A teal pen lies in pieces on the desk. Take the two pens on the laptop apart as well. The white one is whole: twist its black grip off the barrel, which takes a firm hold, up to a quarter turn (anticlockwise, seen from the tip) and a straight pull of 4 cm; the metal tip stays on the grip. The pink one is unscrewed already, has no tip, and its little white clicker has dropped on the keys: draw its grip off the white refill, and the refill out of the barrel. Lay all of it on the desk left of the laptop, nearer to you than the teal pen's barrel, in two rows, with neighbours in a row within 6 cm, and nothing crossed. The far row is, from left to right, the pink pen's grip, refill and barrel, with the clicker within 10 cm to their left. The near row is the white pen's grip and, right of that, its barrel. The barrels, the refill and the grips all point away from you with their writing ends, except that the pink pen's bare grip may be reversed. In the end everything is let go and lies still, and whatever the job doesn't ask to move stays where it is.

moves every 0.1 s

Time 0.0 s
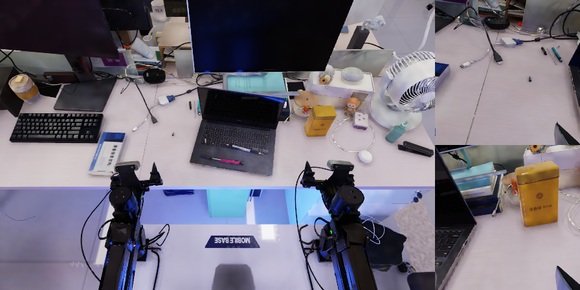C556 R584695363496517598599517501087 L433697362497521598599489505088

R498500501498501500460 L502500501498498500460
R495501502497503500460 L505501502496497500460
R491499503494507500460 L508498505493492500460
R489497505491511500466 L511496508490488499471
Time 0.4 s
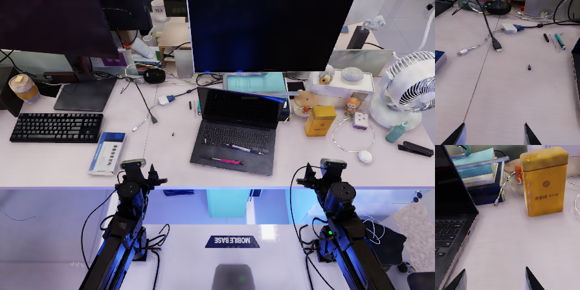C556 R579697363497527596599515498035 L437700363494532595599492509036

R485496507488516500478 L514495511487483498484
R483497509486519501492 L516496513485480497495
R478498510484522504500 L521499514482477494500
R475502509481525506500 L523504513479475492500
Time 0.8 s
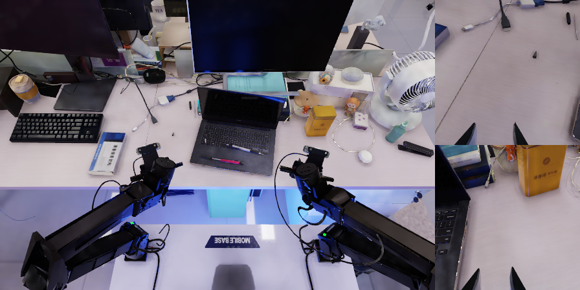C556 R569697367516549586596512475020 L447700369476555580594494533026

R471506508478527508500 L526507512476473489500
R470507507476528510500 L527508510475472488500
R468508506476529513500 L530510509474472485500
R464510504475529515500 L531511508474472482500
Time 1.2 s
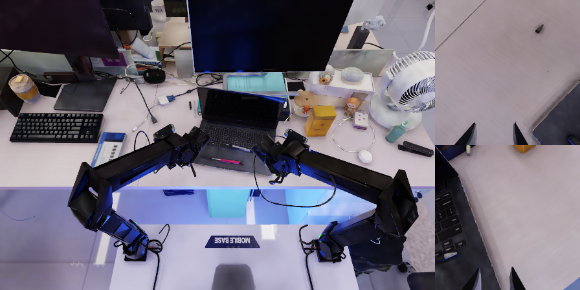C556 R554699372531575558581511442020 L461702376466581548577495564026

R462511503475529518500 L531510507476472480500
R463510503475530519500 L531509506477473479500
R462509504477530521500 L531509506480474479500
R461509503479529523500 L531508505482475478500
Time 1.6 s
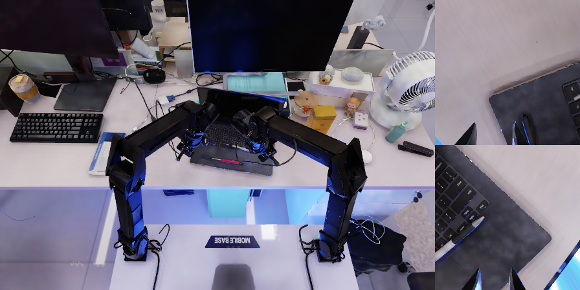C556 R537703377522595522552508415020 L474706382481597514549497587026

R460508503483528524500 L529507505485477479500
R460507504485528524500 L527507505487479480500
R462507504488526524500 L523507504490482483500
R464507505490525524500 L520507503492485485500
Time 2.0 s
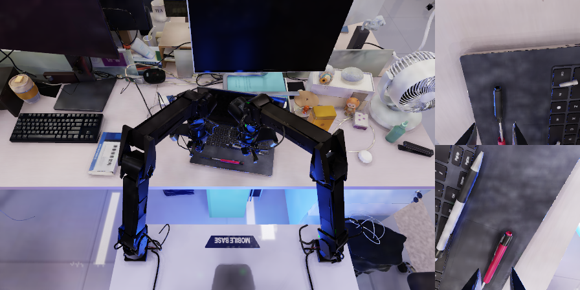C556 R524706379497600503522504403020 L482709386502600500527500596026

R466506507494523522500 L515506502495490489500
R468506508496521520500 L510506501497493493500
R473507506497518517500 L504503499498496497500
R477506506498515515500 L501501497
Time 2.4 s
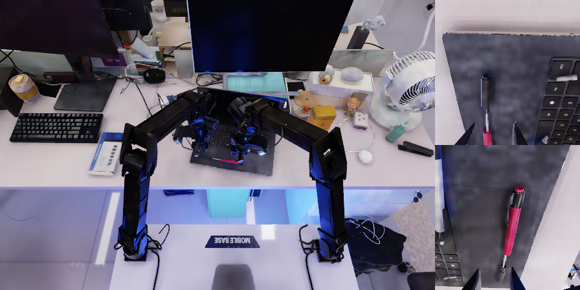C556 R511711382471596502493500400020 L487712388513599497517501599026

R484504505500511511500 L499500496
R489502503500508508500 L499499496
R494499501500504504500 L499499496
R497497499 L499499496
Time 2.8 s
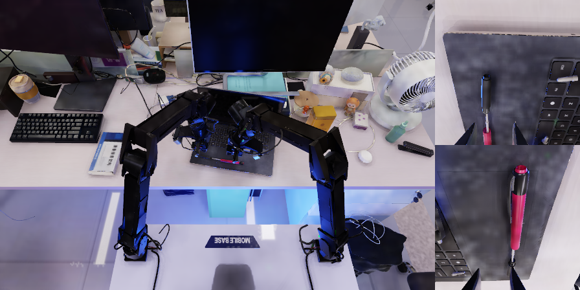C556 R508713384464593505485500401020 L487712387513599497516501599026

R499497498 L499499496
R500497498 L500499498
R500497498
R500497498
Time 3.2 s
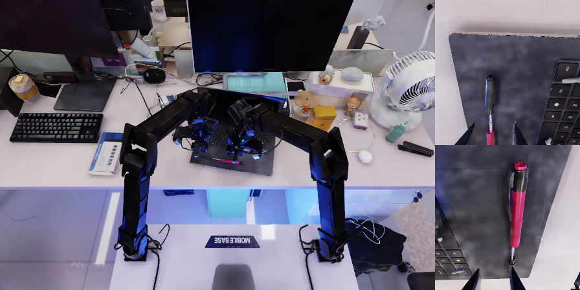C556 R507712384463593505484500401020 L487712387512599496516502599026

R500499498
hold
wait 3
R495501499500501502494 L500503499500501498500
R489503499501502503494 L500506498500502497500
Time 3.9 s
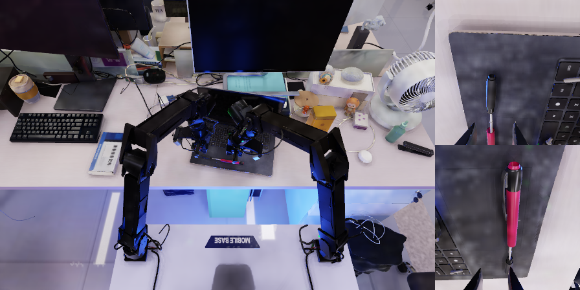C556 R507713383462593505484499401016 L487713386514599495516503599026

R479507499502504506500 L499512498500504495500
R474511499502505508500 L499515498500505494500
R476517500502505507500 L499517499500505494500
R480523501502504506500 L500517500500504495500
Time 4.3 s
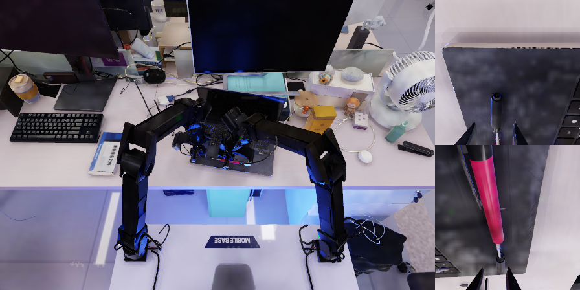C556 R499716381456590508479499402015 L486718385519598493520504598026

R489521502501502503500 L501513501501503497500
R495514504 L501510501
R498506504 L501508501
R499506503 L500507500
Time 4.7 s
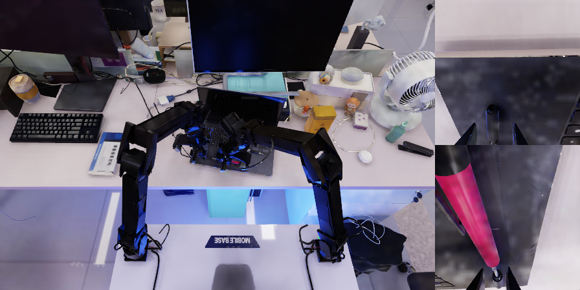C556 R497721381454588510478499402015 L486721385521597494522502598026

R500505502 L500505500
R500504502 L500503500
R500503502 L500503500
R500503502 L500503500
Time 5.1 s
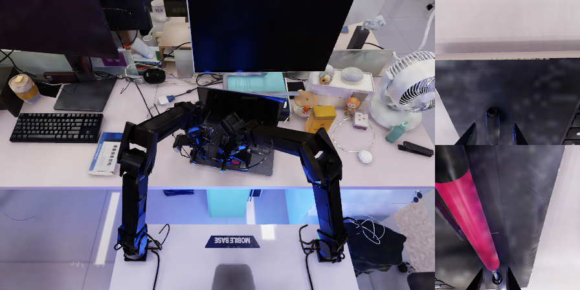C556 R497722381454588510478499402015 L486722385521597493522502598026

R500503502 L500503500
R500502502
hold
hold
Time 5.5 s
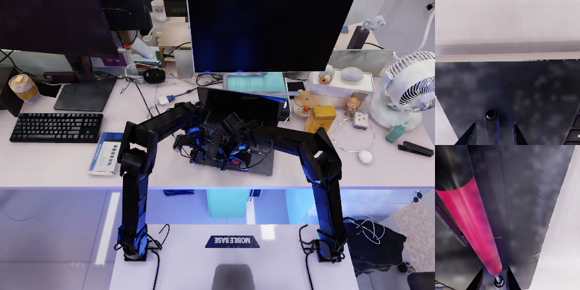C556 R497723382454588510478499403015 L487722385521597493522502597026

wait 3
R500500500500500500495 L500500499500500500495
R500500500500500500495 L499500499500500500495
R500500500500501500495 L499499499500500501495
R500500500500501500495 L497499499500500502495
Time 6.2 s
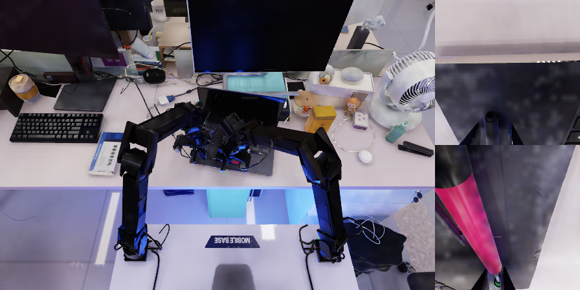C556 R497722382454588510478499403006 L487722385521597493522502597019

R500500500500500500495 L496499500501500503495
R501500500500500499495 L494498501501500504495
L492498501502500506495
L490498502502500506495
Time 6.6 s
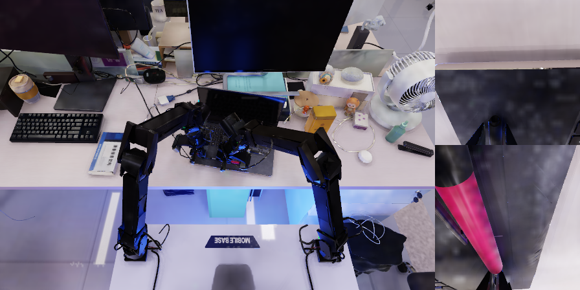C556 R497722382454588510477499403002 L485722385518598493523502597012

L489497503502500505495
R500501499500500500508 L486497503502499505495
R500501500 L484497503501500505495
L480497505501499504495
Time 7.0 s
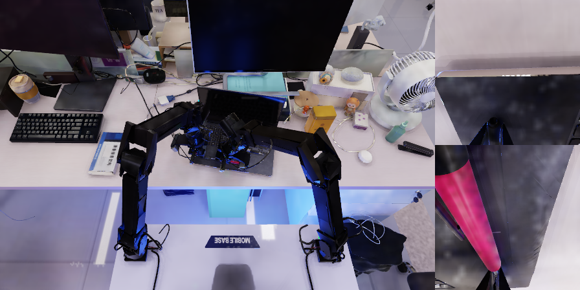C556 R496722382453588510478499402002 L483722385517598493523503597009

R502501499 L480498505502499504495
R503501499 L481498506502499504508
L490497503
L496497501
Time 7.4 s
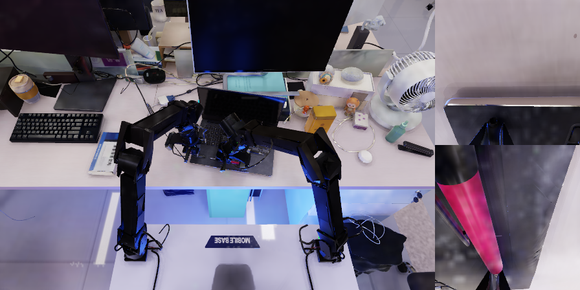C556 R496722382454588510477499403003 L478722386514599494522503598009

L498497501
L498497501
L498497501
L498497501
L500498501
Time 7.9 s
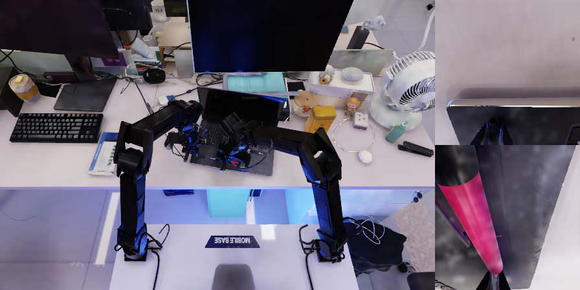C556 R496722382454588510477499403003 L477722386513599494522503598009

hold
hold
hold
R500500500500500500514 L497488502500505500500
R500500500500500500512 L494476504500509500500
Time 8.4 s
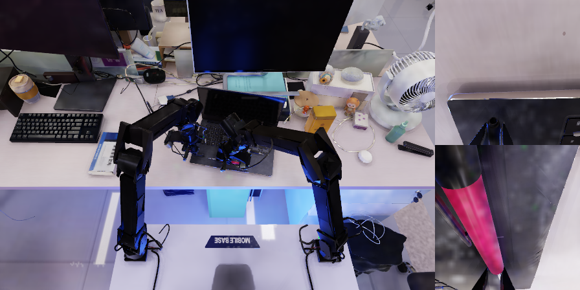C556 R497722382454588510477499403011 L477719387513599495526502597009

R499500499500500500506 L488475508500518499500
R498500498 L481480510499525499500
R498495499 L476490512497533499500
R499490499 L475498512496538499500
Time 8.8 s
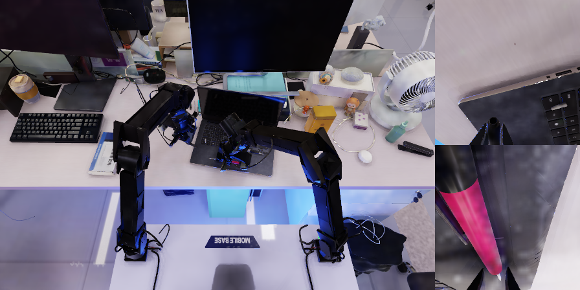C556 R497722381455589509477499403014 L470711393512599492555500583009

R504483498500499500511 L474504514496543499500
R508477500501499501511 L473506515497545499500
R518477501502499502506 L472512515497545499500
R526482499502498503500 L472515514497543499500
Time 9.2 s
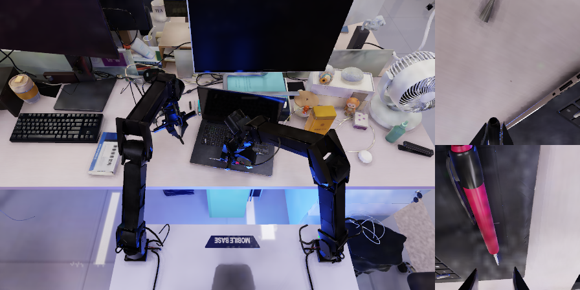C556 R501717380456589509478498403024 L461712400508599485587500549009

R530488497501497502500 L475519513496539500500
R529491496501497502500 L478521512497534500500
R521493497502497502500 L483525507497525500500
R514494499502498503500 L489527505498518500500
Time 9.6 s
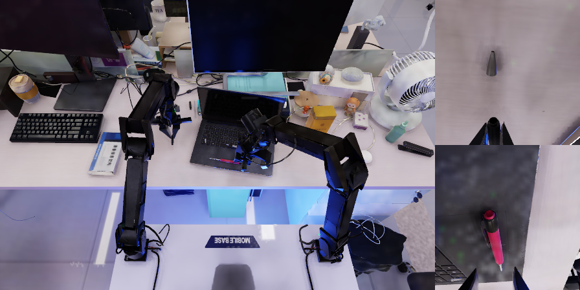C556 R514715378456589508479498402024 L452719405501598480600501509009

R504495501502498503500 L495521503499510500500
R499495504502499503500 L498516501499504499500
R496495504502499503500 L499510501
R496495504502499502500 L500508500
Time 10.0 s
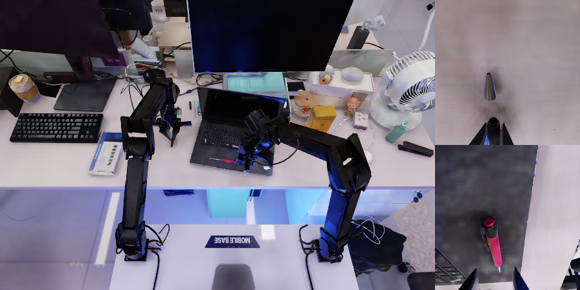C556 R516715377455589507480498402024 L451724405500598480600500500009

R496495504502499502500 L500506499
R497495504 L500505499
R497496504 L500504500
R497497503 L500504500
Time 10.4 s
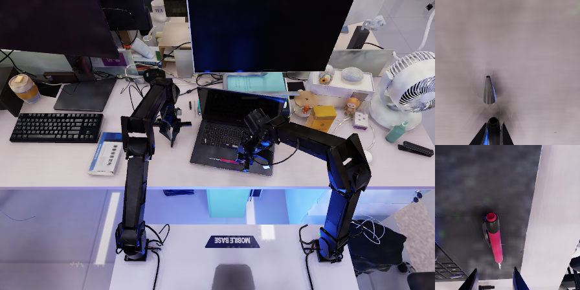C556 R515714378454589508481499402024 L451725405500598479600500500009

R498498502 L500504499
L501502500
hold
hold
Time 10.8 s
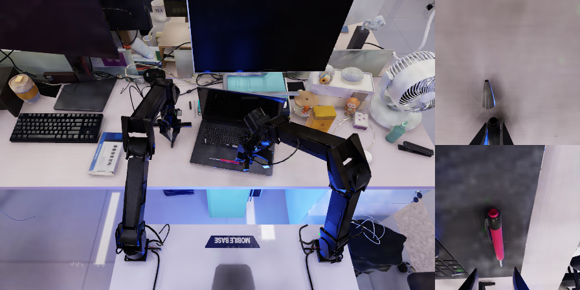C556 R515714378454588508481499402024 L451725405500598479600500500009

hold
hold
R500505501 L500500499500500500514
R501510501500501500500 L500499499500500500512
R501518500 L500494500500500500506
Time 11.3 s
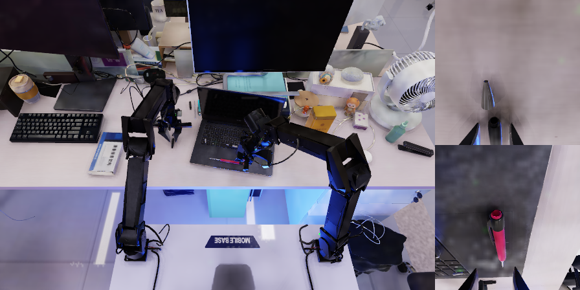C556 R515715378453588509481500402024 L451725405500598479600500500021

R502524499499502500500 L500489500
R501520500 L504482495501495501500
R500513501 L508478490501491501500
R500508501 L518474484502482500500
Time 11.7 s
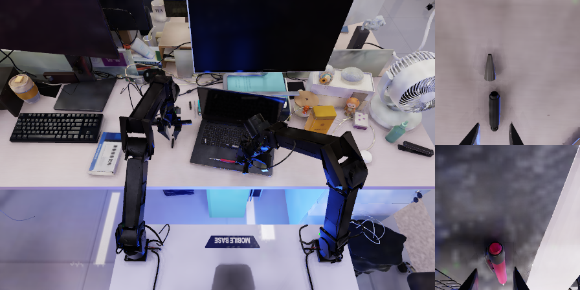C556 R515720378453588509480500402024 L452721404500598479600501505021

R501507499 L527476478503474500500
R501505498 L536482475504466501500
R501504498 L541485476505460502500
R502504499 L546489477506456502500
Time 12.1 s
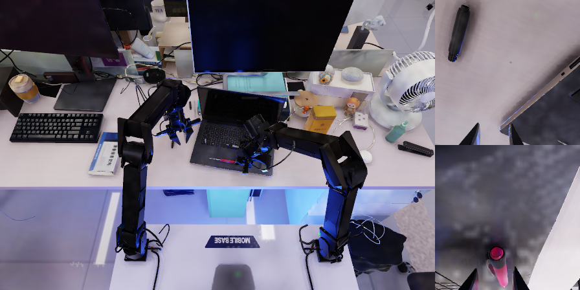C556 R515721379453588510480500402024 L466713393506599484588502547021

R502504499 L548491478506453502500
R501504498 L548495481505453503500
R501503498 L547497484504454503500
R501502499499500499495 L542500488503459504500
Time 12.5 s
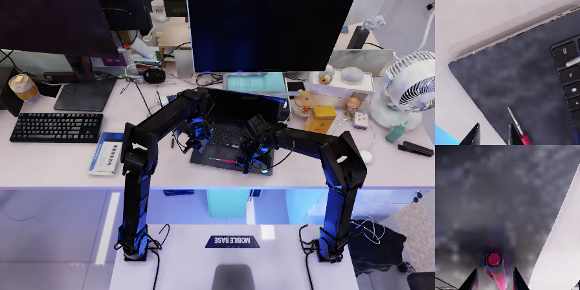C556 R515722378453588509480499402024 L484712385507599492557503582021

R500501500500500499495 L536501492503463504500
R500500500500500499495 L524505497502473503500
R500499500500500500495 L516509499502480503500
R500500500500500500495 L507506501501489502500
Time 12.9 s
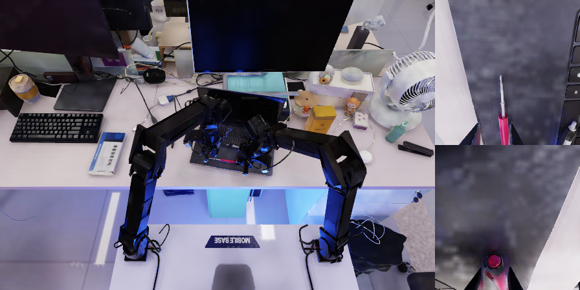C556 R515722378453588509480499402016 L495713382506600496524503597021

R500500500500500500495 L501502503502495502500
R500500500500500500495 L499501502
R500500500500500500495 L499501502
R500500500500500500495
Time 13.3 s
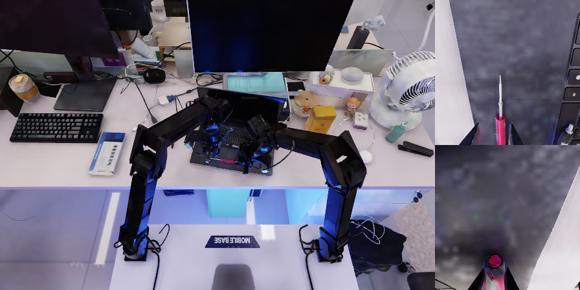C556 R515722378453588509480499402012 L496714382505600497521502598021

R500500500500500500495
R500500500500500500508
hold
hold
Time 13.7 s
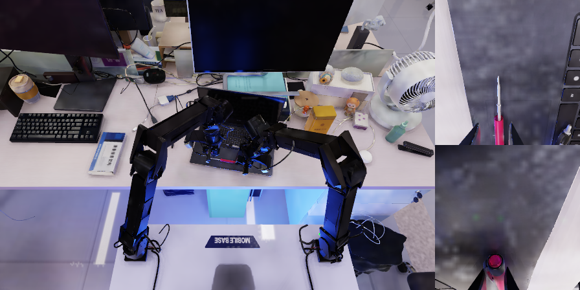C556 R515722378453588509480499402012 L495714383504600497521502598021

hold
L502505500500500500495
L504510500499500500495
L505517500
L505522500500501499500
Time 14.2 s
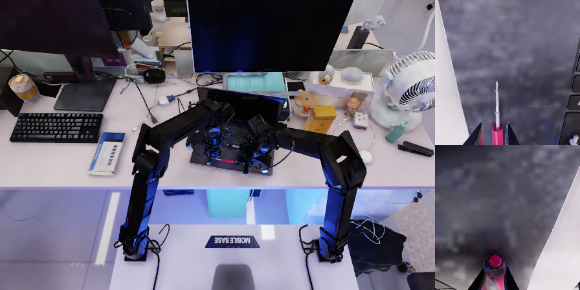C556 R515722378453588509480499402012 L496717382504600497521502598016

L504518500
L503511501
L502505501
L502503500
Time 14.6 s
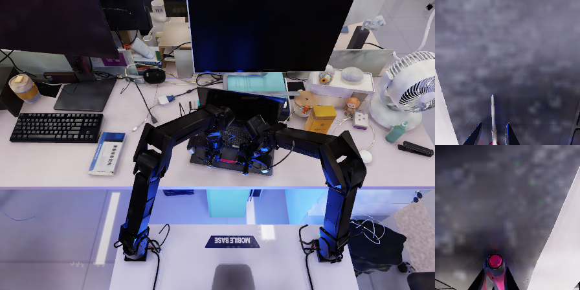C556 R515722378453588509480499402012 L497723383504600498521501598016

L501502499
hold
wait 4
L501500500499500500495
L501499500499500500495
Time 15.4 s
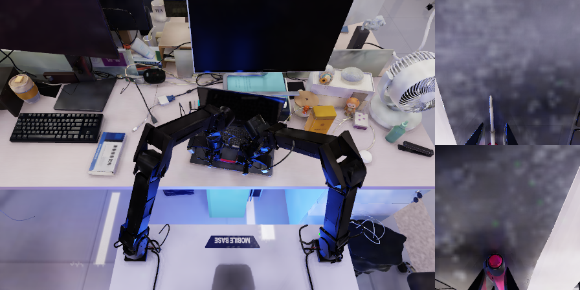C556 R515722378453588509480499402012 L497723383504600498521501598014

L500499499499500500494
L500499498499500500495
hold
hold
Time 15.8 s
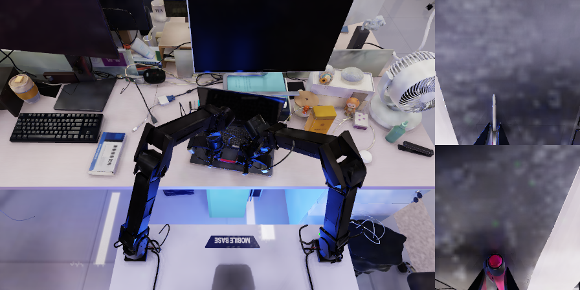C556 R515722378453588509480499402012 L497723382504600497521502598004

hold
hold
hold
L498499501500500500496
L496498502
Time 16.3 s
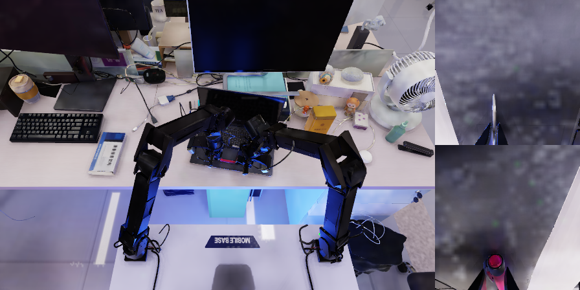C556 R515722378453588509480499402012 L497723382504600497521502598003

L488498503
L482498504
L475498505
L473498507501501501506
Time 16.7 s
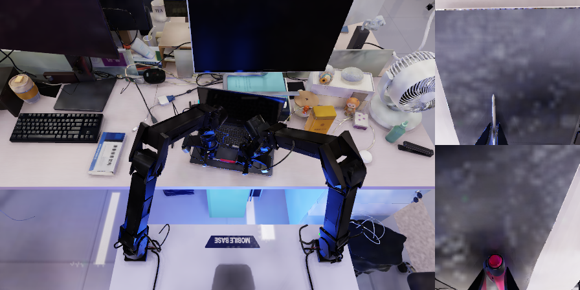C556 R515722378453588509480499402012 L491723383505600496520503598003

L474498507
L475498507
L479498506
L484498505
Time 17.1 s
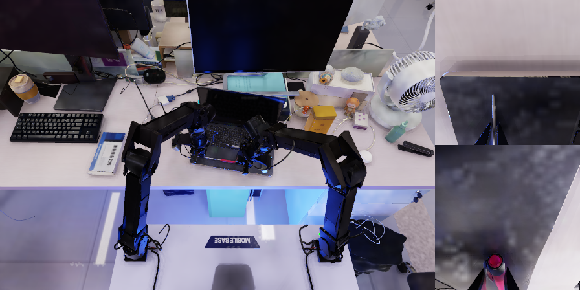C556 R515722378453588509480499402012 L482723385505600495521504598003

L491498504
L496498502
L498498501
L498498501
L498498501
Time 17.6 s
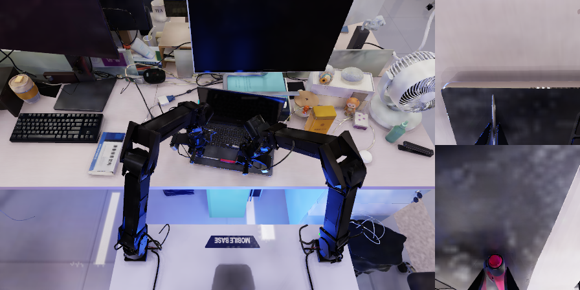C556 R515722378453588509480499402012 L481723386505600496521503598003

L498498501
L499498501
L499499502
L500499501
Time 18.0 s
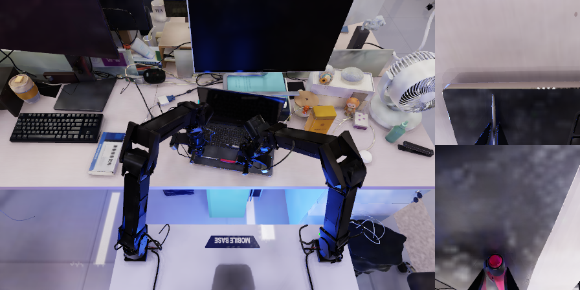C556 R515722378453588509480499402012 L481722386504600496521503598003

hold
R500500500500500500514 L495487502500504500500
R500499500500500500512 L490475503500508500500
R500499500500500500506 L482473506500518500500
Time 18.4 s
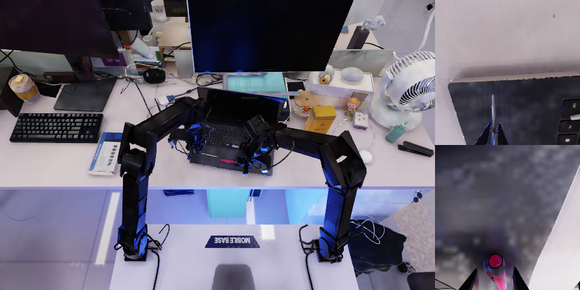C556 R515722378453588509480499402024 L479717387504600497529501596003

L475479508500525501500
R501494500 L471488512499534501500
R500489500 L470493517499539501500
R505478502501501499500 L472501523500544501500
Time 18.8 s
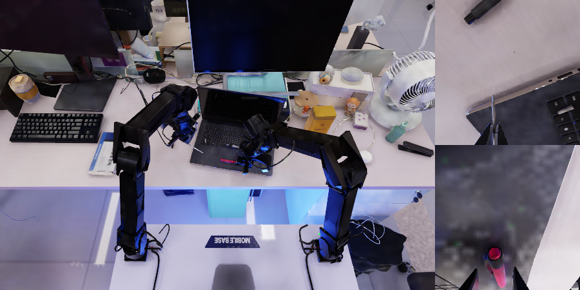C556 R515721378454588508480499402024 L469711392504600497559500581003

R511469503501501498500 L474507525499546502500
R523470506502502496500 L479511529500545502500
R532477507502503494500 L483514530500544501500
R539485508502504492500 L489518529499540501500
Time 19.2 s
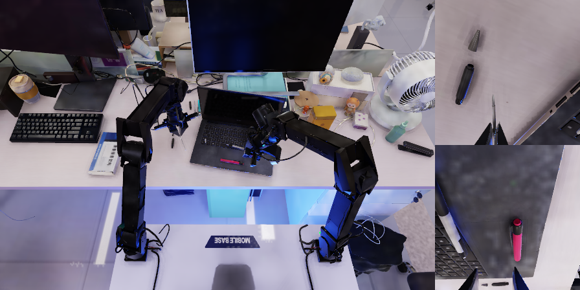C556 R523711381458590512476502403024 L460714404501600497592500538003

R541488509502504491500 L493520528499535501500
R539494509503504492500 L496524520499525500500
R537498508503503493500 L499526513499518500500
R528504505502502494500 L500520508500510500500
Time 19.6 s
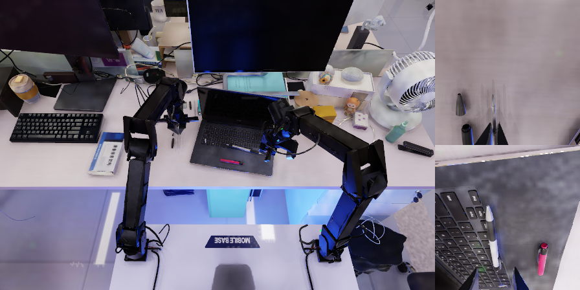C556 R539708385469593518470508405024 L458723412500600496600501503003

R519508503501501496500 L501513505500504500500
R509506501 L501508502
R503501502 L501507500
L501505500
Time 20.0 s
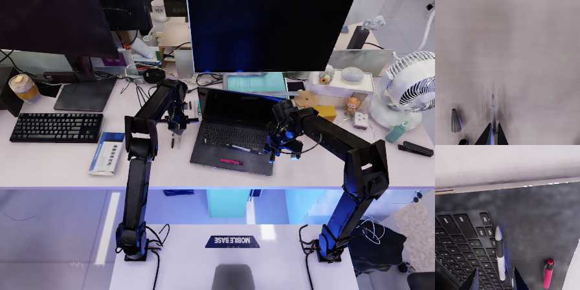C556 R543710386471594518469509405024 L458725413499600496600501501003

L500504500
L501504500
L501504500
L500503500
L500502500
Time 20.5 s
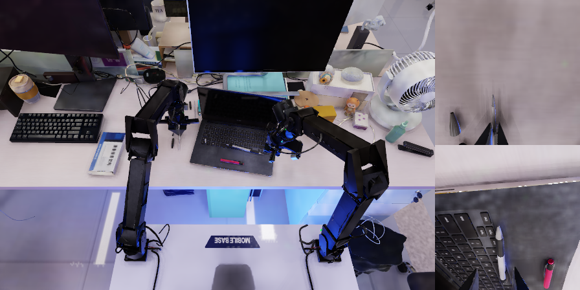C556 R543710386471594518470509405024 L458726413499600496600501501003

hold
hold
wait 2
L501500500500500499514
L500499500500500499512
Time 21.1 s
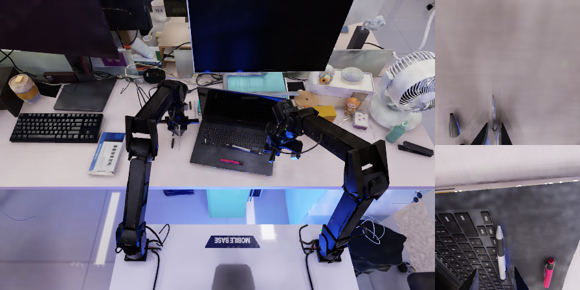C556 R543710386471594519470509405024 L458726413499600496600501501011

L500494500501500500507
L501489500
L502481491501496500509
L504474482502491500509
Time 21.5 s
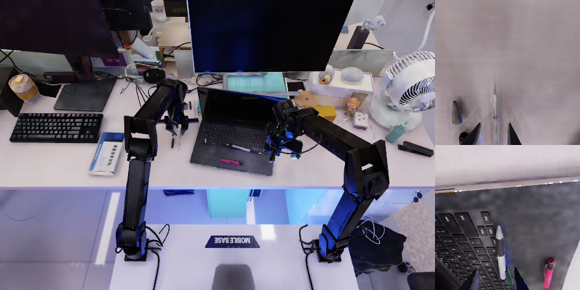C556 R543710386471594519470509405024 L458723411499600495600501503020

L511473467505482500505
L517476458508474501500
L528480455510465502500
L535483456511460503500
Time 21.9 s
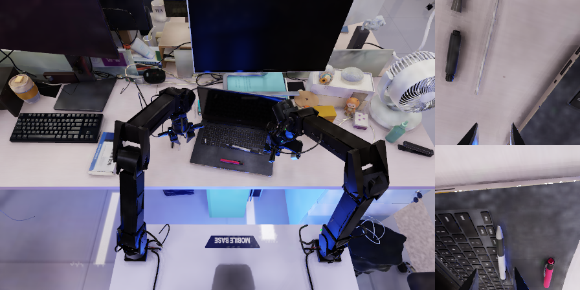C556 R543710386471594519470509405024 L466714393496600503594503534023

L544488461511455504500
L548491465510452506500
L552495474509452507500
L553496480508453508500
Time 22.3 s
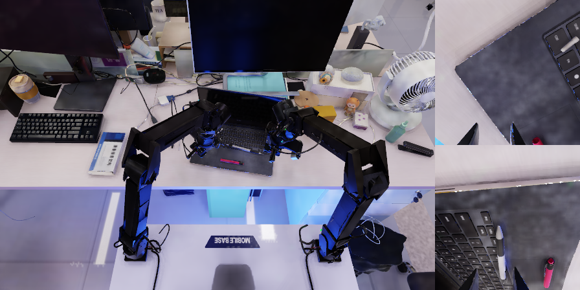C556 R543710386471594519470509405024 L488711381485598510563502578023

L550501490506458509500
L545503494504462509500
L531506498502472507500
L518507500501480506500
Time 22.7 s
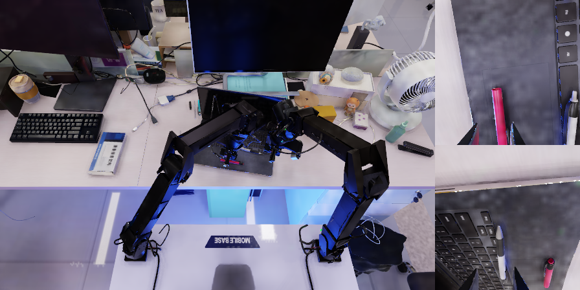C556 R543710386471594519470509405024 L507714380474596506528501596023

L506503500500489505500
L497500498500495504500
L495498498500498502500
L497498499
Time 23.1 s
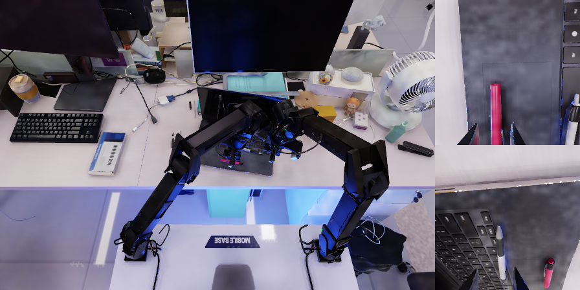C556 R543710386471594519470509405024 L508715380471596504521503598023

L498497500
L498497500
L498497500
L498497500
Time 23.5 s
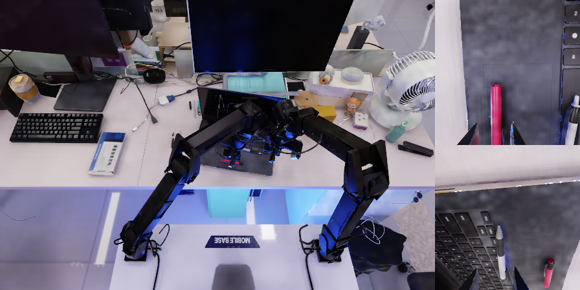C556 R543710386471594519470509405024 L507715380471596504520502598023

L499498500
hold
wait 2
L500505500
L499510500
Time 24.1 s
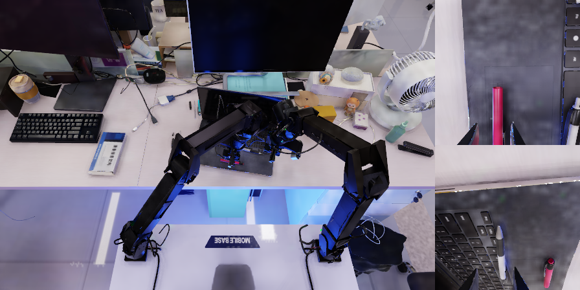C556 R543710386471594519470509405024 L507715380470595504520503598023

L500517500
L501521502
L502517503
L502511503
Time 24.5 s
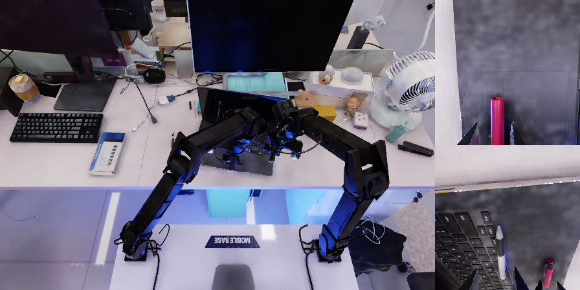C556 R543710386471594519470509405024 L507722380470595503520503598023

L501506502
L501504501
L501502501
L501502502
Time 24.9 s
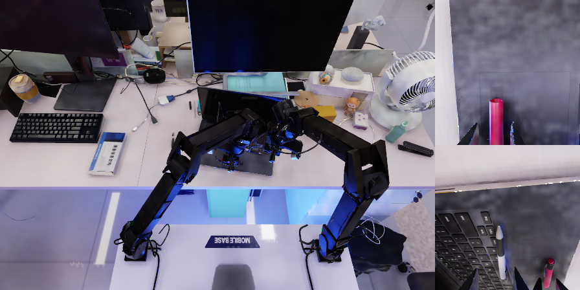C556 R543710386471594519470509405024 L507723380470595504520502598023

L501502502
L501502501
L501502501
L501502501
L501502501
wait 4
L501500501500501500495
L501499501500501500495
L500499500500500500492
L499499498499500501492
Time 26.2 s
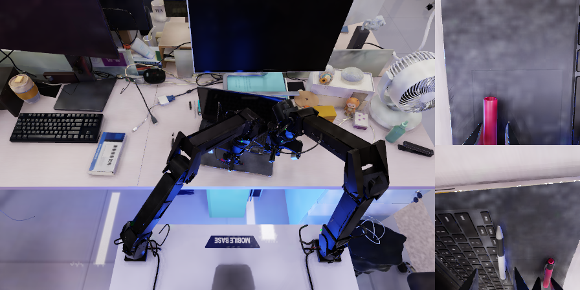C556 R543710386471594519470509405024 L507723381471596506520500598015

L498499497499500501493
L498499496
L498499496
L498499496
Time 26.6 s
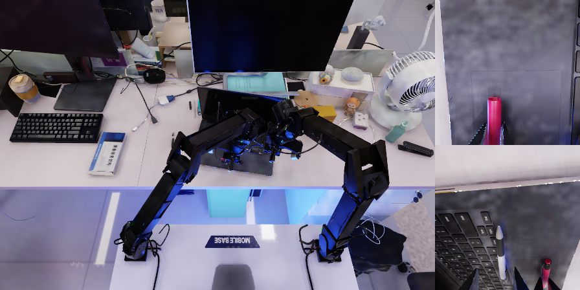C556 R543710386471594519470509405024 L507723381471595506520500598010

L499499496
L500498498499500500495
L501496499499500500495
L496484503500505500495
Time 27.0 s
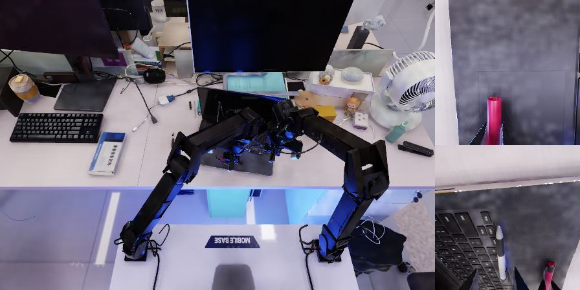C556 R543710386471594519470509405024 L507721380470595504521502598009

L490475506500509500506
L477473513501518500500
L468474520501526500500
L460483530502534500500
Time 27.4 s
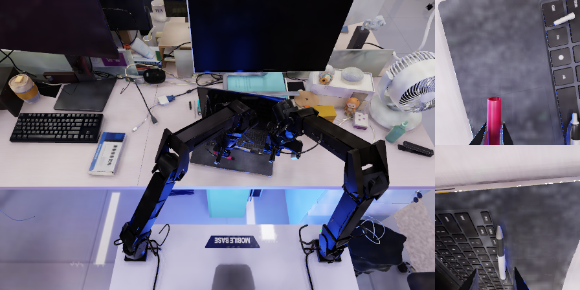C556 R543710386471594519470509405024 L498713384473596509543504590009

L458489535502540500500
L458495539503544499500
L458499542503546499500
L461504543503546499500
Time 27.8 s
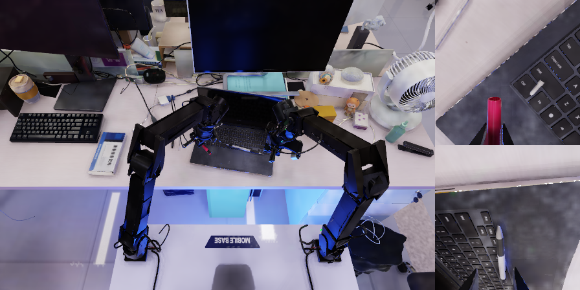C556 R543710386471594519470509405024 L479713396482596520582504557009

L465508543503546499500
L471512539503541499500
L476513536503537499500
L485517528503527499500
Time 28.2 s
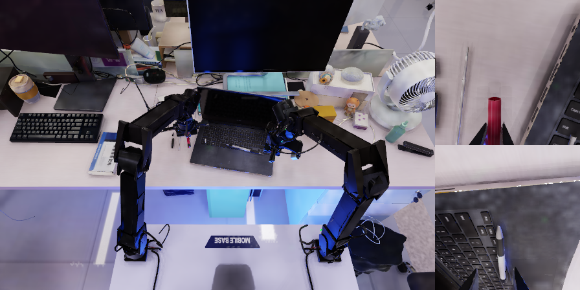C556 R543710386471594519470509405024 L466719409495597525599501514009

L491523520502520500500
L498518512502511499500
L501510508502505499500
L502503507503502499500
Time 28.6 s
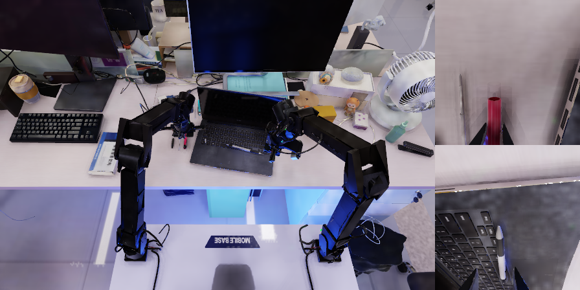C556 R543710386471594519470509405024 L464725411499597525600501501009

L502502506
L502501505
L502500505
L501500504
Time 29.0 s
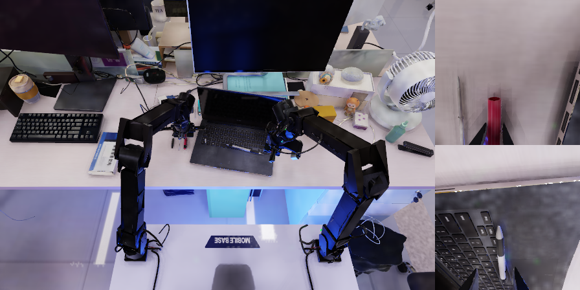C556 R543710386471594519470509405024 L464726411499597526600501501009

L501500504
L501499505
L501499504
L501499502
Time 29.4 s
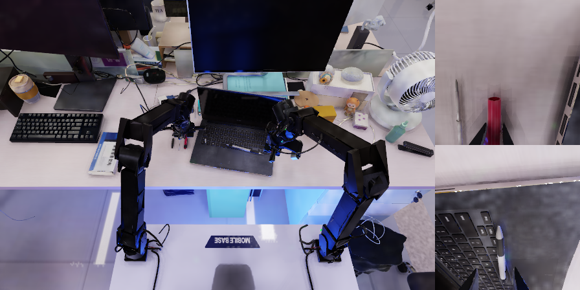C556 R543710386471594519470509405024 L465726412499596527600501501009

L500499502
hold
hold
hold
L500500500500500500514
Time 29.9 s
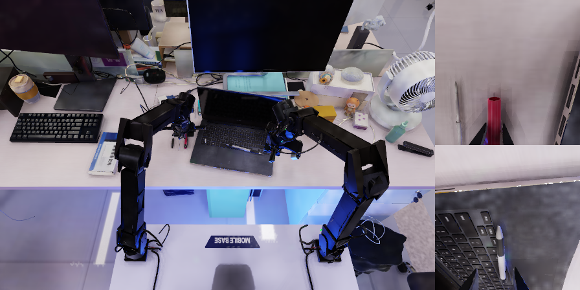C556 R543710386471594519470509405024 L465726412500596527600500500011

L500499500500500500512
L500494500500500500507
L500490500
L501482494501500500500
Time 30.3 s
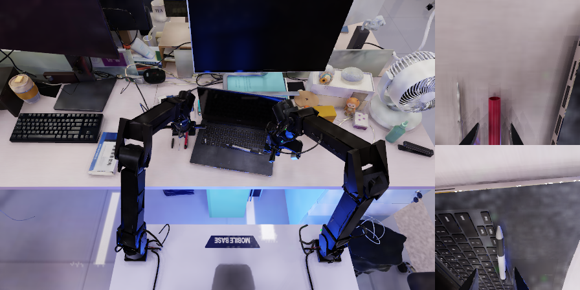C556 R543710386471594519470509405024 L465724412500596527600500500021

L502474489502500500500
L507472483505500500500
L511477478507501501500
L516484477509501501500
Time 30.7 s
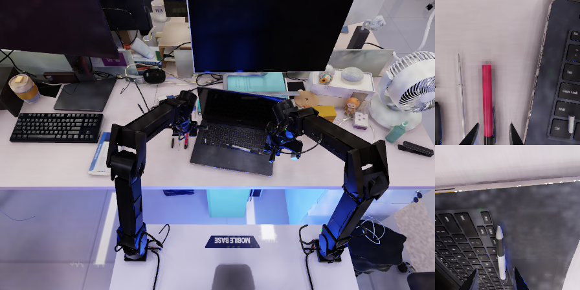C556 R543710386471594519470509405024 L468715406501594533600500497021

L519486481512500500500
L523490486513500500500
L526492490513500500500
L526496495512499500500
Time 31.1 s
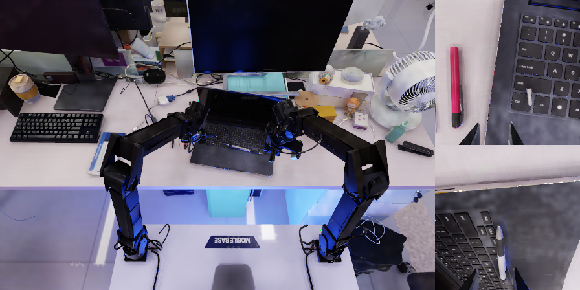C556 R543710386471594519470509405024 L478712399502589546600501494021

L524499499511499499500
L518503503509499499500
L513505504507499500500
L505504503504498500500
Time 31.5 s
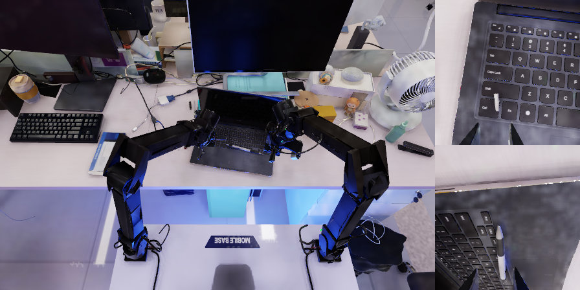C556 R543710386471594519470509405024 L485714400503584554600501493021

L500502501
L498500501
L498500501
L498500501
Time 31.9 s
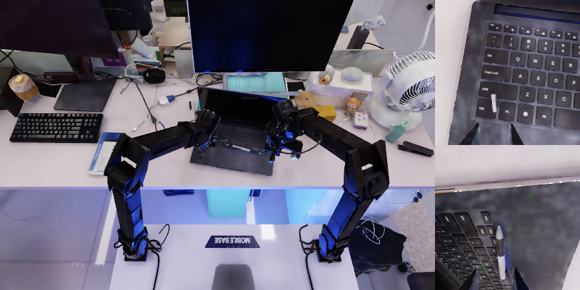C556 R543710386471594519470509405024 L486714400503584555600500494021

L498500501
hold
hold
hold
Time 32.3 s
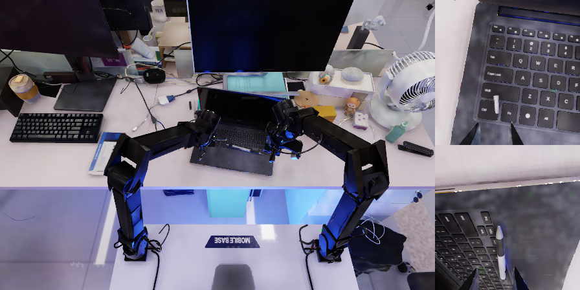C556 R543710386471594519470509405024 L485714400502583555600501495021

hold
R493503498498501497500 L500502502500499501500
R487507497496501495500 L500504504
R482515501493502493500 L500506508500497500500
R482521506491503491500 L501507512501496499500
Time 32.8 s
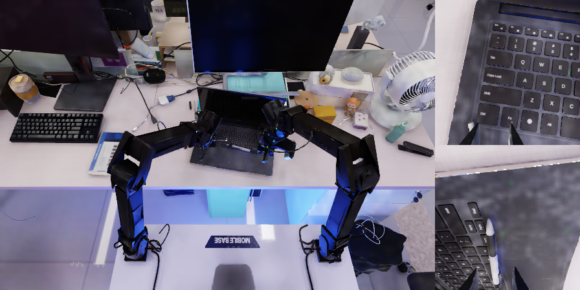C556 R537713386477596514470506405024 L485717401500584555600502497021

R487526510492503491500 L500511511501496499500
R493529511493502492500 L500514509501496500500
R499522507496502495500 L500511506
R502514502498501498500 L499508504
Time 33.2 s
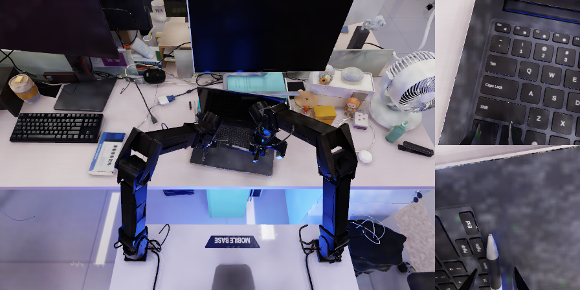C556 R534722390485599507469502405024 L485722404498583555600502501021

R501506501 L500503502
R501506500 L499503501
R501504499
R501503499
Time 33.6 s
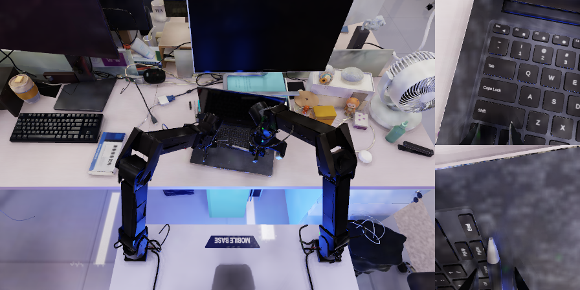C556 R534723390485599508469503405024 L485723404498583556600502501021

R501503499
R501503500
R501503499
R501503499
R501503499
R500502499
R500501500500501499494 L496492496
R501499500500501499494 L493483492
R501499500500500499488 L489480486
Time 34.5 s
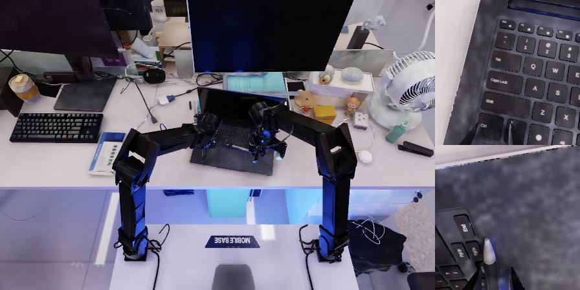C556 R534723389484599507469501405019 L484721403497583555600502501021

R502499502501500499489 L487481485
R502499502501500499491 L487489486
R501499502501500499494 L490492489
R501499502501500499494 L496495494
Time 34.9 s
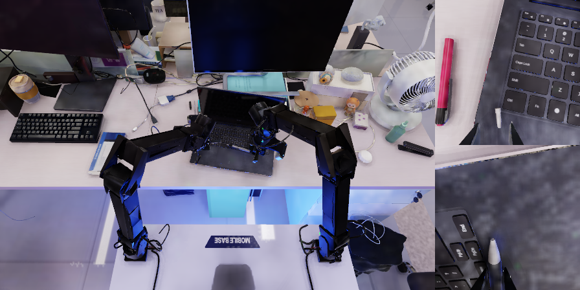C556 R534723389484599506469501405009 L479717397497583555600502503021

R502499502501501499495 L500495498
R502499502501501499504 L502496499
L502496500
L502496500
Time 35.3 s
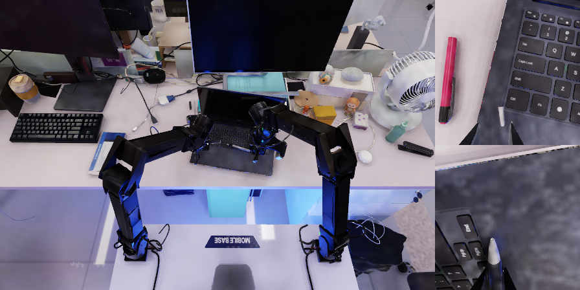C556 R534723390485599507469502405009 L478717397497583555600502503021

L502496500
L502497499
L502498499
hold
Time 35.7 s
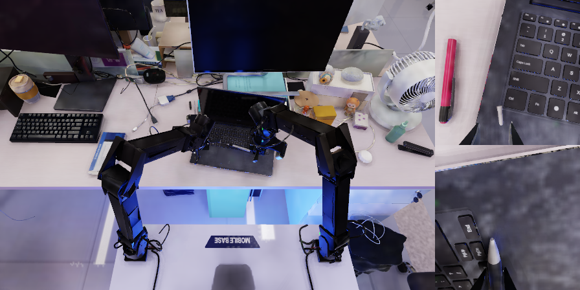C556 R534723390485599507469502405009 L479716397497583556600501503021

hold
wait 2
L501502502500497500500
L501505505500494500500
L501512506500491500500
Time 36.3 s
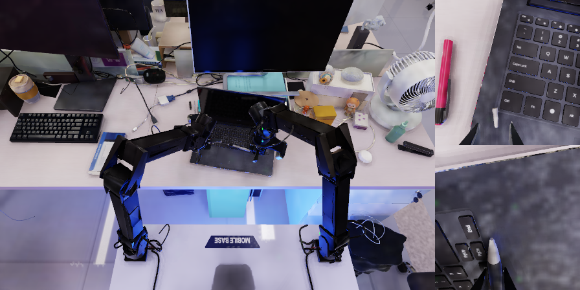C556 R534723390485599507468503405009 L480716398497583556600501504021

L499518506500490500500
L498516504501493500500
L498510504501496500500
L499506503
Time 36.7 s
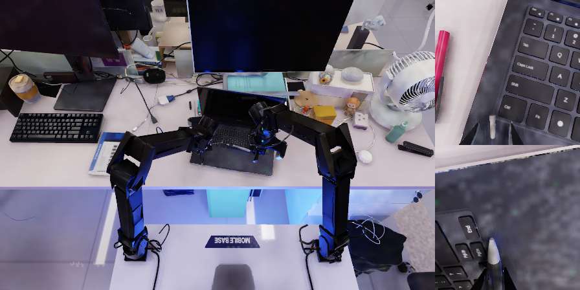C556 R534723390486599507468503405009 L480721399493583555599501511021

L498506502
L498504502
L498503502
L498503501
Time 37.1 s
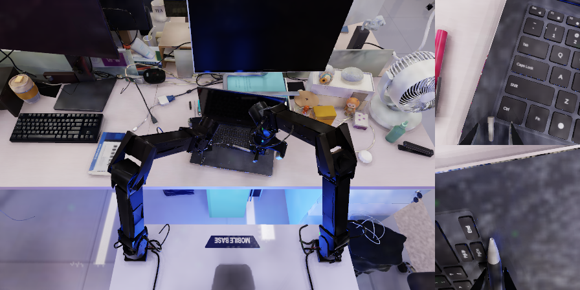C556 R534723390486599507468502405009 L480722399493583555599501511021

L497503501
L498501501
hold
hold
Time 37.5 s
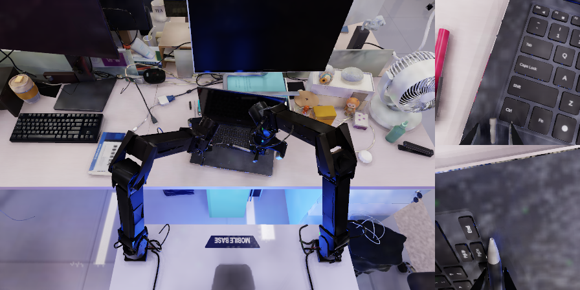C556 R534723390486599507468502405009 L480722399492583555599501512021

hold
hold
L500500500501500500494
L500500500501500500494
L500499500500500500490
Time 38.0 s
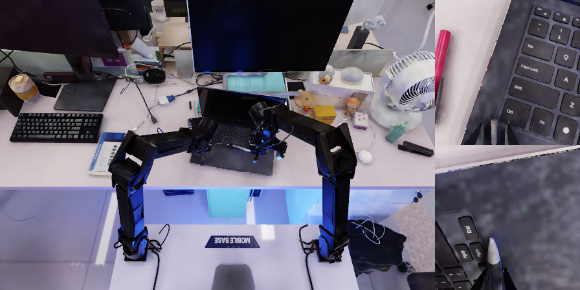C556 R534723390486599507468502405009 L479722399492583555599501512016

L500497500500500500491
R497492496500498500500 L489480498500501500494
R495483492501496500500 L477463497500502500495
R490477490502492500500 L458467503500505500500
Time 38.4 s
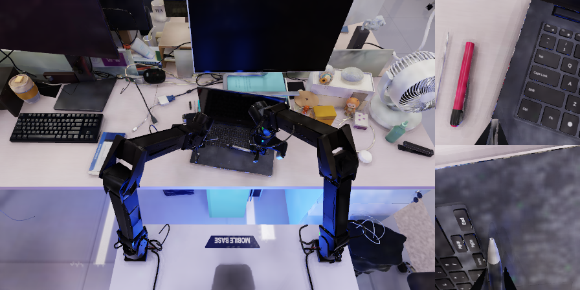C556 R533719388486599507471502404009 L473714399492582556599501513003

R486477490503490500500 L445484507499507500500
R484481490504487499500 L438505509498509501500
R482482490505484499500 L442514513500510500504
R480484491505482499500 L457525513501510499500
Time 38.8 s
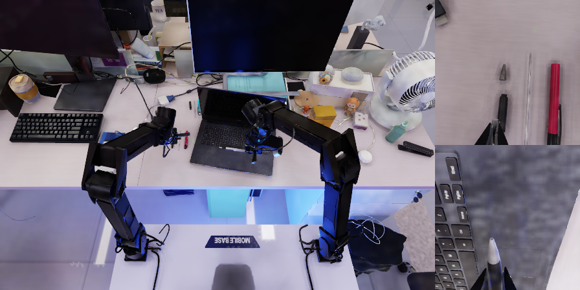C556 R527712383484598508488507401009 L448716403495583555600501508003

R478484491506481500500 L472533511501509499500
R478486491506481500500 L491526506501507499500
R477487492506481500500 L500513504502505499500
R479489494506481500500 L505503504502503499500
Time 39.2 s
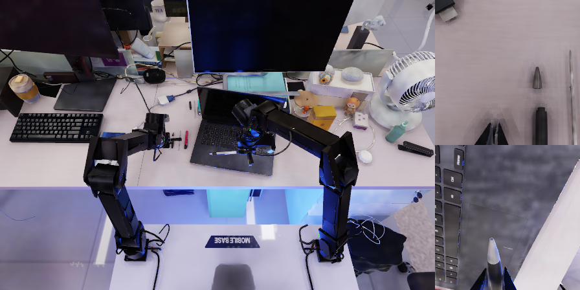C556 R518707380482598511512513402009 L442724405497583555600501503003

R480491494505482500500 L504502502
R482493496505485501500 L504502500
R484495496504487501500 L504501500
R488498498503490501500 L503500500
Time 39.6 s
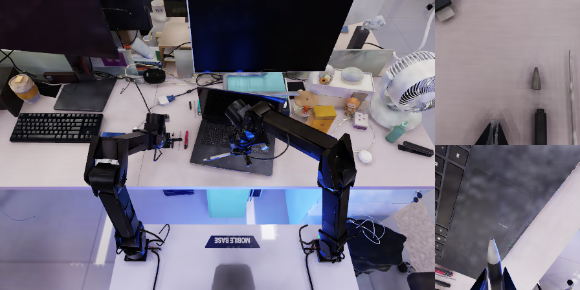C556 R513704377479597512528517405009 L443725405498583555600501502003

R490498500502492501500 L503500500
R493500501501496501500 L503500500
R495501501 L503500500
R497501501 L502500500
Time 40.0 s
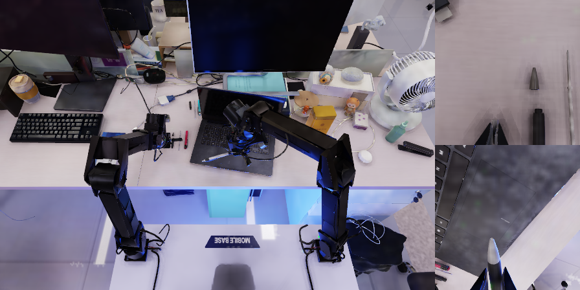C556 R512704377478597512533519407009 L443725405498583555600501502003

R497501501
R497501501
R497501501
R497501501
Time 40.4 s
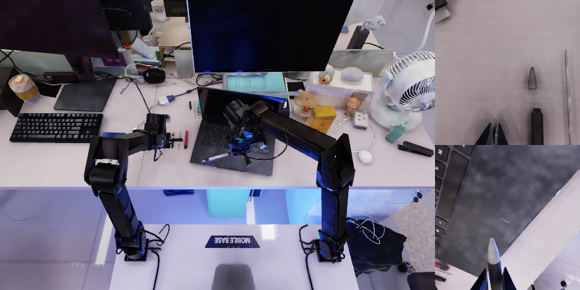C556 R511704377478597512533519408009 L443725405499583555600501501003

R497500501
hold
hold
hold
hold
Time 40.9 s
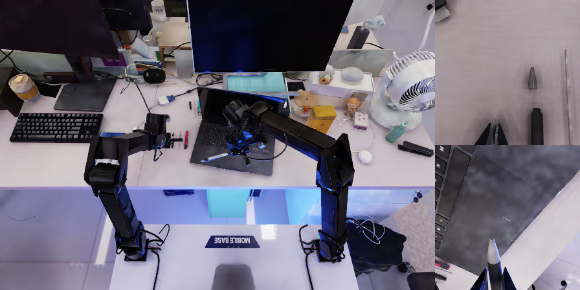C556 R511704378478597512533519408009 L443725405499583555600501501003

L500500500500500500514
L500500500500500500512
L500495500500500500507
L500490500
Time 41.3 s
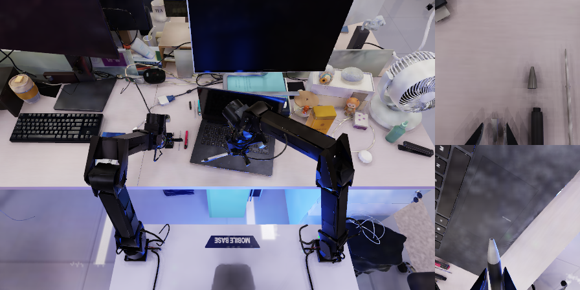C556 R511704378478597512533519408009 L443724405499583555600501501014

L505480496501503501518
L510473493502506503518
L521469484503513507510
L528469477504518511500
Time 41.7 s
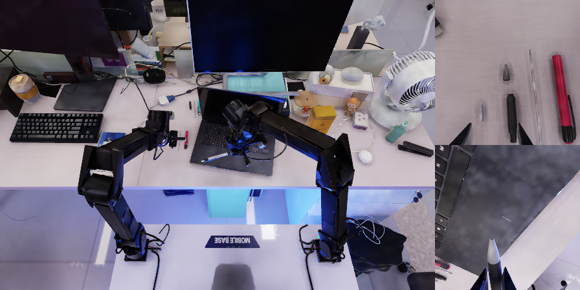C556 R511704378478597512533519408009 L450714401502581559599505489032

L537470470506524515500
L541471465508527517500
L546472463511531517500
L548473463513533517500
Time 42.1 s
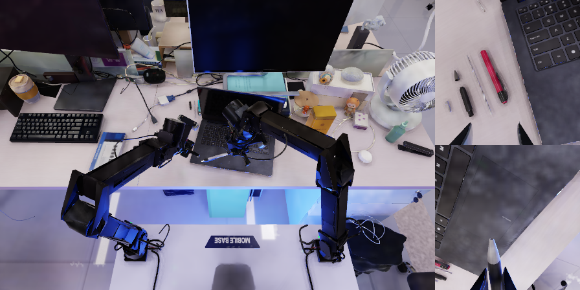C556 R511704378478597512533519408009 L468702388512574566585527454032

L549477464516534516500
L550478466518534514500
L548483471519533511500
L546487476519531508500
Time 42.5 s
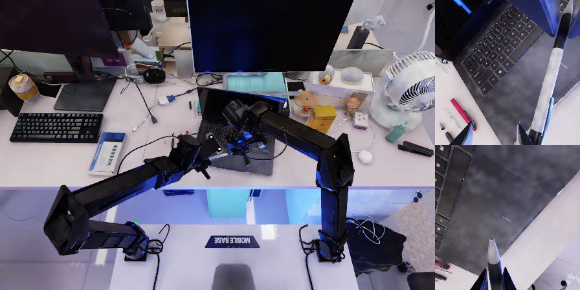C556 R511704378478597512533519408009 L488696374533563570551551431032

L539495484517527506500
L535499489516525504500
L525510500512518502500
L517518508508513501500
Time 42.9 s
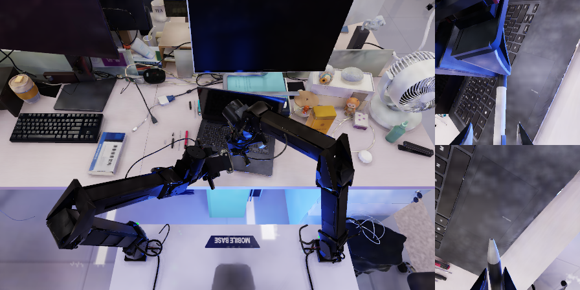C556 R511704378478597512533519408009 L499699371550554568526565429032

L509515512505507499500
L505507512503503498500
L504502509
L503502506
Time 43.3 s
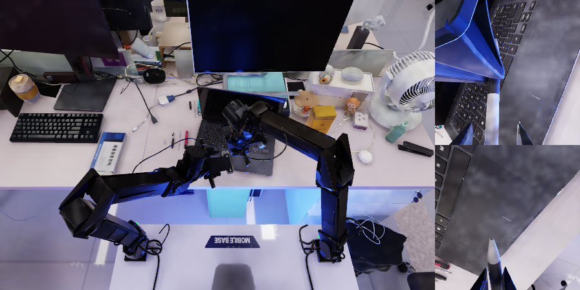C556 R511704378478597512533519408009 L500704374553552567524566429032

L502500504
L501499502
L501498502
L501498501
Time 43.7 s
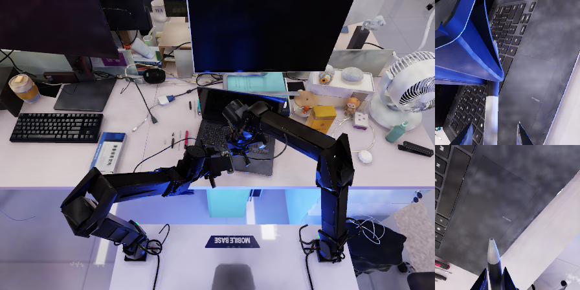C556 R511704378478597512533519408009 L501704375554552567524566429032

L501498501
L501498501
L501498501
L501499501
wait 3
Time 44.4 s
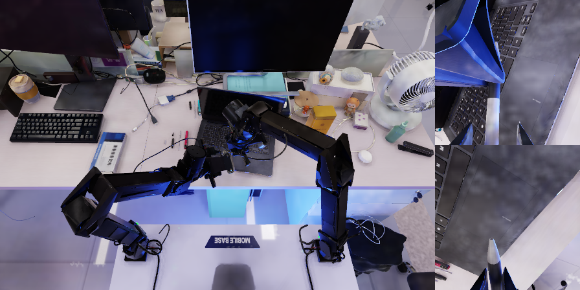C556 R511704378478597512533519408009 L501704375554551567524566429032

R500500500500500500490 L500500501500500500488
L499501502500500500488
L500501502500500500482
L500500501500500500488
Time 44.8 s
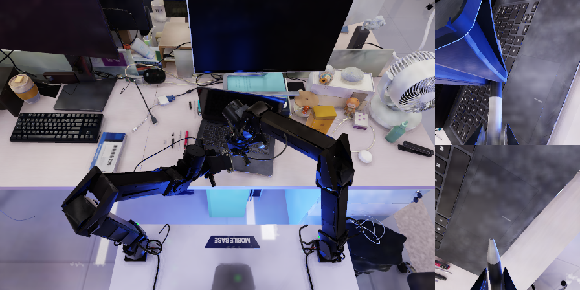C556 R511704378478597512533519408009 L501704376554551567525566429012

L500500500500500500495
hold
hold
hold
L500500500500500500491
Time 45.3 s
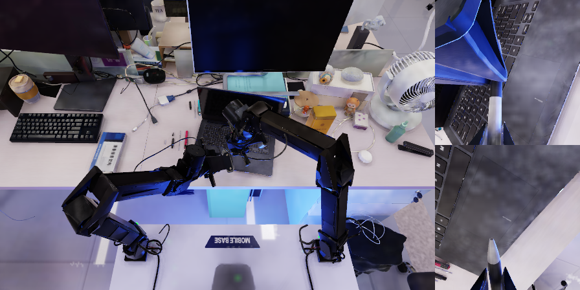C556 R511704378478597512533519408009 L501704376554551567525566429010

L500500500500500500491
L500500500500500500491
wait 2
R500500500504500501491 L500500500497500499492
R500500500508500502491 L500500500494500498492
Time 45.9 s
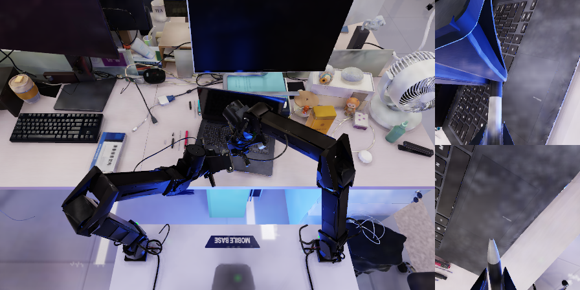C556 R511704377476596514533522408009 L500704375554553566524565428010

R500499500514500505491 L501499499489500496492
R500498501519499506491 L501498499486500494492
R499498501522499507491 L500499499483499493492
R498498501524499508491 L500499499482499493492
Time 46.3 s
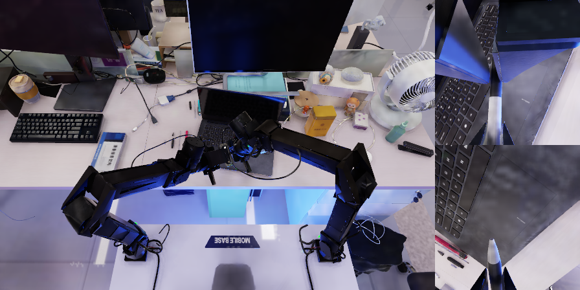C556 R511704377470589533530542415009 L501704375557559557528551419010

R498498502525499508491 L501499499481499493492
R498498502526499508491 L501499500481499492492
R499498502526499508491 L500499500481500492492
R499497502526499508491 L501499499481500492492
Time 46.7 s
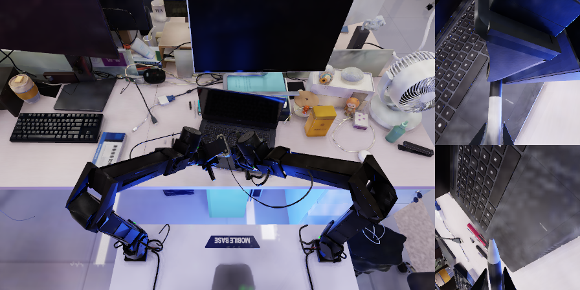C556 R511704378460570560523570433009 L501705375562566541532527409010

R499497501524499507491 L501498499482500493492
R498497500522498507491 L501498499483500493492
R499497500518498505491 L501498499487500495492
R498497500514498503491 L501499499490500496492
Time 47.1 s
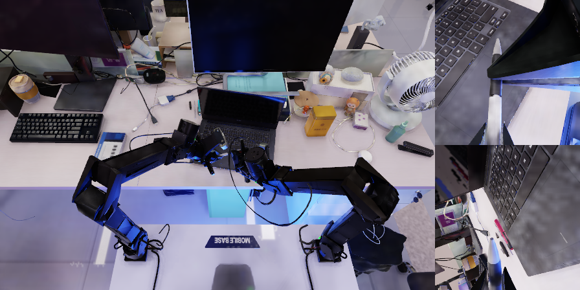C556 R511703379454545577514589456009 L501704375568568527534503406010

R499498500508499501491 L500499499495500498492
R499499499504498500491 L499499498
R502500500 L497500498
R505500501 L495500496
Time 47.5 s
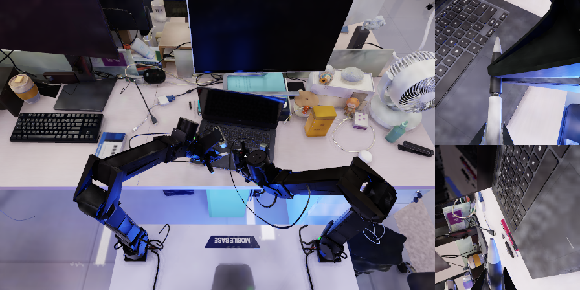C556 R511703379454541578513591460009 L501704375569568525535499406010

R508500502 L492500495
R509500502 L491500495
R510501502 L491500495
R510500502 L491500495
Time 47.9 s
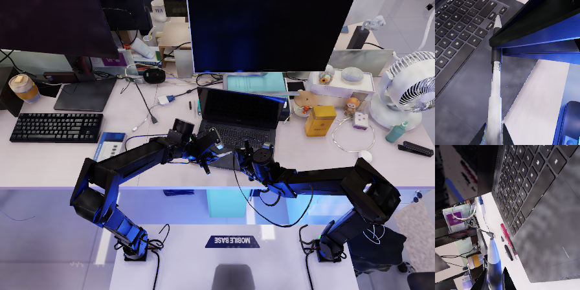C556 R515703380453541578514591460009 L497704374569568525535499406010

R509500502 L492499496
R507499502 L494500496
R504498502 L497502494
R501496501 L499502494
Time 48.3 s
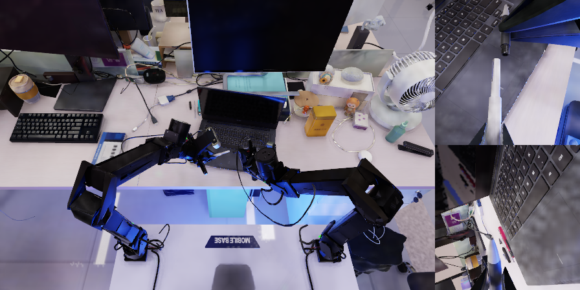C556 R517704381453542578515590460009 L495704374569568526536500407010

R500497500 L500501495
R500497500 L500501496
R500497500 L500501495
R500497500 L500501496
R500498500 L500501497
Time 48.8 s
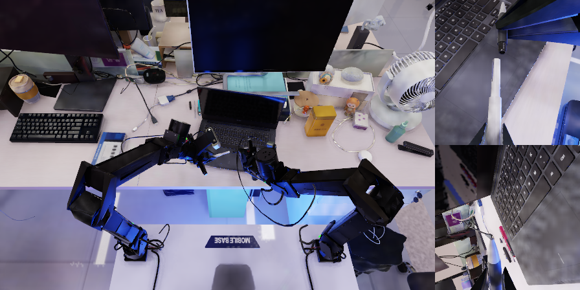C556 R517704381453542578515591460009 L495704373569568525535499406010

L500501498
hold
hold
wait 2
L496501500500496500492
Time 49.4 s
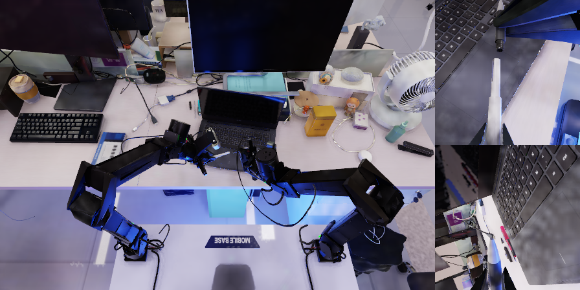C556 R517703381453541578515591461009 L495704373569568525535499406010

L493502501500492500492
L486503506500483500492
L480504509501475500492
L474506511501468500492
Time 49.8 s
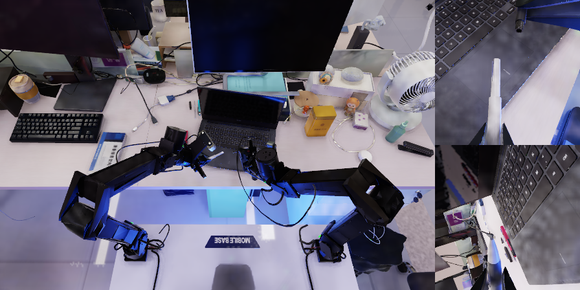C556 R517703381453541578514591461009 L489706372562569538553499415010

L471508513501463500492
L467510514501460500492
L465511514501458500492
L464512514501458499492
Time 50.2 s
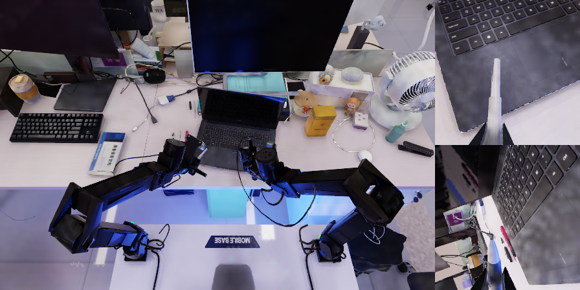C556 R517703381453541578514591461009 L478711375536570562586500449010

L464513513502459499492
L468515511502463499492
L471518509502467500492
L478520507502475500492
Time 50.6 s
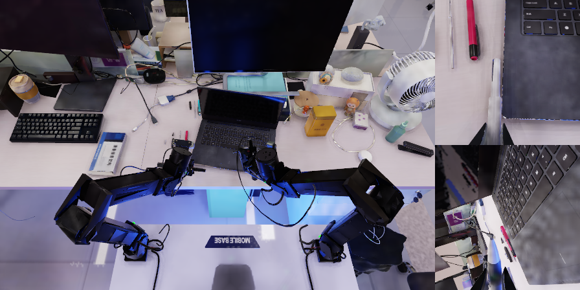C556 R517703381453541578514591461009 L469717377511570571599501484010

L483521506503481500492
L490514505503489500492
L494507505503494500492
L497502505503496500492
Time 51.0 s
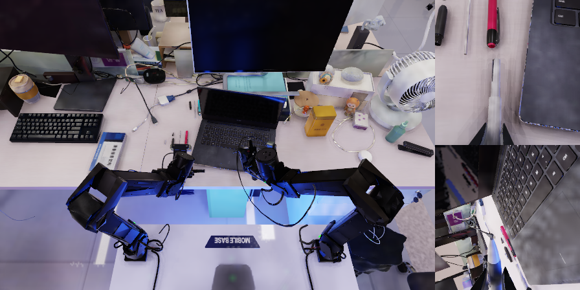C556 R517703381453541578514591461009 L466724377502570572600501497010

L496502503502497501492
L495500503502497501492
L495499503502497501492
L496499503502497501492
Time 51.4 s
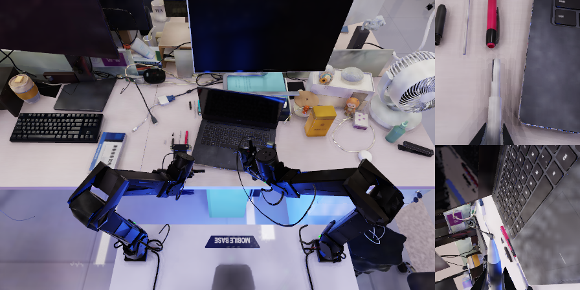C556 R517703381453541578514591461009 L466725378502569572600500497010

L496499502502497501492
L495499502501497501492
L496499502
L498500501
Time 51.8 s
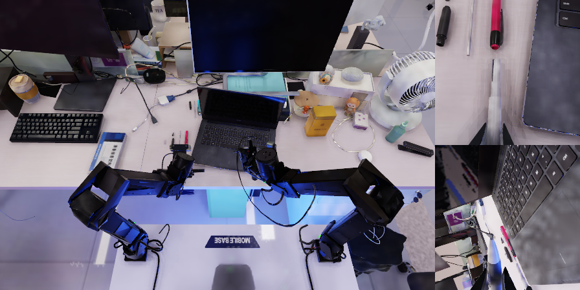C556 R517703381453541578514591461009 L465725378500569573600501499010

hold
hold
hold
hold
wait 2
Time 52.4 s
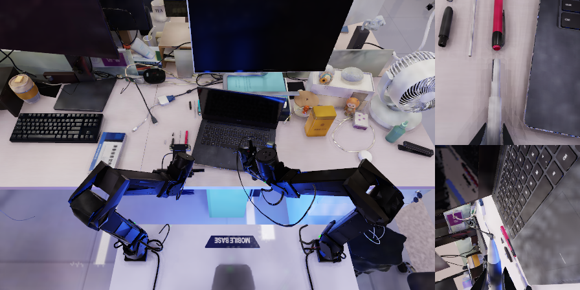C556 R517703381453541578514591461009 L465725378499568573600501500010

L500500500500500500514
L500499500500500500512
L500494500500500500509
L500490500
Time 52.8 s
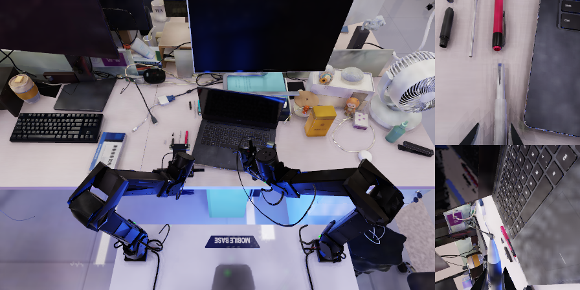C556 R517703381453541578514591461009 L465724378499569573600501500021

L493479498501500500510
L486472495501500501510
R493501499498496499491 L472469490502501501505
R486502498496493498491 L462472485502502501500
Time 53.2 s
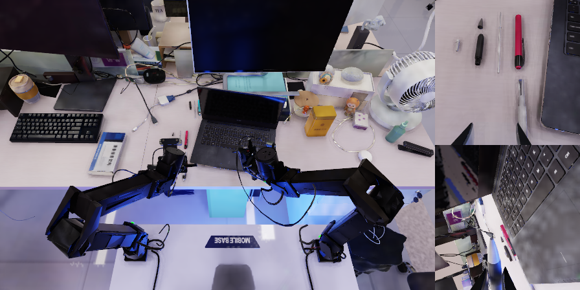C556 R516703381451542577516591461009 L457711377498565576600500503030

R470505496493484496491 L453476480501502501500
R458509493490477494491 L450479478501503501500
R446513489487469491491 L448483477502504501500
R441515487486465488491 L449486477502505502500
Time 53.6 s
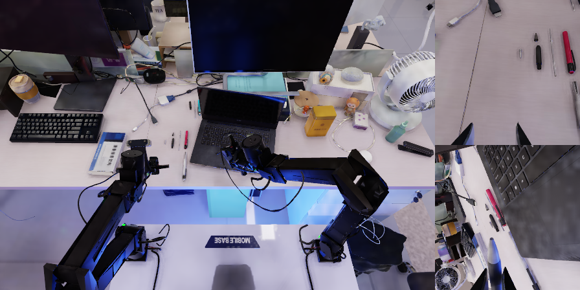C556 R498704380435553555534584458009 L434702369495561579600499507030

R437519484486462485491 L457491480501506501500
R435521481486460484491 L465494483502507501500
R438524480488460482491 L478498489502508500500
R443525481491462482491 L487500493503507500500
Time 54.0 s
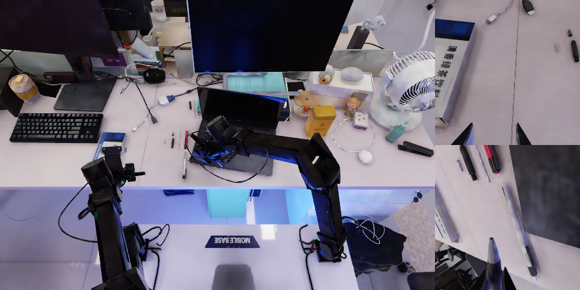C556 R471710377431571513567569473009 L418700363496560580600499506030

R453526481493466483491 L498499498503506500500
R461527482494470484491 L503499500502505500500
R475528485495478487491 L505499502501504500500
R487530486496484490491 L505499502501504500500
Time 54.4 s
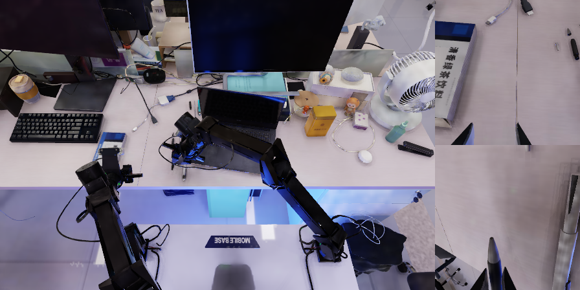C556 R456719374442581491582557495009 L417700362497559581600500503030

R497521490496491494491 L504499501501503500500
R503513493497496497491 L504499501501503499500
R503504495 L503499501
R501501496 L502499501
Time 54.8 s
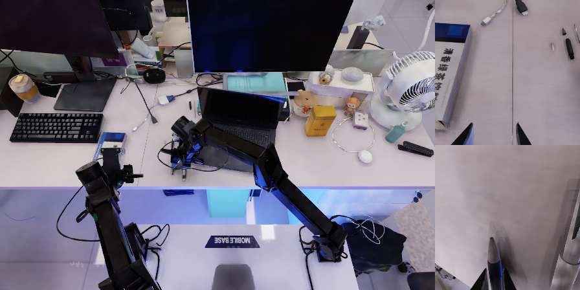C556 R455725373448584486585553500009 L418700362500559581600499501030

R501500497
R501500497
R501500496
R501500496
R501500497
R501500497
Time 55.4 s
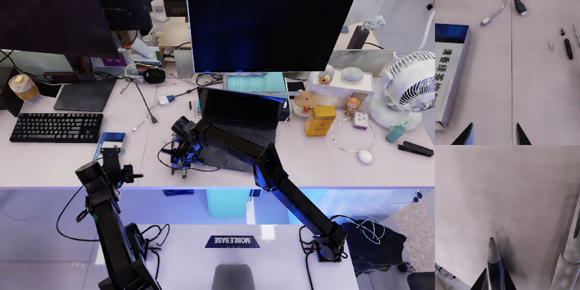C556 R455725372447584485585553500009 L418700363500559581600499500030

R501500498
hold
hold
hold
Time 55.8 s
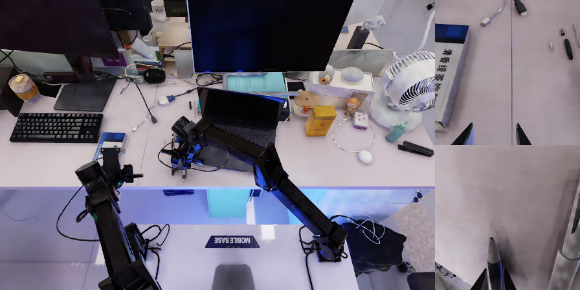C556 R455725372448584484585553500009 L418700363500559581600499500030

hold
hold
R499499500500500501514
R500498500500500501507
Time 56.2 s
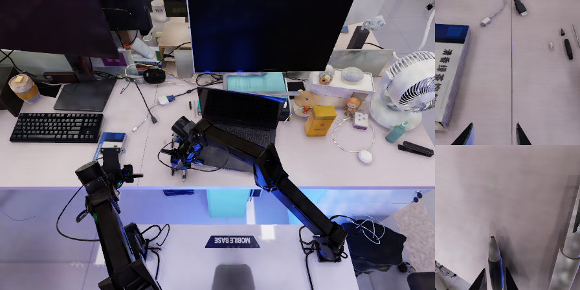C556 R455725372448584484585553500011 L418700363500559581600499500030

R500497501500500500508
R502498500
R504495501
R506494501
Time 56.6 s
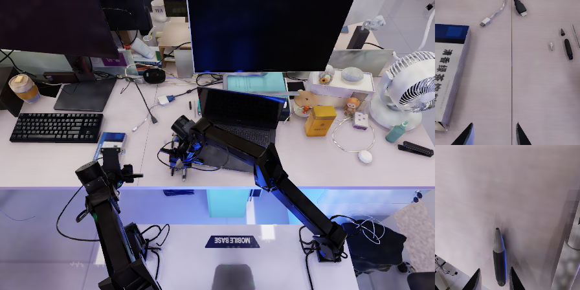C556 R455724372447583483585553500019 L418700363500559581600499500030

R510484501503502500500
R512472501505503501500
R516462502510506502500
R521462500513507501500
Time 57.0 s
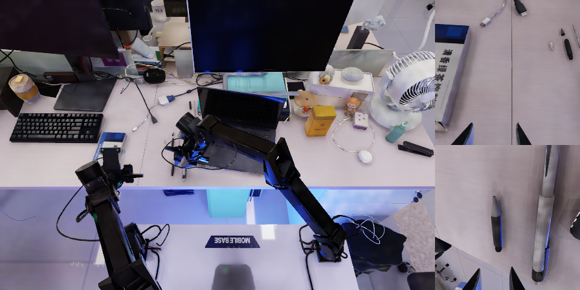C556 R462715370448585490585552499019 L418700363500559581600499500030

R523466499514508501500
R523469499514508502500
R518477501511507501500
R513483503509506501500
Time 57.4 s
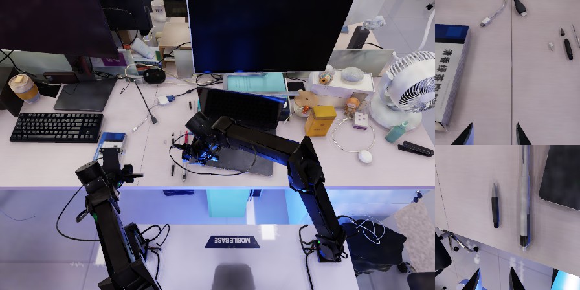C556 R470705368447585506585553500019 L418700363500559581600499500030

R506492503505503501500
R502496503503502501500
R500497503
R501497503
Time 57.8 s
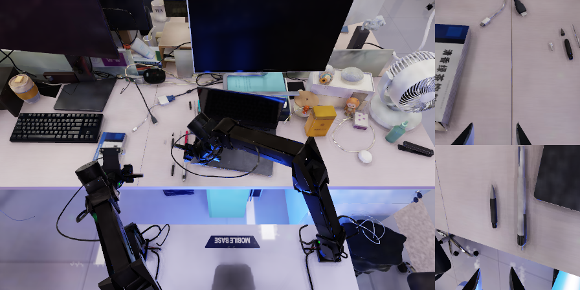C556 R471704368447584508585553500019 L418700363500559581600499500030

R500496503
R500497503
R500498502
hold
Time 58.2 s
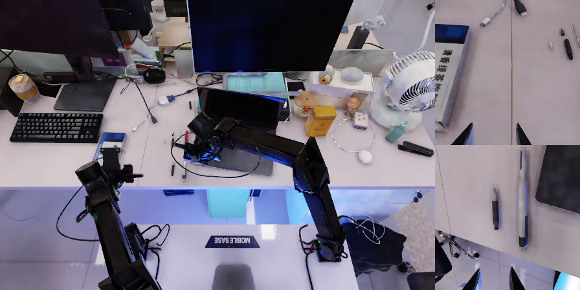C556 R471704369447584510584554500019 L418700363500559581600499500030

hold
hold
hold
hold
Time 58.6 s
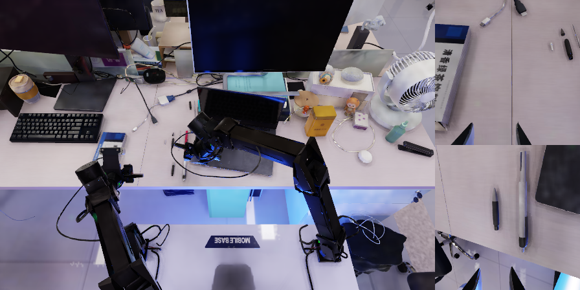C556 R471703369447584510584554500019 L418700363500559581600499500030

hold
hold
hold
hold
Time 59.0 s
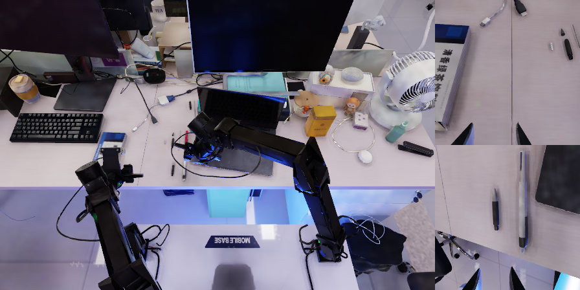C556 R471703369447584510584554500019 L418700363500558581600499500030

hold
hold
hold
hold
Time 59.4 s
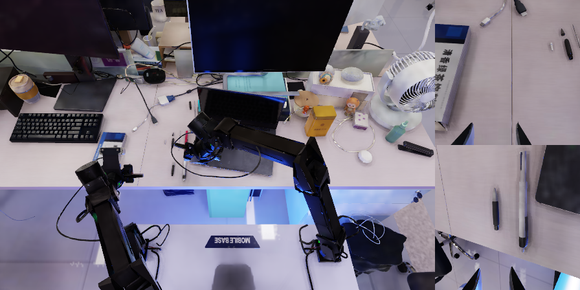C556 R471703369447584510584554500019 L418700363500558581600499500030

done
